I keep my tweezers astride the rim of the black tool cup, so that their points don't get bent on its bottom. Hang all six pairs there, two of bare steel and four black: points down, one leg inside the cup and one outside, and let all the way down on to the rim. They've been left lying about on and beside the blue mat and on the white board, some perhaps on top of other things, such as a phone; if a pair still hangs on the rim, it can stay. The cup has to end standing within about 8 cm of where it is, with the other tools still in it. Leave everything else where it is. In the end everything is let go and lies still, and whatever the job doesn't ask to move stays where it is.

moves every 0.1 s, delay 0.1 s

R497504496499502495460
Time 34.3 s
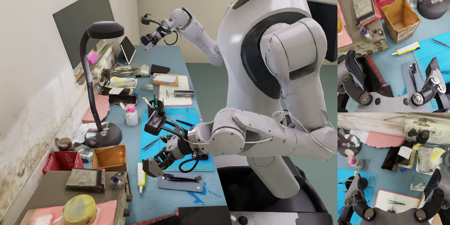C535 R463590532420557481477500597121e573602547 L487618359422558523528500596121e608606366

R495508492497505491460
R493512489497507487460e482478522
R493515487496508485460e479472526
R495519491498509483460
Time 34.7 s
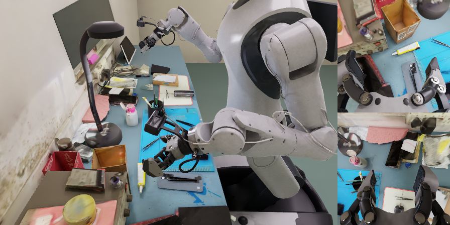C535 R461595527430570485488509599063e567597551 L487618359422558523528500596121e608606366

R496519490497510484466
R498520491497511485482e480472517
R502523494498511485493e484465522
R506526500500511484500
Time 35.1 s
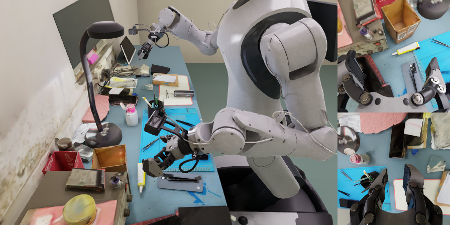C535 R461605523447584490507516599029e559587557 L487618359422558523528500596121e608606366

R508527502500511484500
R511527503500511484500
R514528506501511483500e487468511
R516528510502509482500
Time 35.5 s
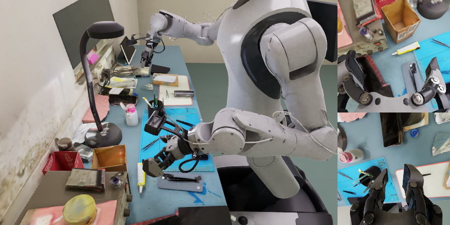C535 R466616523465593496524513596029e554578562 L487618359422558523528500596121e608606366

R516526514503508482500
R518525515502506482500
R519524516502505482500
R520523518502504481500
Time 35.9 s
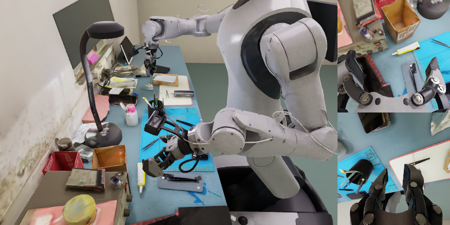C535 R475629527494600500536502593029e548566563 L487618359422558523528500596121e608606366

R519521519502503480500
R518519521501502481500
R517518522501502481500
R518519523500504481500
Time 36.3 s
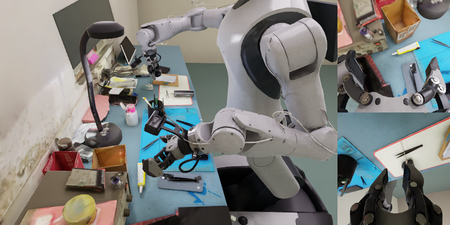C535 R483638534519598501537492592029e541558562 L487618359422558523528500596121e608606366

R517519524500506482500
R509511516501504490500
R509511516500507492500
R513515516497512491500e490501492
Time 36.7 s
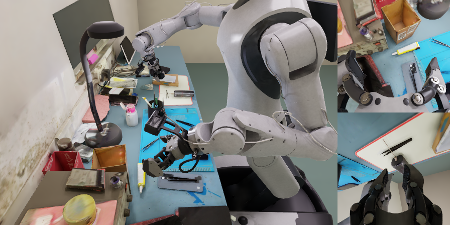C535 R489644541539592498541485590029e534554557 L487618359422558523528500596121e608606366

R514519522498518493500
R510516518498519498500
R510515513498520501500
R509514511499520503500
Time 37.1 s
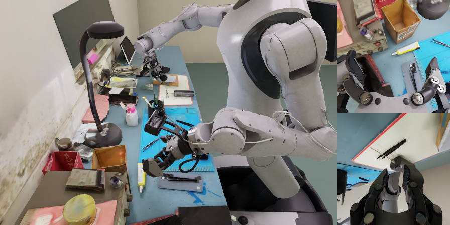C535 R494651548542589482563486576029e536556558 L487618359422558523528500596121e608606366

R507512509500520504500e520499514
R507511507501520505500e522497515
R507510508502519505500
R506509506502518506500
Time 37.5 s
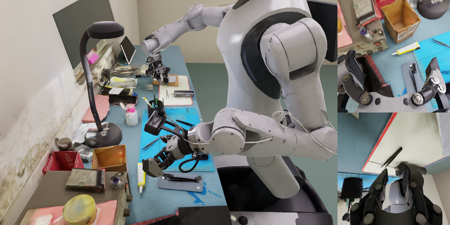C535 R495656551528592473583491555029e544557564 L487618359422558523528500596121e608606366

R506509504503519505500
R507508503503517505500
R505505502502510503500
R505504501502509502500
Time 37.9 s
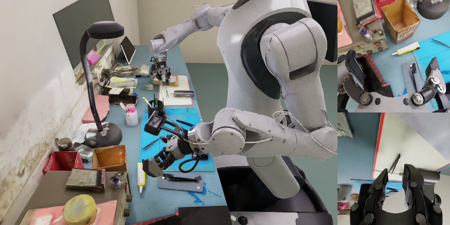C535 R497659552516595472593495536029e553557568 L487618359422558523528500596121e608606366

R502504501503511503500
R504504503503512503500
R504505503503512503500
R504506502504512503500
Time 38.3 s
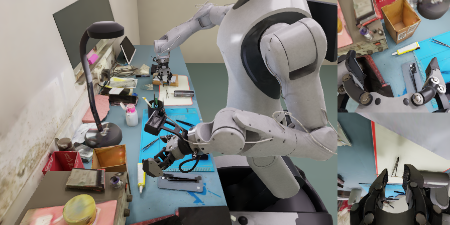C535 R497661553507596474598498520029e557556570 L487618359422558523528500596121e608606366

R503504500503509502500
R503501499501503500500
hold
hold
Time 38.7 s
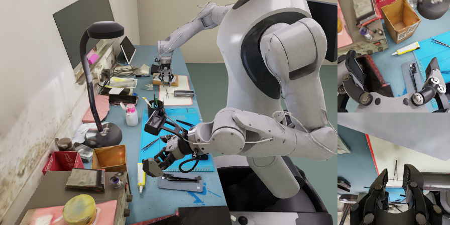C535 R498662553503597477599500511029e561556571 L487618359422558523528500596121e608606366

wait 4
R501503499
R501505499
R501507499
R501506500
R501506500500501500488
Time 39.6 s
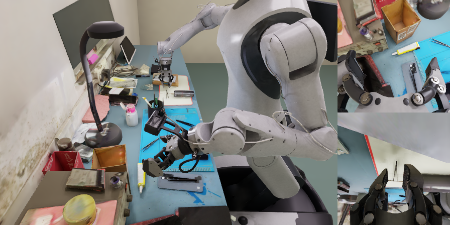C535 R498664553503597477599500511029e560556571 L487618359422558523528500596121e608606366

R500506499500501500488
R501507500500500500493
R501507500
R502506501e493495499
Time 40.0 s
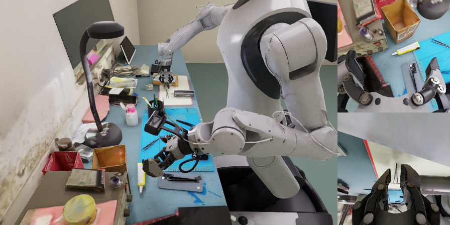C535 R498666552502597476599500511018e559557570 L487618359422558523528500596121e608606366

R501505501e493494499
R498501502
R497501501
R499502501
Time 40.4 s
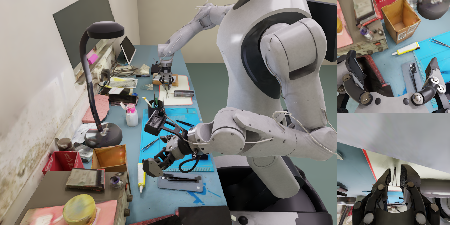C535 R499667552503597476599500511018e558556570 L487618359422558523528500596121e608606366

R499502501
R500503501
R500503500
R501503500e494495499
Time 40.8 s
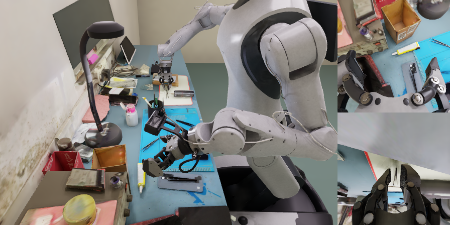C535 R498668552503597476599500511018e557556570 L487618359422558523528500596121e608606366

R500503501e493495498
R500500500
hold
hold
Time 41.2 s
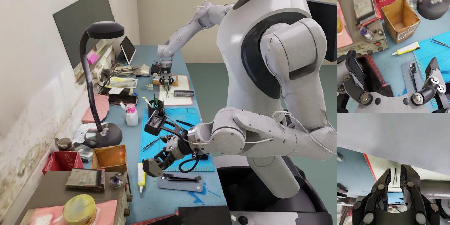C535 R499668552503597476599500511017e556555570 L487618359422558523528500596121e608606366

hold
R500500501499500500483
R500500501499500500483
R499500502500500500493
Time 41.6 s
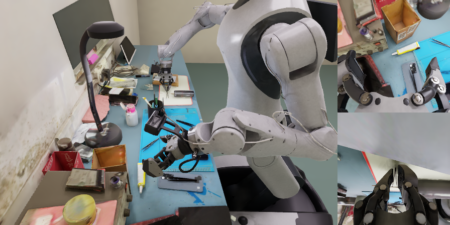C535 R499668552503597475599500511006e556555570 L487618359422558523528500596121e608606366

hold
hold
hold
hold
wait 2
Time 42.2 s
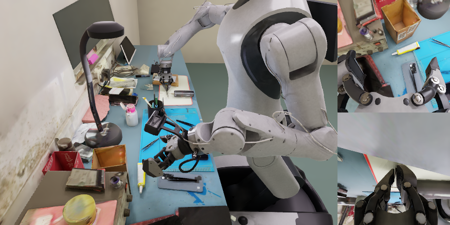C535 R499668552503597475599500511004e555555569 L487618359422558523528500596121e608606366

hold
R496500500
R492499501
R480499502
R468499502
R469500501
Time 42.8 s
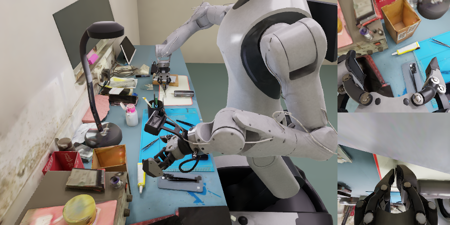C535 R491668553503597475599500511004e550556567 L487618359422558523528500596121e608606366

R469500501
R467499502
R470499501e470502481
R479487492504497505497e492488497
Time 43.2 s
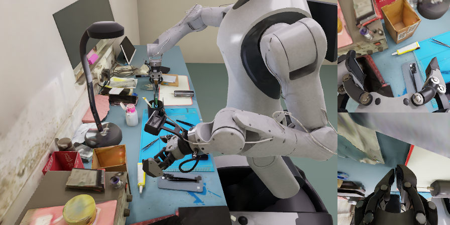C535 R479667553503597474599500511004e542556562 L487618359422558523528500596121e608606366

R484473487507493510497
R489467474504489513497
R495471471503487513497
R500476468502485513497
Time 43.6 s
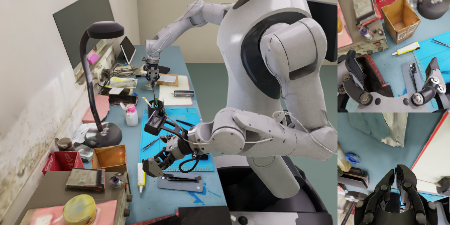C535 R475658546491598483596513525004e545551565 L487618359422558523528500596121e608606366

R501478468502485513497
R504480468502485512497
R505481468502485512497
R506482469501485512497
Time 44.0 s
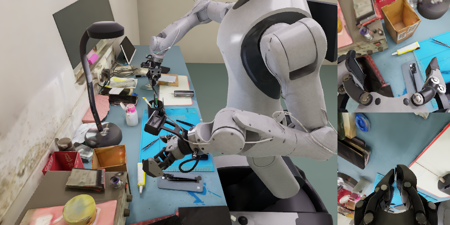C535 R475650534477596484584528547004e553548569 L487618359422558523528500596121e608606366

R507483469501485512497
R508483469501486512497
R509483469501486512497
R509483470500485513497
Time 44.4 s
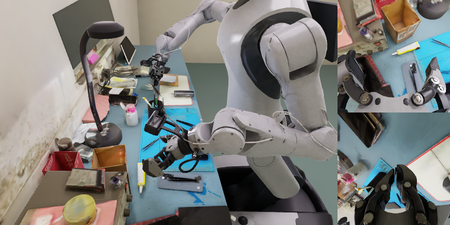C535 R478643522464591480566540564004e560548571 L487618359422558523528500596121e608606366

R509484470500485513497
R510485471500486512497
R509484471500486512497
R509484472500486513497
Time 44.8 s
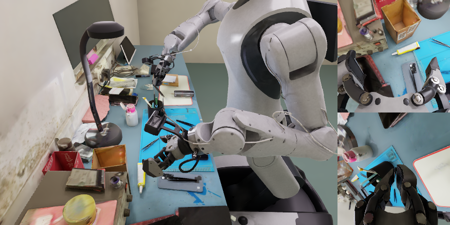C535 R481637511453583471542550576004e566549573 L487618359422558523528500596121e608606366

R510484473500486513497
R511486475500486512497
R510486476501486512497
R509487478501486512497
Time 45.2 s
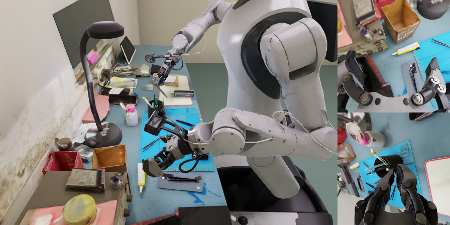C535 R484631501445574462515554583004e571550574 L487618359422558523528500596121e608606366

R509488479501486512497
R509490483501486511497
R509491483502486511497
R507492486502486511497
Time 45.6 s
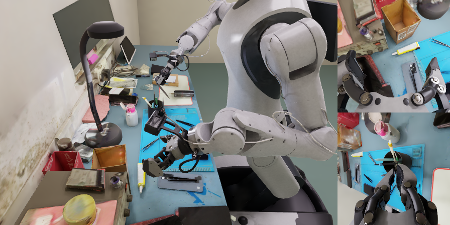C535 R486626494441566452490553584004e574551574 L487618359422558523528500596121e608606366

R507492486502485511497
R506494489502486511497
R505495491502486511497
R505496493502486511497
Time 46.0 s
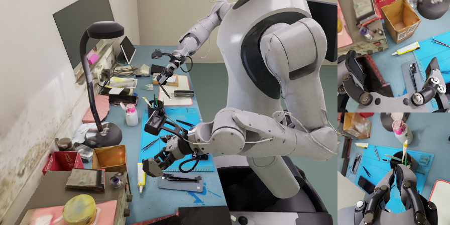C535 R488622487443556440460545580004e576551574 L487618359422558523528500596121e608606366

R504496494502486511497
R503496494501486510497
R503496494501486510497
R502497494501485511497
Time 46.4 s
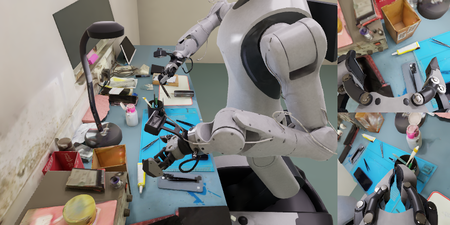C535 R490619484449548429437535569004e576551574 L487618359422558523528500596121e608606366

R502498494500485511497
R502499495500485511497
R503499495500485511497
R502499495499485510497
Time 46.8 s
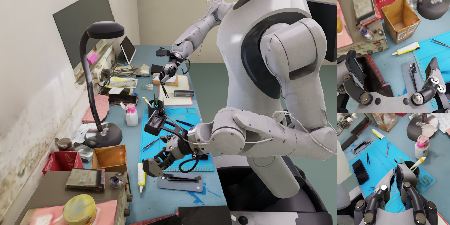C535 R491618482459540418418522552004e571551574 L487618359422558523528500596121e608606366

R502499494499485510497
R502499495499485510497e483504497
R502499495498484510497e483505496
R501499495497484510497
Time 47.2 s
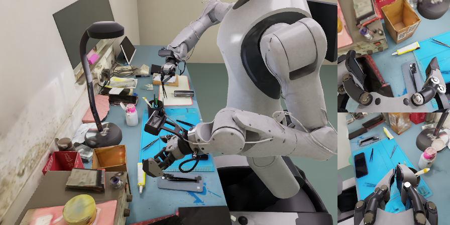C535 R493616479473532409406510531004e564551572 L487618359422558523528500596121e608606366

R502500495497484510497
R501499495497486509497
R500500496498487508497
R500500497499493504497
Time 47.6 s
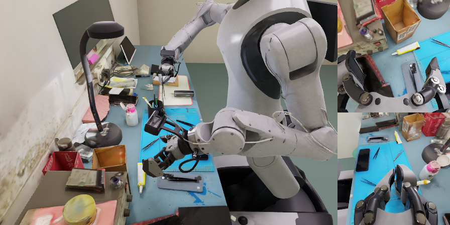C535 R494616478487526404401499513004e557552570 L487618359422558523528500596121e608606366

R499500498
hold
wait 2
R501502499
R502504499
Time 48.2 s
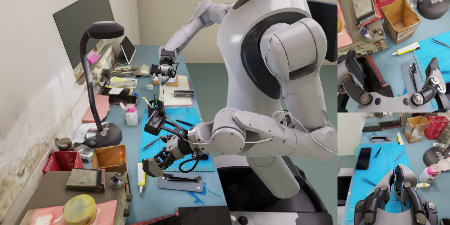C535 R493616477490526404400497509004e554552569 L487618359422558523528500596121e608606366

R502513500
R501521501
R502528501
R502528500
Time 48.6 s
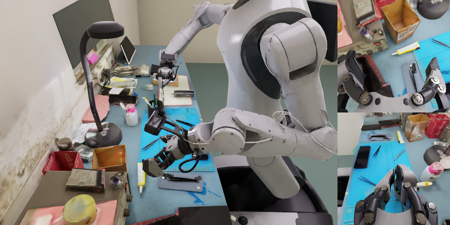C535 R494623477490525404401496509004e552554568 L487618359422558523528500596121e608606366

R502525500
R501520500
R501512500
R501509500
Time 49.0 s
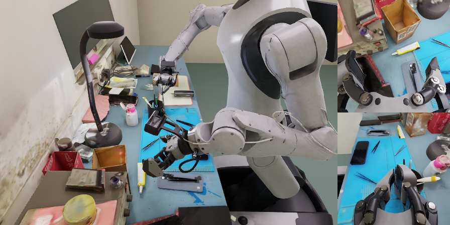C535 R494630477490525404400496509004e548557566 L487618359422558523528500596121e608606366

R501509501
R501510501
R501509501
R501508500
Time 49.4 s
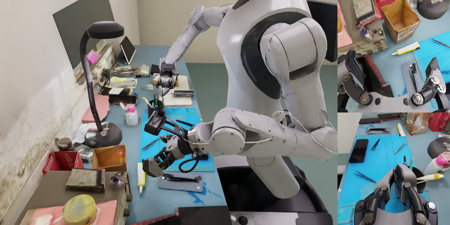C535 R494633477490525404400496509004e546558565 L487618359422558523528500596121e608606366

R501508501
R501508501
R501505501
R501503500500500499514
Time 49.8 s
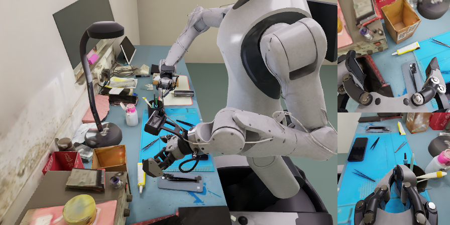C535 R494635477490525404400497509004e545560564 L487618359422558523528500596121e608606366

R501503500500500500511
R501502501500500500508
R501502501
hold
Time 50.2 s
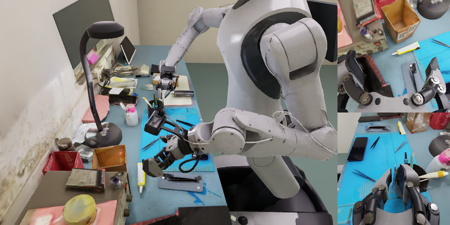C535 R494636477490525404400497509014e545560564 L487618359422558523528500596121e608606366

hold
hold
R501493504
R501486507
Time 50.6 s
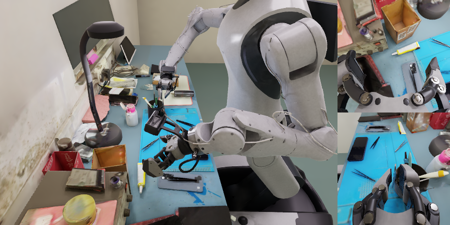C535 R494636478491525404400497509014e547559565 L487618359422558523528500596121e608606366

R504482509502506496500
R508484509504512492500
R515491504503515490500
R518498500503515489500
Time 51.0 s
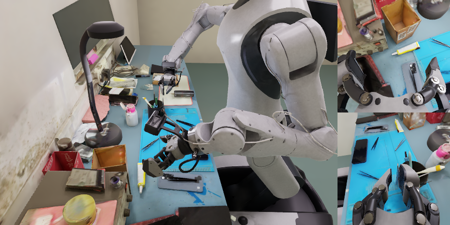C535 R497631480480532407403506523014e556556569 L487618359422558523528500596121e608606366

R522506496503514487514
R520508494503514487514
R520512492502514486509
R520513491502513485500
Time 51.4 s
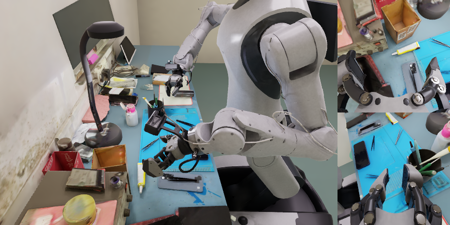C535 R503635479470540414411519540027e564554572 L487618359422558523528500596121e608606366

R520515490502512484500
R518515489502512485500
R517516488502512485500
R516515486502511484500
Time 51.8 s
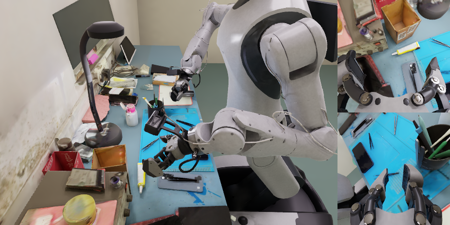C535 R509641476463551422426535558028e566555572 L487618359422558523528500596121e608606366

R514515486502511484500
R512514486503511485500
R511514485503512486500e487512495
R509512484503513487500e486514494
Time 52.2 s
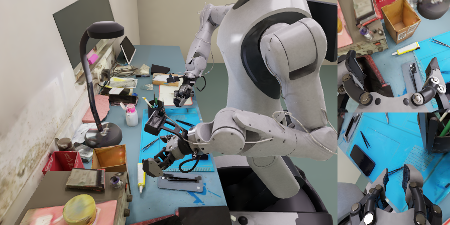C535 R513648473462563433447545572028e561557571 L487618359422558523528500596121e608606366

R509512485504513487500
R507510486504513488500
R505508487505514490500
R505508488506514491500
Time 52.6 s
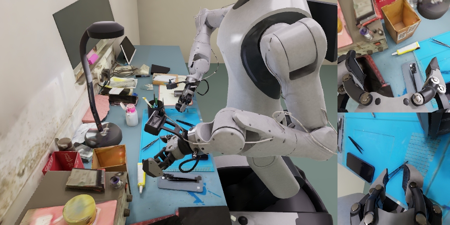C535 R515654470461575447473546585028e555563567 L487618359422558523528500596121e608606366

R506506487506514491500
R505505488507514492500
R505504489507514492500
R505504489507514492500
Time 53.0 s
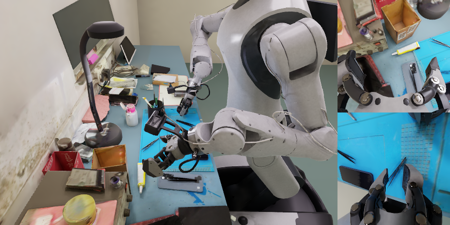C535 R517658468461586469502535594028e546572560 L487618359422558523528500596121e608606366

R504504491508514493500
R504505492508514493500
R502503492509514493500
R500502494509514493500e472510468
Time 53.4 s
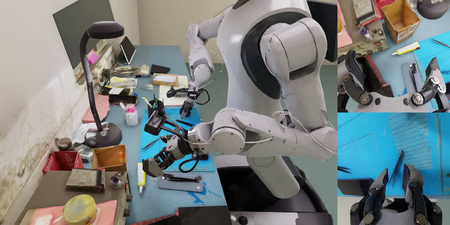C535 R519661467467594489527520594028e539580550 L487618359422558523528500596121e608606366

R499500494505507497500
R498501495505507497500
R502503498507513493500e477499474
R500501495504509496500e477491478
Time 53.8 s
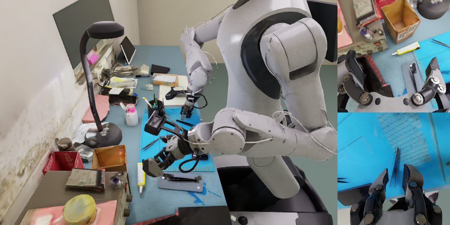C535 R521662466475597503543508590028e532582541 L487618359422558523528500596121e608606366

R496500497505506497500
R500502500507509494500
R498500498504506497500e485492484
R496498497e491492493
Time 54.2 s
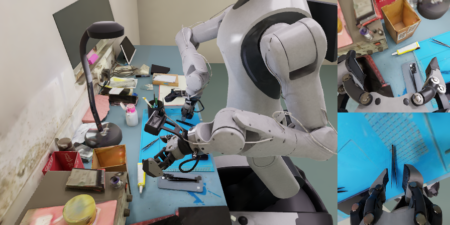C535 R522663466481597512552499585028e526581534 L487618359422558523528500596121e608606366

R498499500
hold
hold
R500505500
R501510499
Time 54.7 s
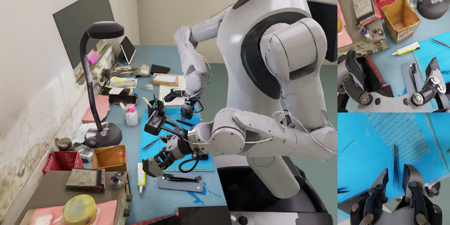C535 R521663466480597512552500586028e524579532 L487618359422558523528500596121e608606366

R504512498500499500495e492494492
R504511498500499500495e488489490
R499506499
R498505499
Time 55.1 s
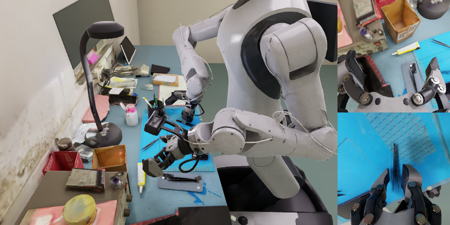C535 R522667465480597512551499586023e521577529 L487618359422558523528500596121e608606366

R500503499500500500477e493492495
R501502500500500499477e494491496
R500500501500499500489
R499500501500500500491
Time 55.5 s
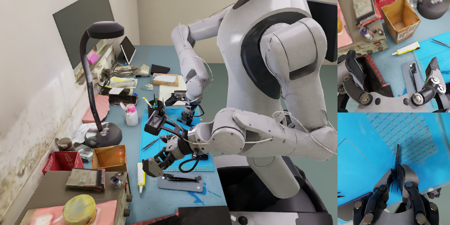C535 R522668465480597512551500586010e520576528 L487618359422558523528500596121e608606366

R500500501500500500491
R500500501500500500491
R500496500
R500491500
R500481499e488476495
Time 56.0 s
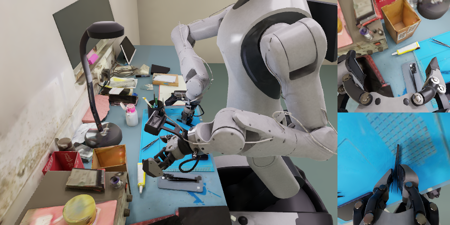C535 R522667465481597512551499586010e519573528 L487618359422558523528500596121e608606366

R498474499e484467494
R497478501500504501491
R500486504500510501491
R505500510500513501491e497491500
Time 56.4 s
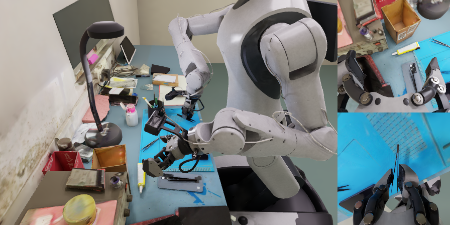C535 R522660466481597514556499583010e516567527 L487618359422558523528500596121e608606366

R509511514499513500491e498493501
R510514517500511500491
R509512515500511500491
R507512509501507499491e499499497
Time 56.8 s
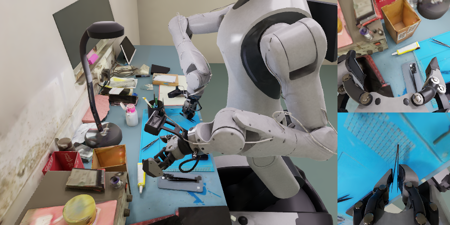C535 R525664472484597516572500570010e516565528 L487618359422558523528500596121e608606366

R504512503e495496490
R499508500
R499505499
R500503499499499501519
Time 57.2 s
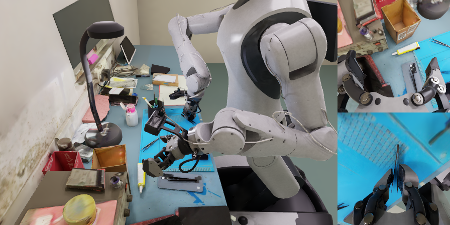C535 R526667473485597518573499568010e515565526 L487618359422558523528500596121e608606366

R501502499499499500519e497496496
R502501500500500499515e497496496
hold
hold
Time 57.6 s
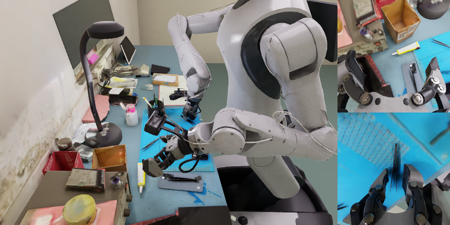C535 R526668473485597517573499569028e515564526 L487618359422558523528500596121e608606366

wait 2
R500492499
R500485499
R495483505494501497500
R491485512489503493500e512472538
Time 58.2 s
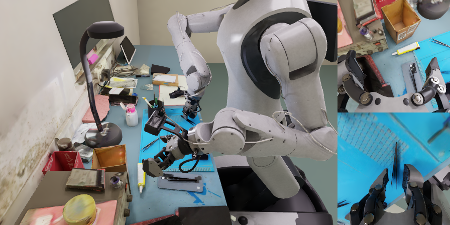C535 R527664473487598514572500569028e516561529 L487618359422558523528500596121e608606366

R487491517488505491500e518474544
R488496515488503491500
R492499511493503494500
R493500510493502493500
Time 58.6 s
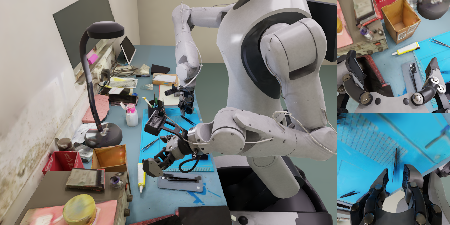C535 R523662476499600500574501567028e521554542 L487618359422558523528500596121e608606366

R496500507490500490500
R493500509493502494500
R494501507496502497500
R497502505497500496500
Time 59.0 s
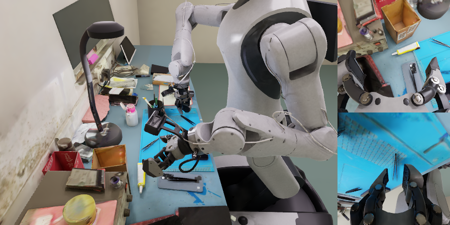C535 R522662478510599488575501566028e526553549 L487618359422558523528500596121e608606366

R496503507497500496500
R496503506496501497500
R496503506496501496500
R498503505498500497500e499495500
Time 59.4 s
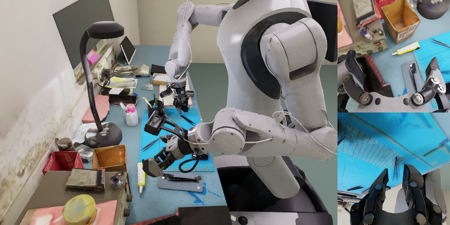C535 R520662480515597483575500567028e527552551 L487618359422558523528500596121e608606366

R499502503e497495498
hold
hold
hold
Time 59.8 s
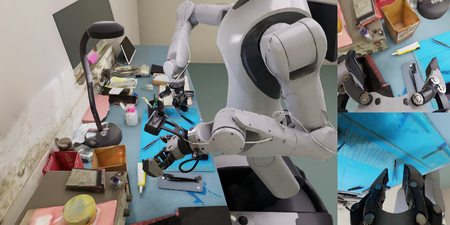C535 R520663481516597483575500567028e527552550 L487618359422558523528500596121e608606366

hold
R500505500
R500510500
R500512500500501500489
R501511500500501499489
R501509500500501499493
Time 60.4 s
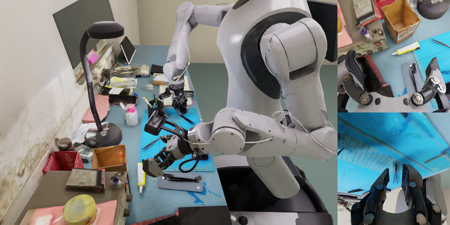C535 R519666481515597482575500566021e526553549 L487618359422558523528500596121e608606366

R501508501
R502505500500500500483e496499496
R501502500501500500483e496497496
R500500501501499500493
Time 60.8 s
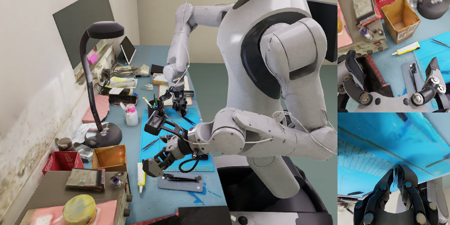C535 R520668481516597482576500565004e525554548 L487618359422558523528500596121e608606366

hold
hold
hold
R500496500
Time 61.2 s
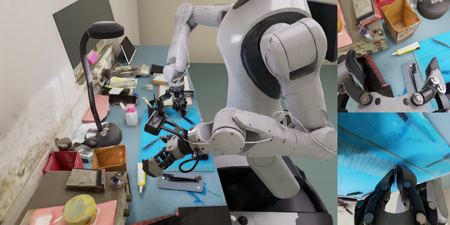C535 R520668481516597483575500566004e525553548 L487618359422558523528500596121e608606366

R500491500
R498478501499496506497
R494468503497492512497
R493467503496489514497
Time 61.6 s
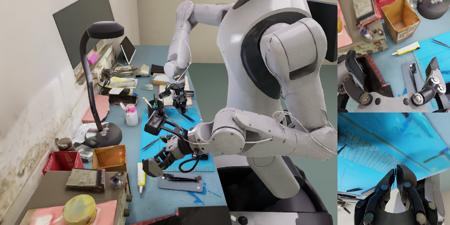C535 R518661481509598482570507571004e528549551 L487618359422558523528500596121e608606366

R492471503497488514497
R493475502497487513497
R493477502496487513497
R493479503496487513497
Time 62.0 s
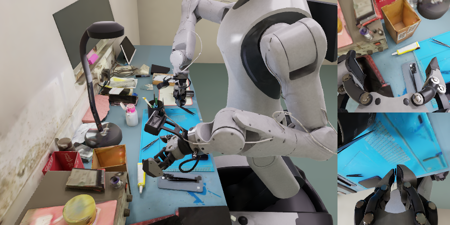C535 R515652482495597478555521581004e534544558 L487618359422558523528500596121e608606366

R494480503496487513497
R493482502496487513497
R493483502496487512497e521490512
R492483502495487512497
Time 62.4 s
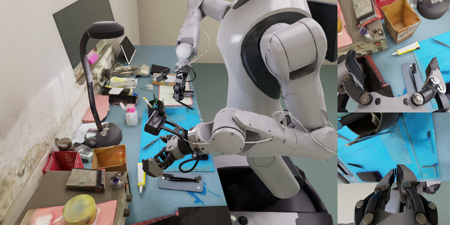C535 R511644483481593469529536589004e544540564 L487618359422558523528500596121e608606366

R492483502495486512497
R492484502495486512497
R491484502495487512497
R491485502494487512497
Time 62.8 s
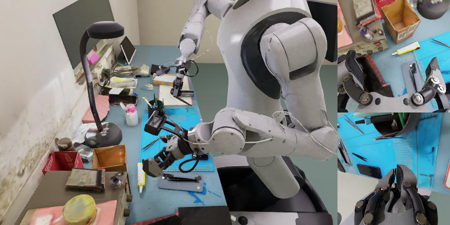C535 R508638483474587459506544590004e552538568 L487618359422558523528500596121e608606366

R491485501494487512497
R491487503495487512497
R490487503495487512497e527513508
R490488503495487512497e525515507
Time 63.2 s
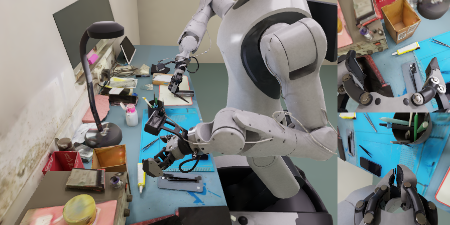C535 R505631482470577444475550583004e562539572 L487618359422558523528500596121e608606366

R489488502494487512497
R490489502495487511497
R491490503496487511497
R492491502496486512497
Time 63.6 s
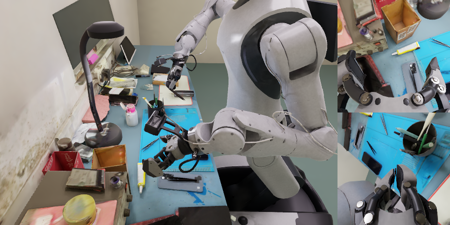C535 R501626482471567432450550571004e567542573 L487618359422558523528500596121e608606366

R492493502496486512497
R492494502496486512497
R493494501496486512497e491499498
R494495501496486511497e488499498
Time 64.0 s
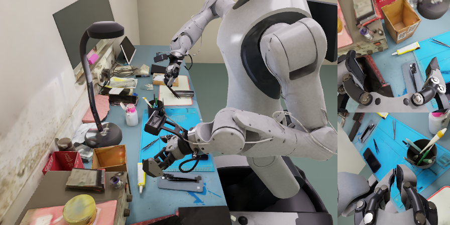C535 R499623482475558423430545556004e566542573 L487618359422558523528500596121e608606366

R494496501496486511497
R494497501496486511497
R495497500495485511497
R496498500495485511497
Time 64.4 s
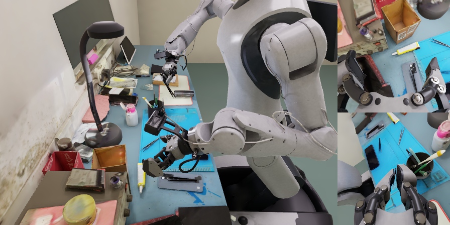C535 R497619482484547413412533534004e559541571 L487618359422558523528500596121e608606366

R496499500495486510497
R496499499495486510497
R496498499494485511497
R497498499494485510497
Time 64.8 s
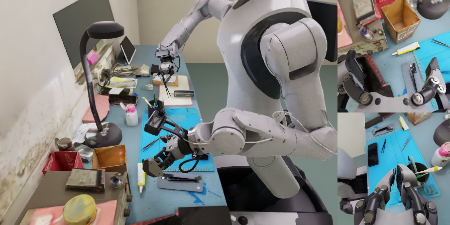C535 R495618481497537407403520511004e550542568 L487618359422558523528500596121e608606366

R496499499494485509497
R496499499493485510497
R496499498493485510497
R497500498493487508497
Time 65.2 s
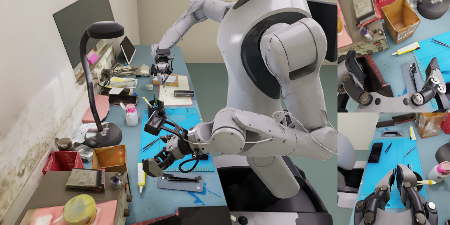C535 R494616481511530405401507491004e543545564 L487618359422558523528500596121e608606366

R497499498494488507497
R498501499497493504497e483500488
R498501499e490497493
hold
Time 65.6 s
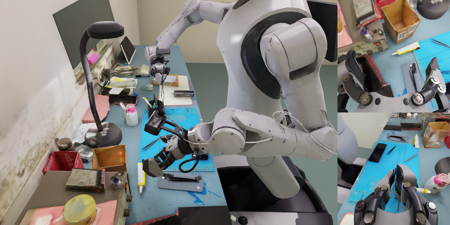C535 R494616481521525405403498477004e536547559 L487618359422558523528500596121e608606366

hold
hold
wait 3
R500503499500501501497
R500505499499502501497
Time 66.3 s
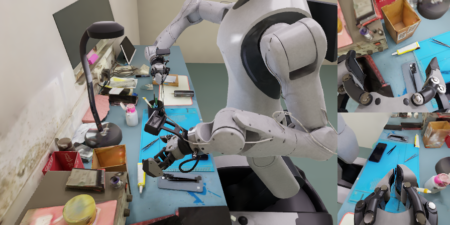C535 R493616481520525405403497478004e535547558 L487618359422558523528500596121e608606366

R502514499
R503522500
R502526500
R502526499
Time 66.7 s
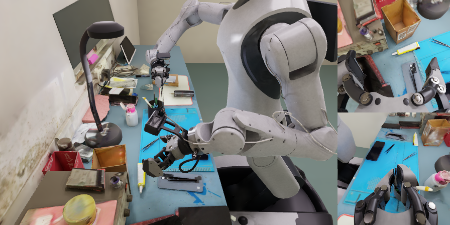C535 R493623481519524405402496480004e534550557 L487618359422558523528500596121e608606366

R502522499
R502518499
R502511499
R502509499
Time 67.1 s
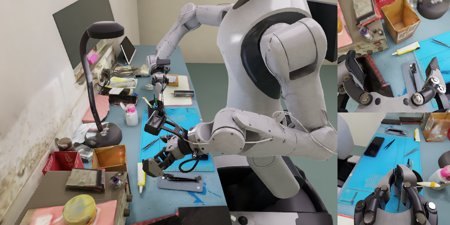C535 R493629481519524405402496479004e531555554 L487618359422558523528500596121e608606366

R501509500
R501510500
R501508499
R502507499
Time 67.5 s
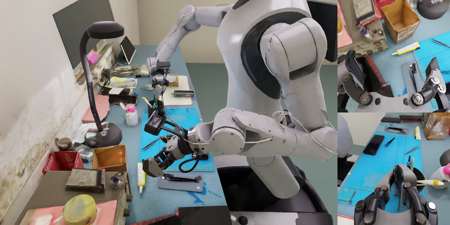C535 R493632481519524405402496479004e530556553 L487618359422558523528500596121e608606366

R501507500
R501507500
R501505499501500500514
R502503499500500500511
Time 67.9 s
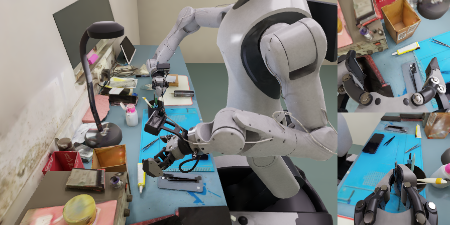C535 R493634481519524405402496479005e530558552 L487618359422558523528500596121e608606366

R501501499500500500508
hold
hold
hold
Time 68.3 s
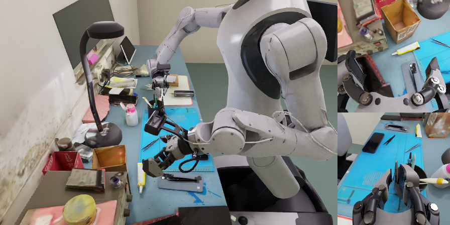C535 R494635481519524405402496479014e530558552 L487618359422558523528500596121e608606366

hold
R500493503 L501501501501500495460
R500486507 L503501503502500490460
R503484513500505497500 L503499505502502486460
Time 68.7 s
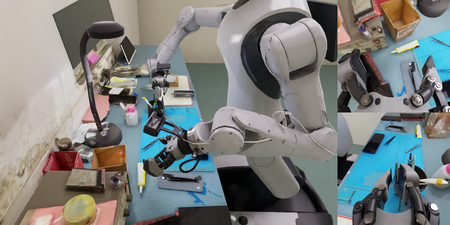C535 R493632481519524405402497479014e532556555 L488619360426563524527496596089e605605361

R507485517500510493500 L503500506503503483460e476492456
R514490523502513495500 L503500506502503482460e474486450
R517493526505515498500 L505503506501503481465
R516492528506517500532 L505503508502503482481
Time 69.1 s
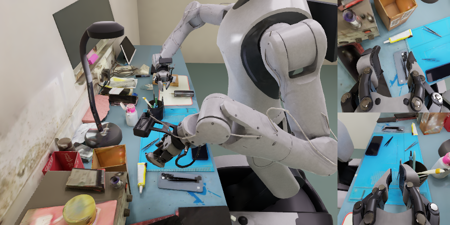C535 R498629489505528404400504496014e544551563 L490620363446579529527483595036e595601345

R512489528507516502532 L504503509502503482493e475466447
R509488527506515503521 L507506509500503481500e474457444
R507487525505514503500 L508509509499504481500
R504492515502509502500 L509510512500504481500
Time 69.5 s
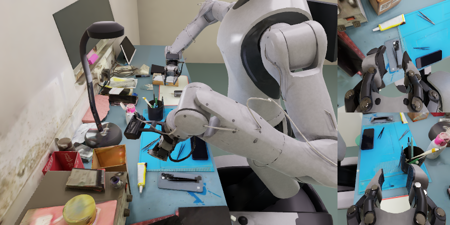C535 R502627500486538409401501516046e565549572 L493622367470589534525472593029e584589328

R500494505499504501500 L510511513500503481500e467463473
L511513514500502481500e467467480
L511515515500501481500
L512517517501501481500
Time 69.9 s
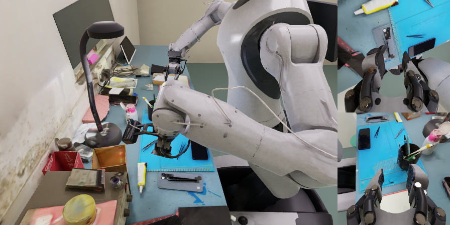C535 R502625502482537409402500519046e572550574 L498627374496593537518464592029e572577319

L513517518503500481500e470485498
L513518517504500482500
L512518515505500483500
L512517516508499483500
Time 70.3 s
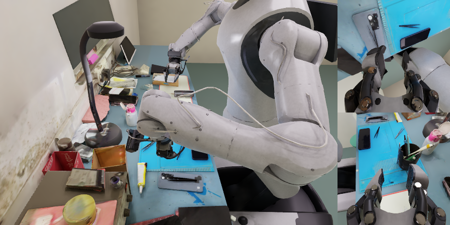C535 R502625502482537409402500519046e572550574 L503634382520588544507454589029e561574320

L511517514509499483500
L511517513510499484500
L511517512511498485500
L510519512512495486500
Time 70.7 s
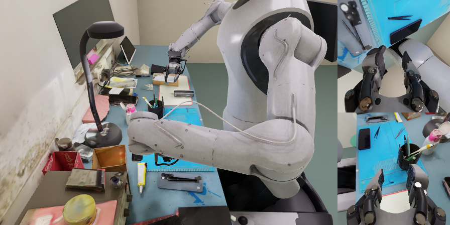C535 R502625502482537409402500519046e572550574 L508640388538573557494441580029e555576322

L510520513511492486500
L509520513507487489500e503503500
L508520512503483493500e509496493
L507517506496483495500
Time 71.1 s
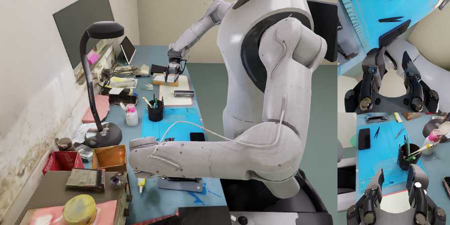C535 R502625502482537409402500519046e572550574 L510648394535560572472434569029e556578324

L507514506494483496500
L504510507492484497500
L504510506491484497500
L502507507491485498500
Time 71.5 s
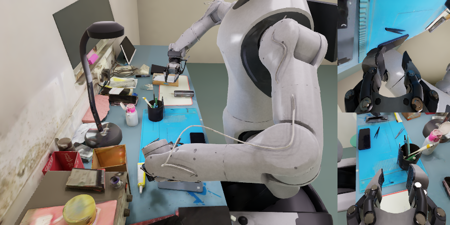C535 R502625502482537409402500519046e572550574 L511653396522566572454443567029e561576321

L503507505490485497500
L502506506489486497500
L502506506489486497500
L501505507489486497500
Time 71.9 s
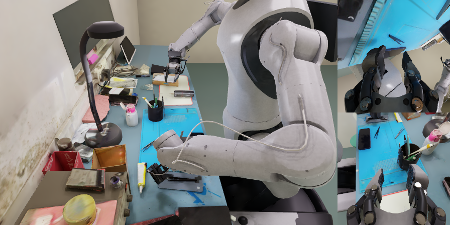C535 R502625502482537409402500519046e572550574 L511656398510577564436456563029e566575319

L502506506488487496500
L502505508488488496500
L500504509489488496500
L500503510489488495500e474488499
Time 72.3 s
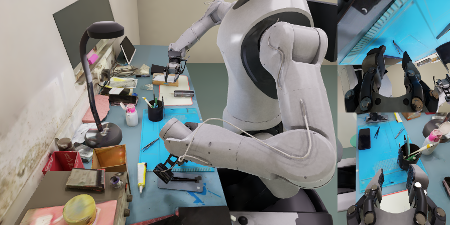C535 R502625502482537409402500519046e572550574 L511659400503587549420473554029e567578321

L501505505487489494500e468486500
L500502501491494497500
L500502503493496497500
Re496496500 L499503504491494495500
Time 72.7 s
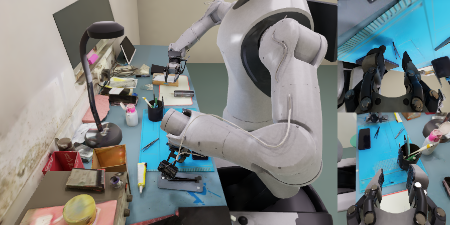C535 R502625502482537409402500519046e572550574 L511661400504593535413486546029e559577322

Re496496500 L499503506492494495500
R499498500 L498503505491494496500
R499499500 L499504504490493495500
L500502505494496496500e479495507
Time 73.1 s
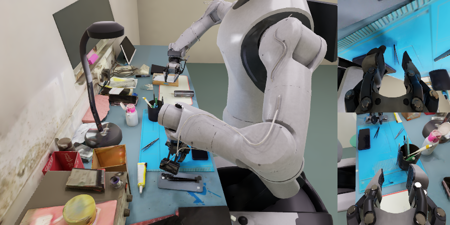C535 R502625502482537409402500519046e572549574 L511663402509597523408499538029e553579325

L499500503e486490501
L498500498
hold
hold
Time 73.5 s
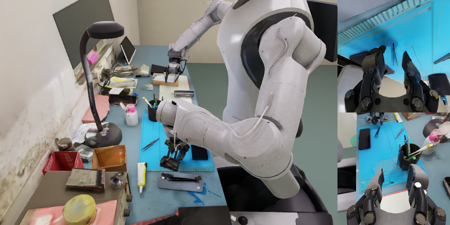C535 R503625502482537409402500519046e572549574 L511663403510597522407501538029e549578327

hold
hold
L500502499
L500504499
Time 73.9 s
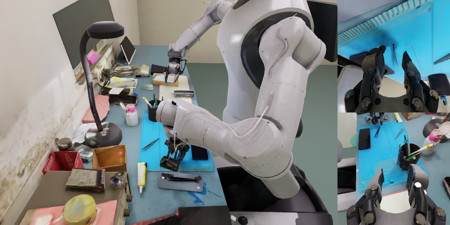C535 R503625502482537409402500519046e571549574 L511663403510597521407501537029e549578327

L501506499
L502506500500499500500e493491498
L502506501501499500488e491489498
L499505497500500500488
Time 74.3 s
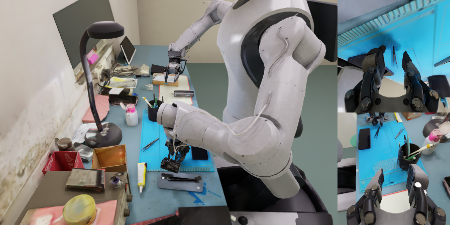C535 R503625502482537409402500519046e571549574 L511665403509597522407501536027e548577327

L499506497499500500492
L500505499
L501505501e493494501
L501504501e491492500
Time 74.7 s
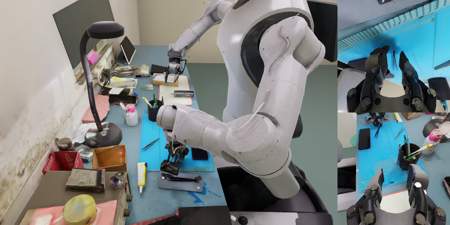C535 R502625502482537409402500519046e571549574 L511667402509597522407501536018e546575327

L499503499
L499502499
L500502500
L500502501e494494501
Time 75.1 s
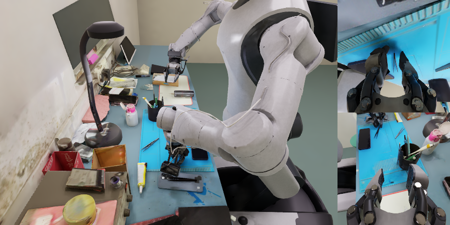C535 R502625502482537409402500519046e571549574 L511668402509597522407501536018e544574327

L500502501e492492501
L500502500
L500503500
L500500500
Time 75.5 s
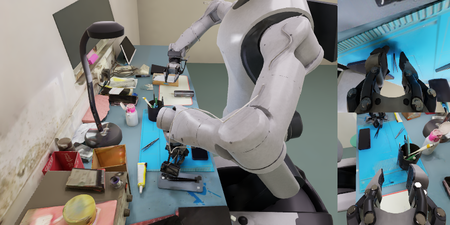C535 R502625502482537409402500519046e571549574 L511668402509597522407501536018e543572327

hold
hold
hold
L500500500500500500483
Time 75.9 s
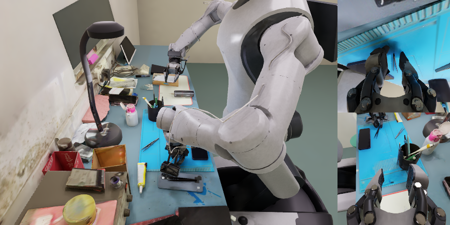C535 R502625502482537409402500519046e571549574 L511668402509597522407501536018e543572327

L500500500500500500483
L500500501500500500493
hold
hold
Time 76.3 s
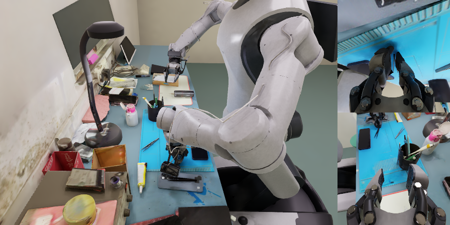C535 R502625502482537409402500519046e571549574 L511668402509597522407501536003e543572327

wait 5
L500496500
L500491500
L496485503500506504498
L492481507499512509498
L488479514499515511498e487488503
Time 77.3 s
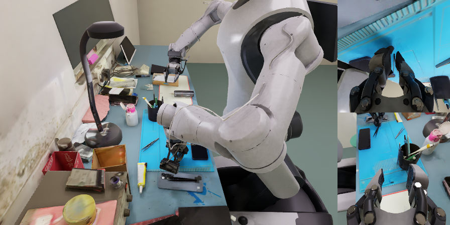C535 R502625502482537409402500519046e571549574 L510664403506598520410496544003e541570327

L487480518499516512498e483487506
L485480521499517513498
L486480523500517512498
L485480526501516511498
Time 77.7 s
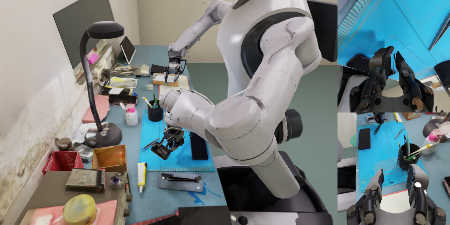C535 R502625502482537409402500519046e571549574 L505657410495598518422485561003e536566329

L484480527501516511498e478486514
L483480528500517511498e475481516
L481480527500518512498
L482480528500517511498
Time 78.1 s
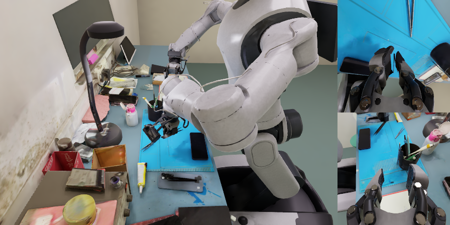C535 R502625502482537409402500519046e571549574 L497648422483596522445472579003e528561335

L483481527500516510498
L488487518500510506498e483478514
L488488517500510506498e481473517
L484484520498515508498
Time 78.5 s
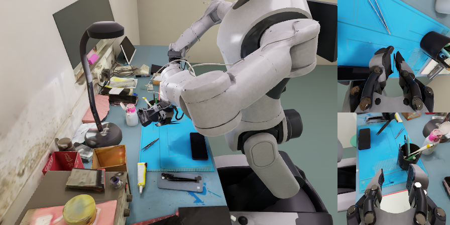C535 R502625502482537409402500519046e571549574 L492643430478594526461467586003e522557340

L487486517499511506498
L487487518499511506498
L485485522498514507498e484471525
L487487517498510506498e486469523
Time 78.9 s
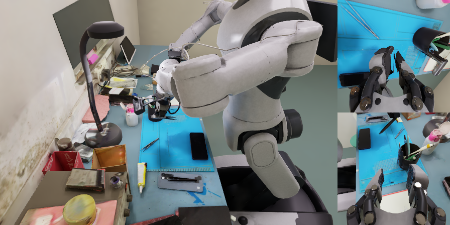C535 R502625502482537409402500519046e571549574 L486637440474592530483466592003e516548348

L486487515497511507498
L486486520496515508498
L483482526496517510498
L484482524495517510498e493468532
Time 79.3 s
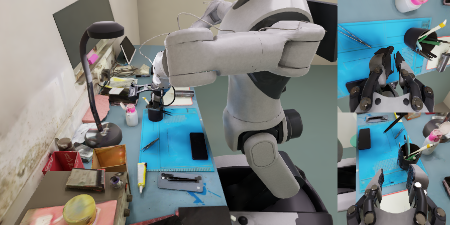C535 R502625502482537409402500519046e571549574 L480631448470590530505470595003e511537358

L486484521495516511498e495468531
L485484519495516512498
L488487518495516512498
L489487517495515513498
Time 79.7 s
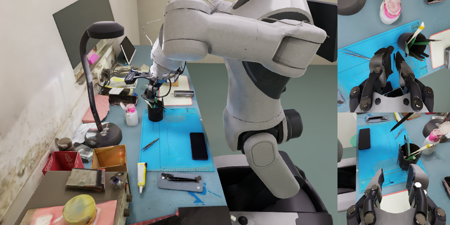C535 R502625502482537409402500519046e571549574 L475625456463587532532479593003e510528368

L491489515495515513498
L492490514496515513498
L493491513497514513498
L495492512498514513498
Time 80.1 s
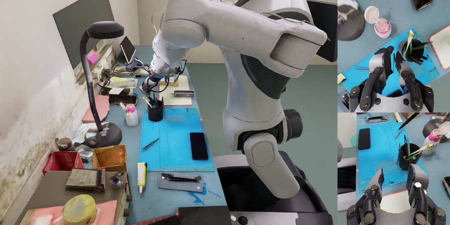C535 R502625502482537409402500519046e571549574 L472620463455582536553492584003e510522375

L497493511500515514498
L498494509501515514498
L500496507502514513498
L501496507503514513498
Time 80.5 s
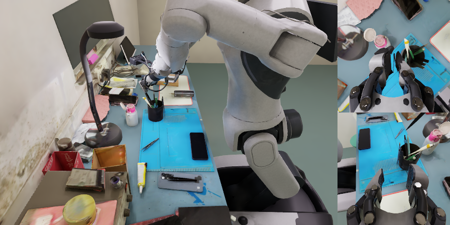C535 R502625502482537409402500519046e571549574 L470617468448571548570503571003e510520377

L502498506505514512498
L502498506507514511498e498510489
L502500503509513509498e497514486
L503502503510513508498
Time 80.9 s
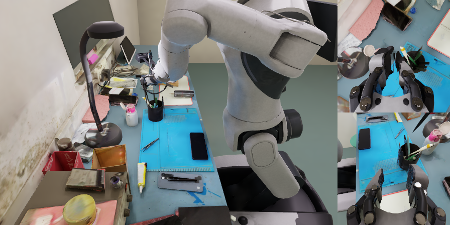C535 R502625502482537409402500519046e571549574 L471615471449556566583510555003e510523374

L503503502511512507498
L503503502512512506498
L501504499507507503498
L500504498507506501498
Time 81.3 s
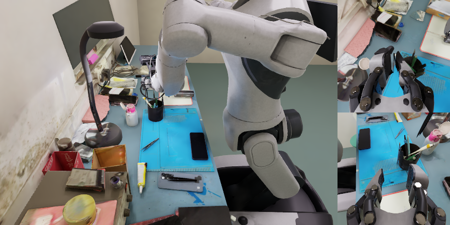C535 R502625502482537409402500519046e571549574 L473616473457542580590510543003e509529371

L503500502512509501498
L500504499509506501498e499520490
L501505499508505500498e499522491
L503501502511507499498
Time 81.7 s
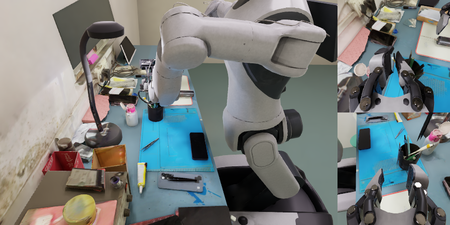C535 R502625502482537409402500519046e571549574 L474616474466529590594506534003e508535369

L500502500507504499498
L498503498
hold
hold
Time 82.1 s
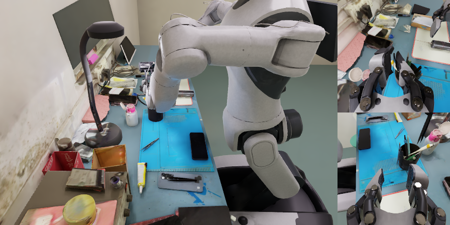C535 R502625502482537409402500519046e571549574 L475616474470524592595503531003e508540368

hold
L499502499
L499505498
L500514499
L501521500
L502525500
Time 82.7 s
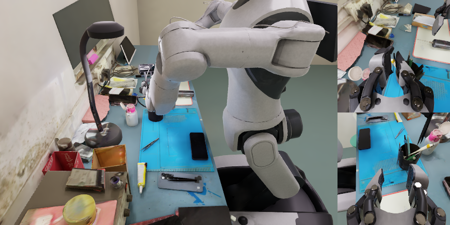C535 R502625502482537409402500519046e571549574 L474619474469523592595503531003e508542368

L501522500
L501519500
L501515501e501516500
L501509501e501511498
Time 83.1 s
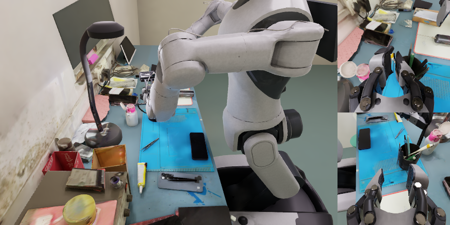C535 R502625502482537409402500519046e571549574 L474628474470524592595503530003e508548370

L499506500
L499506500
L500507500
L502507501
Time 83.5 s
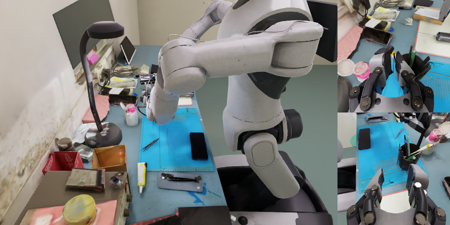C535 R502625502482537409402500519046e571549574 L474631474469524592595503531003e509552370

L501507501
L501506501
L501505500
L501503500500501501514
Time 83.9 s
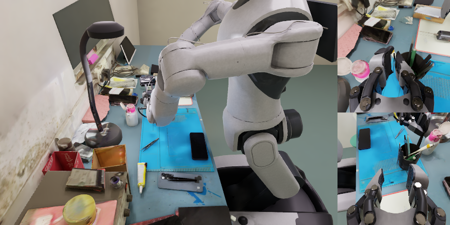C535 R502625502482537409402500519046e571549574 L474633474469524592595503531003e509553371

L501503501500501501512
L500502501500500500509
hold
hold
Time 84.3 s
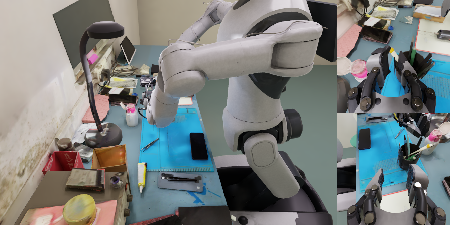C535 R502625502482537409402500519046e571549574 L474633474470523592595504530014e509554371

hold
L502493497
L503486494
L506485481497504497500
L511490470494508494500
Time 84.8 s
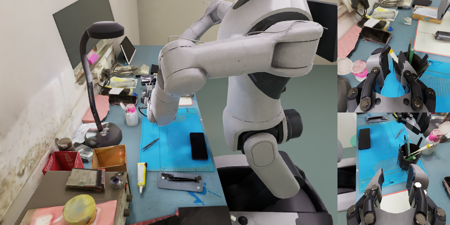C535 R502625502482537409402500519046e571549574 L477630471473525593596501527014e509549368

L507493470494507495500
L509498471495508496500e505486478
L513502468495510496500e506490478
L512504465495509496500
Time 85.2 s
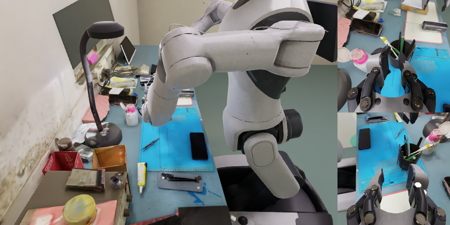C535 R502625502482537409402500519046e571549574 L482629459488534593599495514014e510542361

L506503478496505498500
L507504478496506498515
L513506472496510498515
L511508464495510498509e506497484
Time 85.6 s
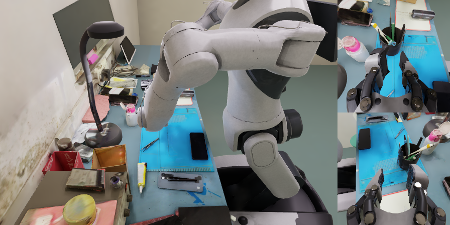C535 R502625502482537409402500519046e571549574 L487630451499538592600491505023e511539356

L507505475496506499500e505499486
L506505476497506500500
L513507472496509499500
L512510466495510499500
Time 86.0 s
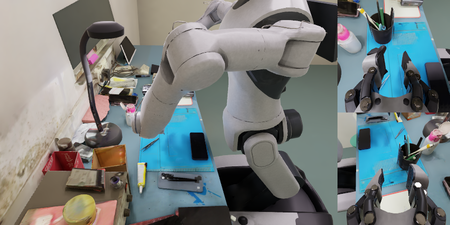C535 R502625502482537409402500519046e571549574 L492633440511543589599489493028e513538352

L508506476497507500500
L508507476497506501500e505501490
L513508471496509501500
L513509468496510501500
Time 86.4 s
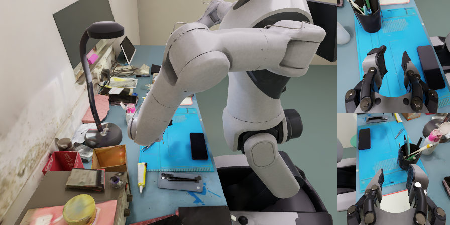C535 R502625502482537409402500519046e571549574 L498637429523548585597488481028e514538350

L509507478497507500500
L509508477497507501500
L513509471496510503500
L514511466495511503500e506502489
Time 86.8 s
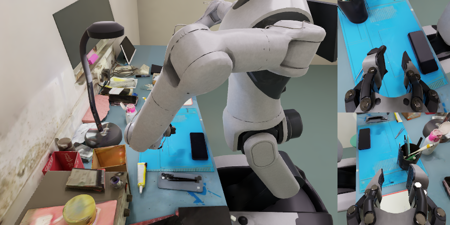C535 R502625502482537409402500519046e571549574 L504641417534553578594488467028e516538347

L508507478497507502500e505503490
L508507480498507503500
L513509474497511504500
L513510471496511504500
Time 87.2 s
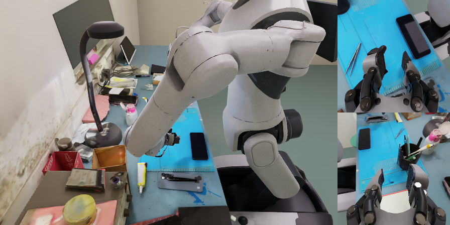C535 R502625502482537409402500519046e571549574 L510644406542558569589490455028e517538345

L513510472496512506500
L515511470496515508500
L511507480497510505500
L510507482496510506500e504496493
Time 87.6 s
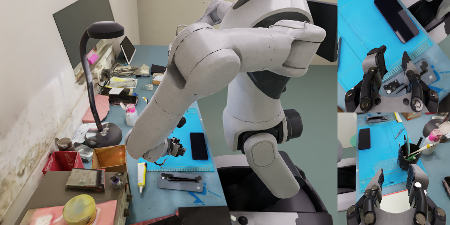C535 R502625502482537409402500519046e571549574 L515648396548565558580494441028e518536344

L512510478495514509500e505493493
L512509479496515511500
L511508481495516511500
L510507483494515511500
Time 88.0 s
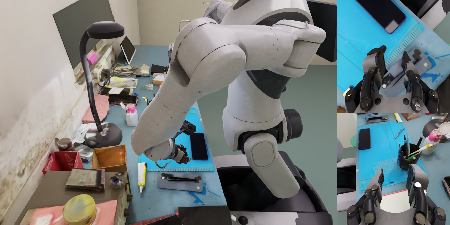C535 R502625502482537409402500519046e571549574 L520653387549577542566499425028e519533343

L509506485495515512500
L508505487495515512500
L508505489495515512500
L507505491495515513500
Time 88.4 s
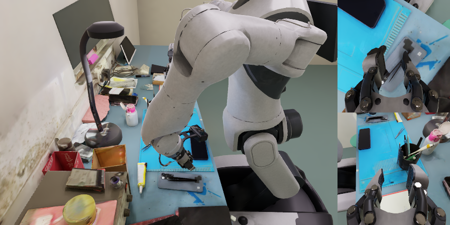C535 R502625502482537409402500519046e571549574 L523656382542586527551502414028e520528343

L506504492496514513500e504490497
L506503493496514513500e505492496
L505504494496513514500
L505503495497513514500
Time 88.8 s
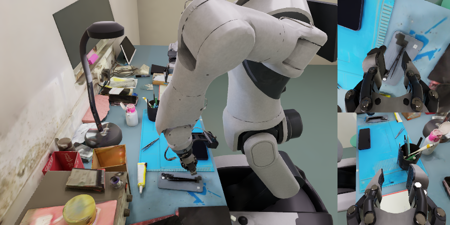C535 R502625502482537409402500519046e571549574 L524658378528595513531504405028e521524343

L506503494497514513500
L505503495497514513500
L505503496498513513500
L505501498499508508500
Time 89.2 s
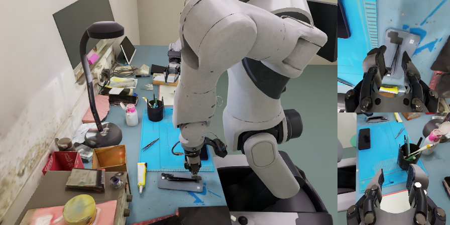C535 R502625502482537409402500519046e571549574 L525660376510599505511504401028e521523343

L505502497499507507500
L502503497499510511500
L506502497499508508500
L507502498499508507500
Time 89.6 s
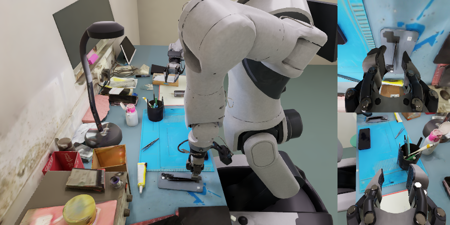C535 R502625502482537409402500519046e571549574 L526661375496600502499502400028e520524343

L503502498500510510500
L505502499500506506500
L505501499
hold
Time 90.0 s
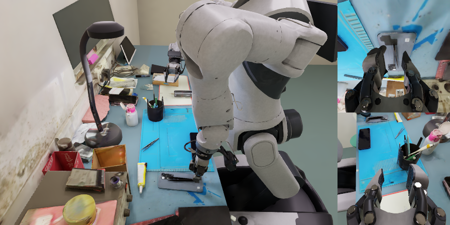C535 R502625502482537409402500519046e571549574 L527661374487599502489501401028e520526343

hold
hold
L500502500
L501504500
L501506499500499500500
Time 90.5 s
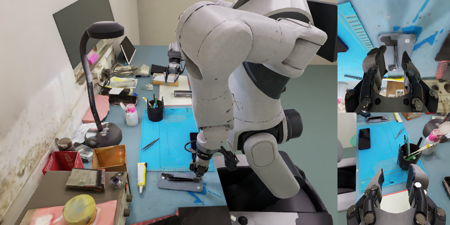C535 R502625502482537409402500519046e571549574 L527662374487599502489501401028e520527343

L500505500
L500505499500499500489
L500506500500499500489
L501506499500498500493
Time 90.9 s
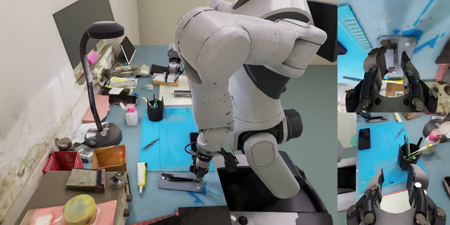C535 R502625502482537409402500519046e571549574 L528664374487599502490501400019e519529343

L500506500
L500505499
L499504500
L499503500
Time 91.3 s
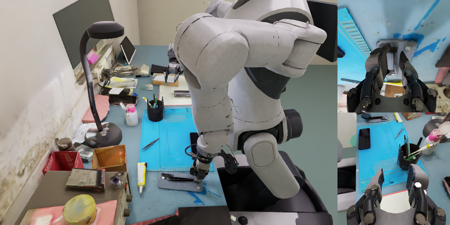C535 R502625502482537409402500519046e571549574 L528666374487599502492501400018e519532343

L499502500
L500502500
L499502500
L499503500
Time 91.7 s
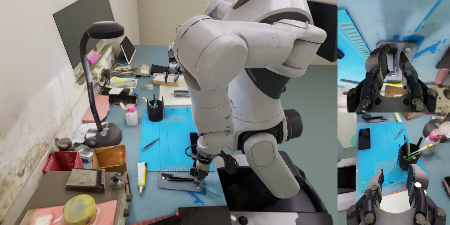C535 R502625502482537409402500519046e571549574 L528667374487599502492501400018e519532343

L499503500
L500502500
L499502500
L499502500
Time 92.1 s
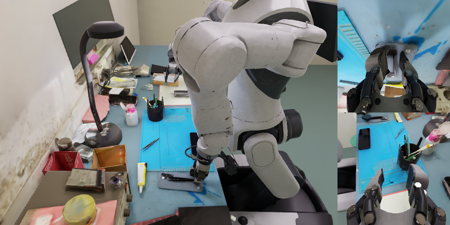C535 R502625502482537409402500519046e571549574 L528668374487599502492501400018e518533343

L499502501
L499502501
L500500500
hold
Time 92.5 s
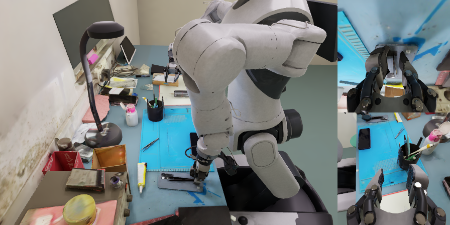C535 R502625502482537409402500519046e571549574 L528668374487599502492501400018e518534343

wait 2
L500499500500500500483
L500499500500500500483
L500500499500500500493
hold
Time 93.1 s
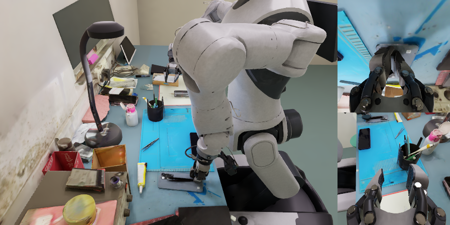C535 R502625502482537409402500519046e571549574 L528668374487599502492501400003e518533343

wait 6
L500495500
L500491500
L493481516503495496498
L486474530507491492498
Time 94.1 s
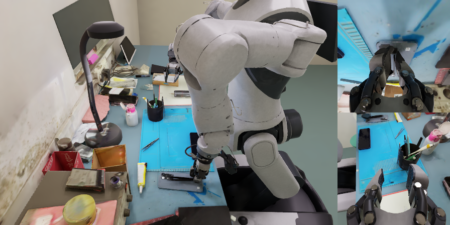C535 R502625502482537409402500519046e571549574 L529665375491600502495502400003e519530343

L478475538509491493498
L479480533508493495498
L480483532508493495498
L487489520505495497498
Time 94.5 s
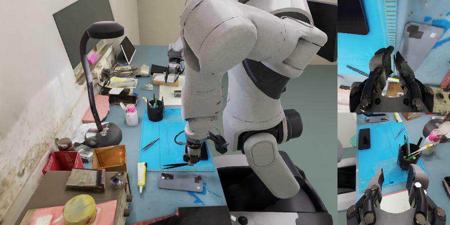C535 R502625502482537409402500519046e571549574 L522657387499599513506513401003e521523343

L486489520505496498498
L487487526507494495498
L481484532508493495498
L487490520505496497498
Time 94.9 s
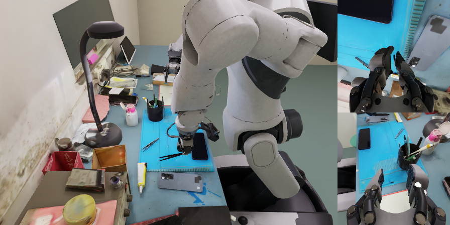C535 R502625502482537409402500519046e571549574 L516651398505597523517522404003e522522343

L487490521505496497498
L487488526507495495498
L482485532509494495498e499505499
L489491520505496497498e499506498
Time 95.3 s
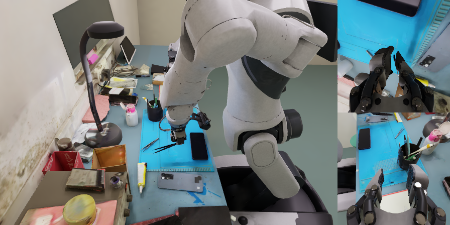C535 R502625502482537409402500519046e571549574 L511647406508595531523528407003e521522343

L488491520505496497498
L488488527507494494498
L482485532509494494498
L489490521506497497498
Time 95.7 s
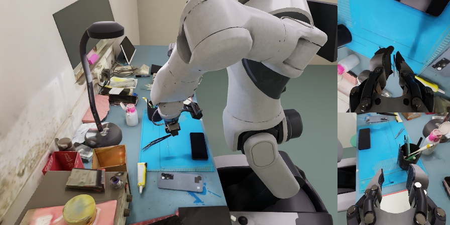C535 R502625502482537409402500519046e571549574 L506642415511591540532535412003e520524344

L489491520505496497498
L488488527507494494498
L483485532509493494498
L490491519506496497498e498509500
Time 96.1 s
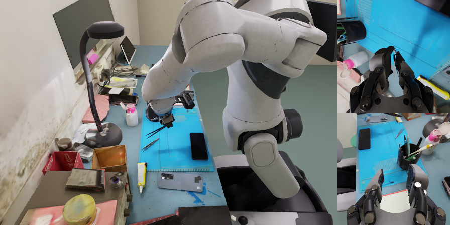C535 R502625502482537409402500519046e571549574 L499637426514585551543542420003e519526346

L491491519506496496498e498511500
L488488526507493494498
L484486530508493494498
L486486530509493493498
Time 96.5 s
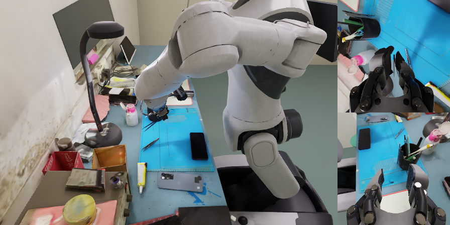C535 R502625502482537409402500519046e571549574 L495633434514580559551545427003e517529346

L485486530509491492498
L488489524507492494498
L489489524507491493498e497515502
L488487527509489491498
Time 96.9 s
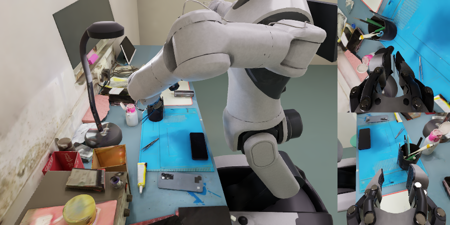C535 R502625502482537409402500519046e571549574 L489628444514571569563548439003e515533349

L487486528510487490498
L488488525509486490498
L491490522508486490498
L493491519508486490498
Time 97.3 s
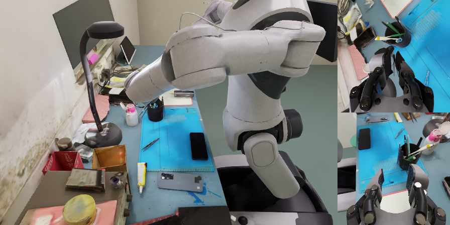C535 R502625502482537409402500519046e571549574 L483622455507558581581544462003e515540349

L494492517509486491498
L495493515509486491498
L497495513508486491498e505520492
L498495513509486491498e506521491
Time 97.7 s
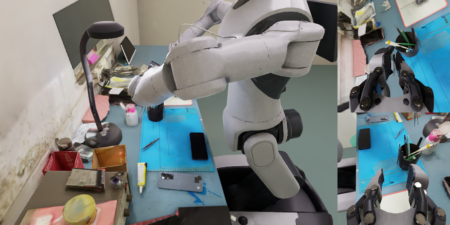C535 R502625502482537409402500519046e571549574 L479619461496547588592537485003e516545348

L499494512510485491498
L500496511509485492498
L501496510509485492498
L501497509509486492498
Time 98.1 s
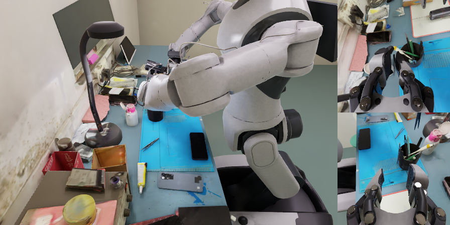C535 R502625502482537409402500519046e571549574 L477616465479536591596527511003e518552345

L501497508509486493498
L501498508510485494498
L503498508510485494498e509527498
L504499508510486494498e509528500
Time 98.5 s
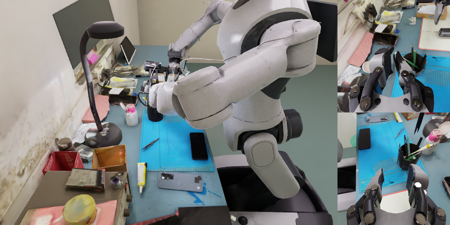C535 R502625502482537409402500519046e571549574 L476615468461526589592518535003e520559344

L503499505507492496498
L504499506506492496498
L500497506508487496498
L506498507507492497498
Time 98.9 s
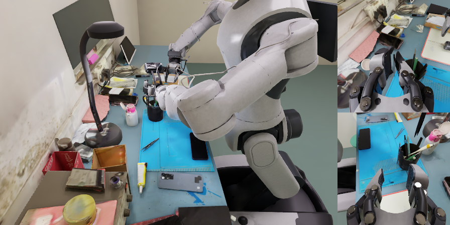C535 R502625502482537409402500519046e571549574 L475614469447519583585509552003e522567345

L505500506506493497498
L500498505507489498498
L504499506506494498498
L506500505503499498498
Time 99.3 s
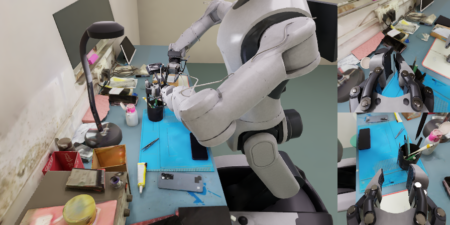C535 R502625502482537409402500519046e571549574 L476614470439513578579503561003e524573347

L501499502
L501499502
L501499502
L501499501
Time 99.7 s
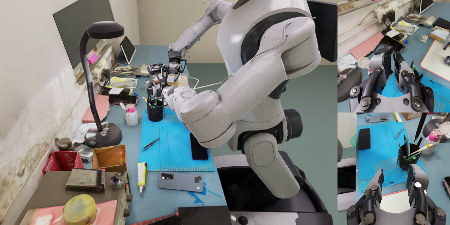C535 R502625502482537409402500519046e571549574 L476614471439513578579502561003e524574348

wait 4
L500503501498500502498
L500505501497500504498
L500514500498500503498
L500521499
L501525499
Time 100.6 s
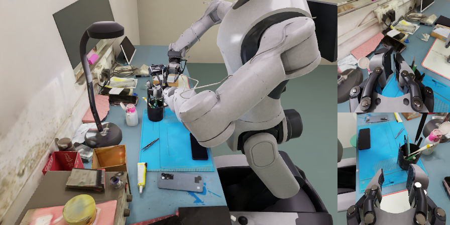C535 R502625502482537409402500519046e571549574 L476617471438513578579506562003e524575349

L500521499
L500517499
L500513499
L500508500
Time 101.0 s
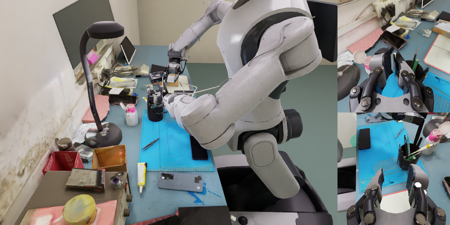C535 R502625502482537409402500519046e571549574 L476625471438513578579506562003e525579351

L500507500
L500507500
L500507500
L500506499
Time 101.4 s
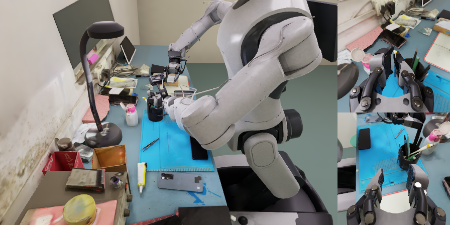C535 R502625502482537409402500519046e571549574 L476627471438513578579506562003e526580352

L501506499e505506500
L501507500e505506500
L499505499500500500514
L498503499500500500512
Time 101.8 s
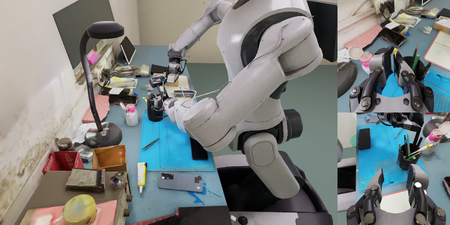C535 R502625502482537409402500519046e571549574 L476630471439513578579506561004e527582353

L498501499500500501509
hold
hold
hold
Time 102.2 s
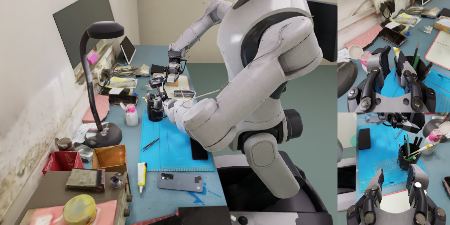C535 R502625502482537409402500519046e571549574 L476630471439513578579506561013e527582352

hold
L503493497
L505486494
L507489484494504498500
L509496475489509496500
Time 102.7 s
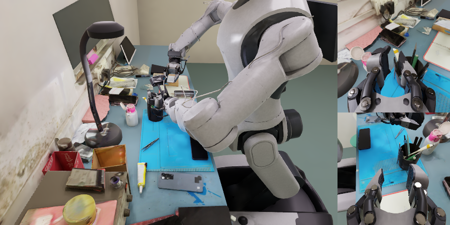C535 R502625502482537409402500519046e571549574 L479627469441516579581506559013e527578348

L506506469487510498500
L505515468486510499500
L503514478490506499500
L501514479490506500515e504490488
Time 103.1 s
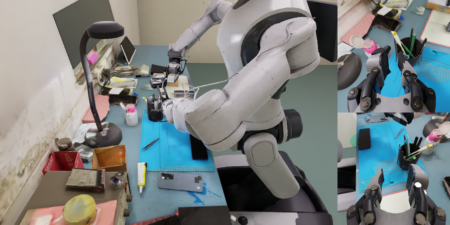C535 R502625502482537409402500519046e571549574 L481632458452532582588512546013e527569340

L506520478486509500515e504488488
L502522474484509500510
L503520477484510500500
L501519479483509501500
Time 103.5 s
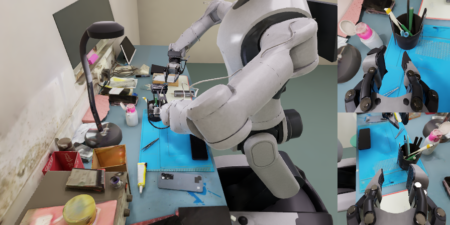C535 R502625502482537409402500519046e571549574 L485639451464547580593518532028e527564337

L501518481483508502500
L501516485484509502500
L502515487483509501500
L500513489483509502500
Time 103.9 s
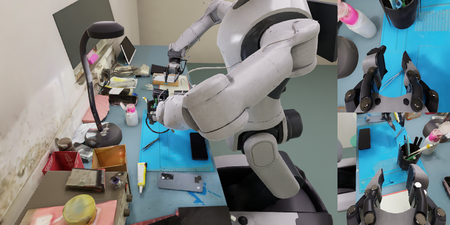C535 R502625502482537409402500519046e571549574 L487648444474566570596524514028e524559338

L501511491484509503500e492495510
L501510492483509502500e492496511
L501508494484509502500
L499506497484509503500
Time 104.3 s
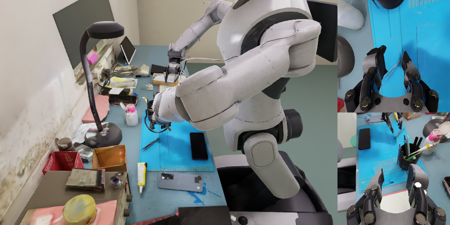C535 R502625502482537409402500519046e571549574 L488653439482583553596526492028e519555344

L499507496484509502500
L500506497484510502500
L499506497483509502500
L500505498483509502500
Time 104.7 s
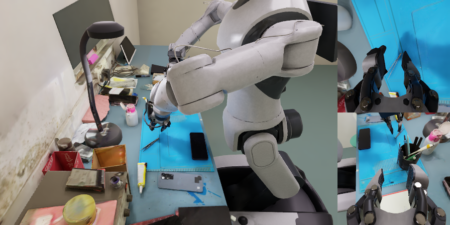C535 R502625502482537409402500519046e571549574 L489657437486593534593524473028e514553353

L500504498484510502500e491499526
L500504498484510502500e492500525
L500504500485510502500
L501504500485510502500
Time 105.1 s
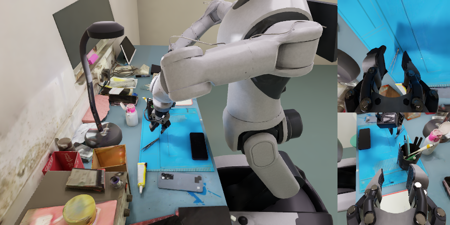C535 R502625502482537409402500519046e571549574 L490659436488598513588517455028e510552364

L499504497485510502500
L499505497485511502500
L498504498484511503500
L499504498485510503500
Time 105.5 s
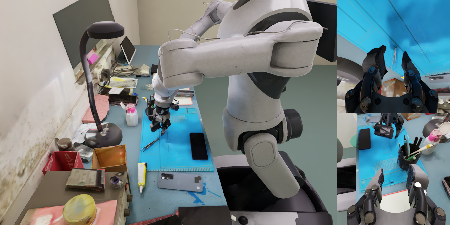C535 R502625502482537409402500519046e571549574 L490661435487599495580508441028e508551375

L500504498487509502500
L499502498493505501500e501505511
Le501504501
hold
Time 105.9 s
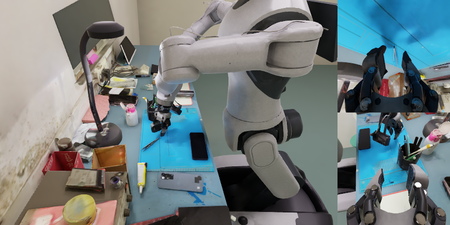C535 R502625502482537409402500519046e571549574 L490662434484597483574500432028e508552383

hold
hold
L497505497
L496510495
L498512494500499500489
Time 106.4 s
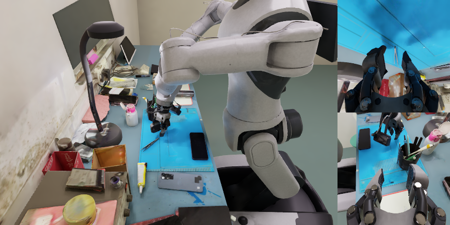C535 R502625502482537409402500519046e571549574 L489663434483597483574501432028e508553383

L499511495500499500489
L499508497500500500492
L499507497
L500504499500500499483
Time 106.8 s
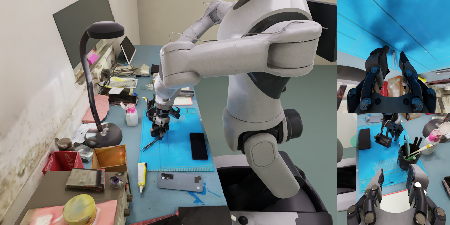C535 R502625502482537409402500519046e571549574 L489667433483597483574501433018e508555383

L501502499500500499483
L500500500500500500493
hold
hold
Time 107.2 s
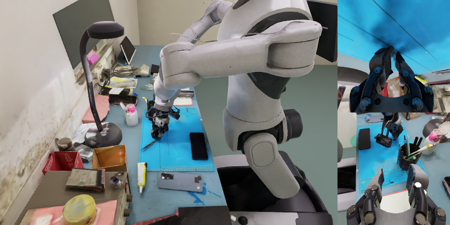C535 R502625502482537409402500519046e571549574 L489667432484597483574501433003e508555382

hold
L501496500
L501491500
L501474507503503495499
L501459514507507490499
L499451524511507489499
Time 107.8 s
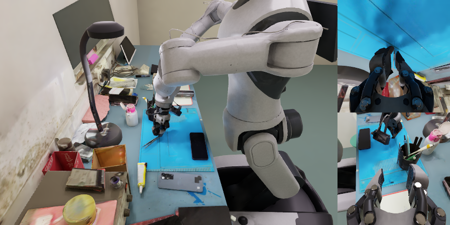C535 R502625502482537409402500519046e571549574 L491659435491599488570498429003e508551380

L500452528512506489499
L502456531513503489499
L502460531514500488499
L502465529514496488499e500483497
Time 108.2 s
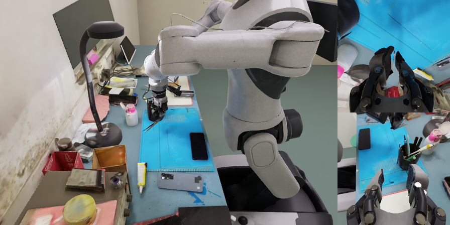C535 R502625502482537409402500519046e571549574 L493641447508599506565499424003e507543376

L502468527514494488499e500483499
L501473522512493489499
L502477520512491489499
L502480518512490489499
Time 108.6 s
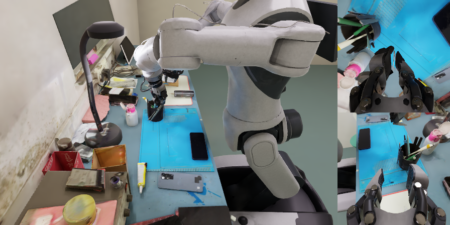C535 R502625502482537409402500519046e571549574 L494631456522595524572501430003e507539374

L503483516512489489499e501496490
L502485514512489490499e502496489
L501487510512490491499
L502488509513490491499
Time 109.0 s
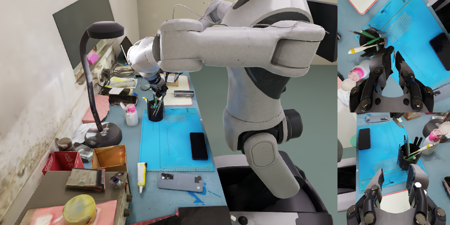C535 R502625502482537409402500519046e571549574 L495623463530583547582502443003e508540369

L504489509513490490499
L503490508514491490499e504509483
L502491508515491491499e504511483
L500494505514493492499
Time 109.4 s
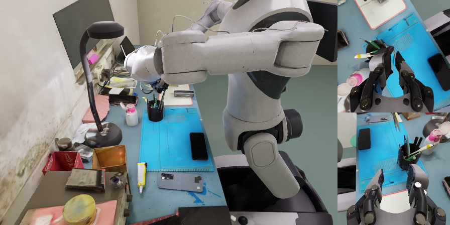C535 R502625502482537409402500519046e571549574 L496619467533569565589501454003e509544363

L500493506516495491499
L497493506517498491499
L495495505517500492499
L494496505514503493499
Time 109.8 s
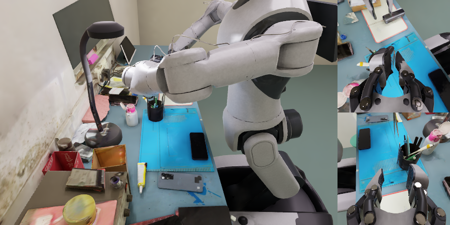C535 R502625502482537409402500519046e571549574 L496615470537545581591501458003e511553360

L495497505511504495499e498511516
L494497506509504496499e496504519
L496501502505503498499
L496500502505504498499
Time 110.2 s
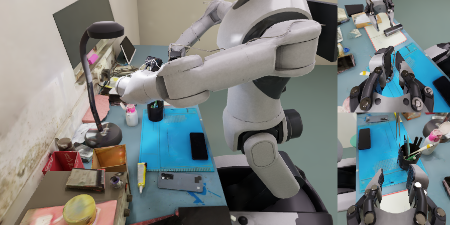C535 R502625502482537409402500519046e571549574 L494614472544531584588502453003e511558366

L497499503506506497499e496502523
L495498505506506497499e496500528
L497502502502503500499
L497502500
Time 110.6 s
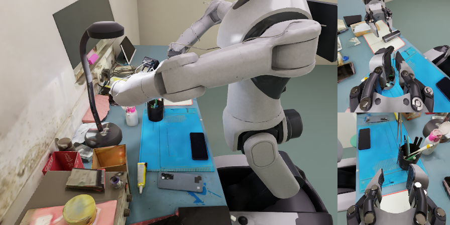C535 R502625502482537409402500519046e571549574 L494613473551524583585503447003e510559372

hold
hold
hold
L500503499499500499499
L500505498499500498499
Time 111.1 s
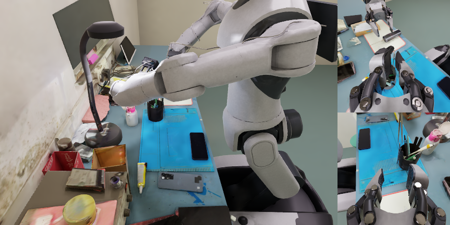C535 R502625502482537409402500519046e571549574 L493613473551524583585503447003e510559373

L501514499
L501521500e500504516
L501525501e500505520
L501523500
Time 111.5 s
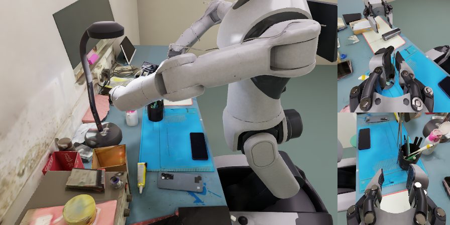C535 R502625502482537409402500519046e571549574 L493619472551522583585502447003e510561376

L500519500
L501516500
L501509501
L501507501e500500510
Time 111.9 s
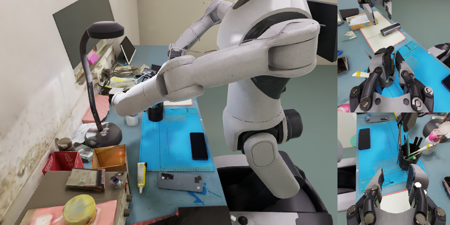C535 R502625502482537409402500519046e571549574 L493626472551523583585502447003e511564381

L500507501e500499511
L500509500
L499506500
L501506500
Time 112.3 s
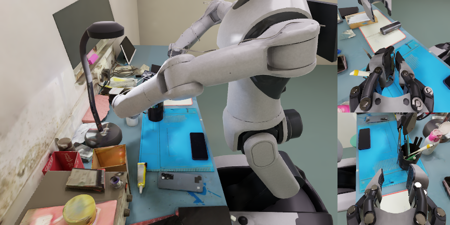C535 R502625502482537409402500519046e571549574 L493629472551523583585502447003e511565384

L501506501
L501505501
L501504501500500500514
L500503500500500500513
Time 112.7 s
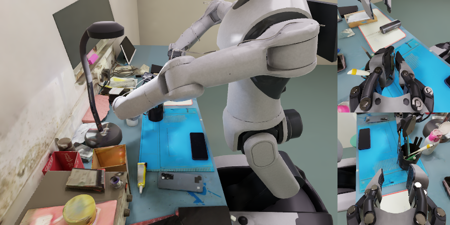C535 R502625502482537409402500519046e571549574 L493631472551523583585502447005e511566385

L500501501500501500510e500498506
L501501501e500497505
hold
hold
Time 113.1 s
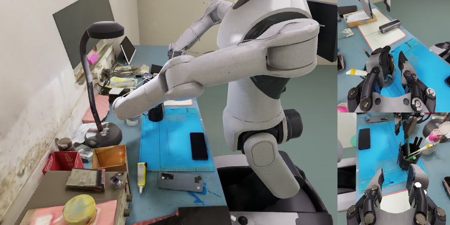C535 R502625502482537409402500519046e571549574 L494631472552523582584501446014e512567386

hold
L498493497
L496485494
L490482485501493503500
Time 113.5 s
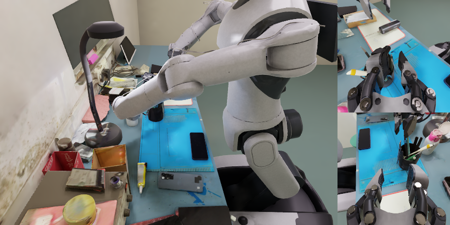C535 R502625502482537409402500519046e571549574 L493629471552524582584501446014e511563382

L487483477502487506500
L486488469498484502500
L487494469495484499500
L492497481497490499500
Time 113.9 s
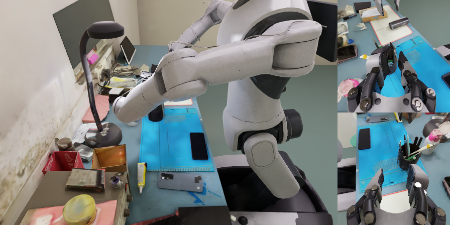C535 R502625502482537409402500519046e571549574 L487625461532528590594504465014e510555366

L493498484497491499532
L493500483496490499532
L492500480496490499521
L495500487498493499505
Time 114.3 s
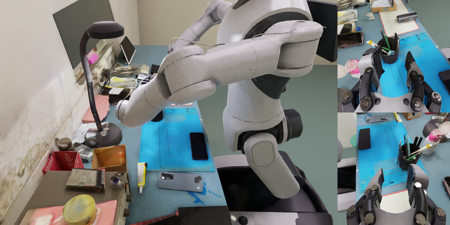C535 R502625502482537409402500519046e571549574 L485625455522532592597502476044e512551356

L496500490498494499500
L496501491498495499500
L496500491498496499500
L497501493498496500500
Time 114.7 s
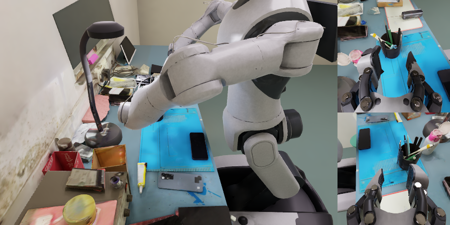C535 R502625502482537409402500519046e571549574 L483625450515535593599500484046e514548351

L497500494499496500500
L498500494499497499500
L497501494499497500500
L497501494499497500500
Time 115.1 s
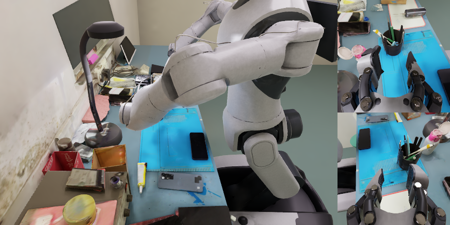C535 R502625502482537409402500519046e571549574 L482625448510536593599500489046e515547349

L498501495
L499501498
hold
hold
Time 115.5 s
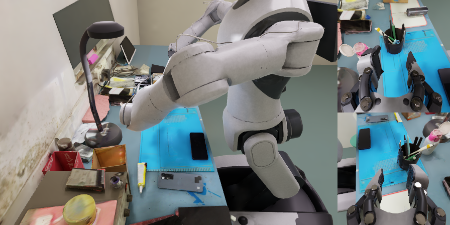C535 R502625502482537409402500519046e571549574 L481625447509537593600500490046e516546348

hold
hold
hold
hold
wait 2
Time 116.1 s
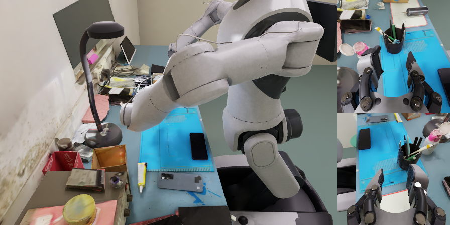C535 R502625502482537409402500519046e571549574 L481625447509537593600500491046e516546348

hold
hold
hold
hold
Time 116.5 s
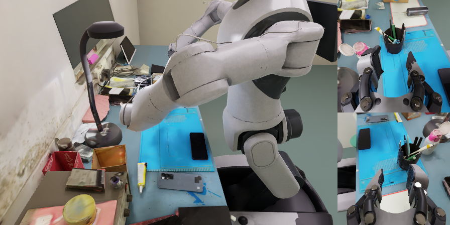C535 R502625502482537409402500519046e571549574 L481625447509537593600500491046e515546348

hold
hold
hold
hold
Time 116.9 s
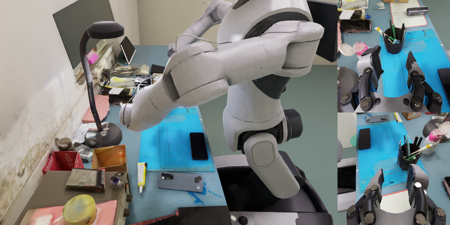C535 R502625502482537409402500519046e571549574 L481625447509537593600500491046e515546348

done
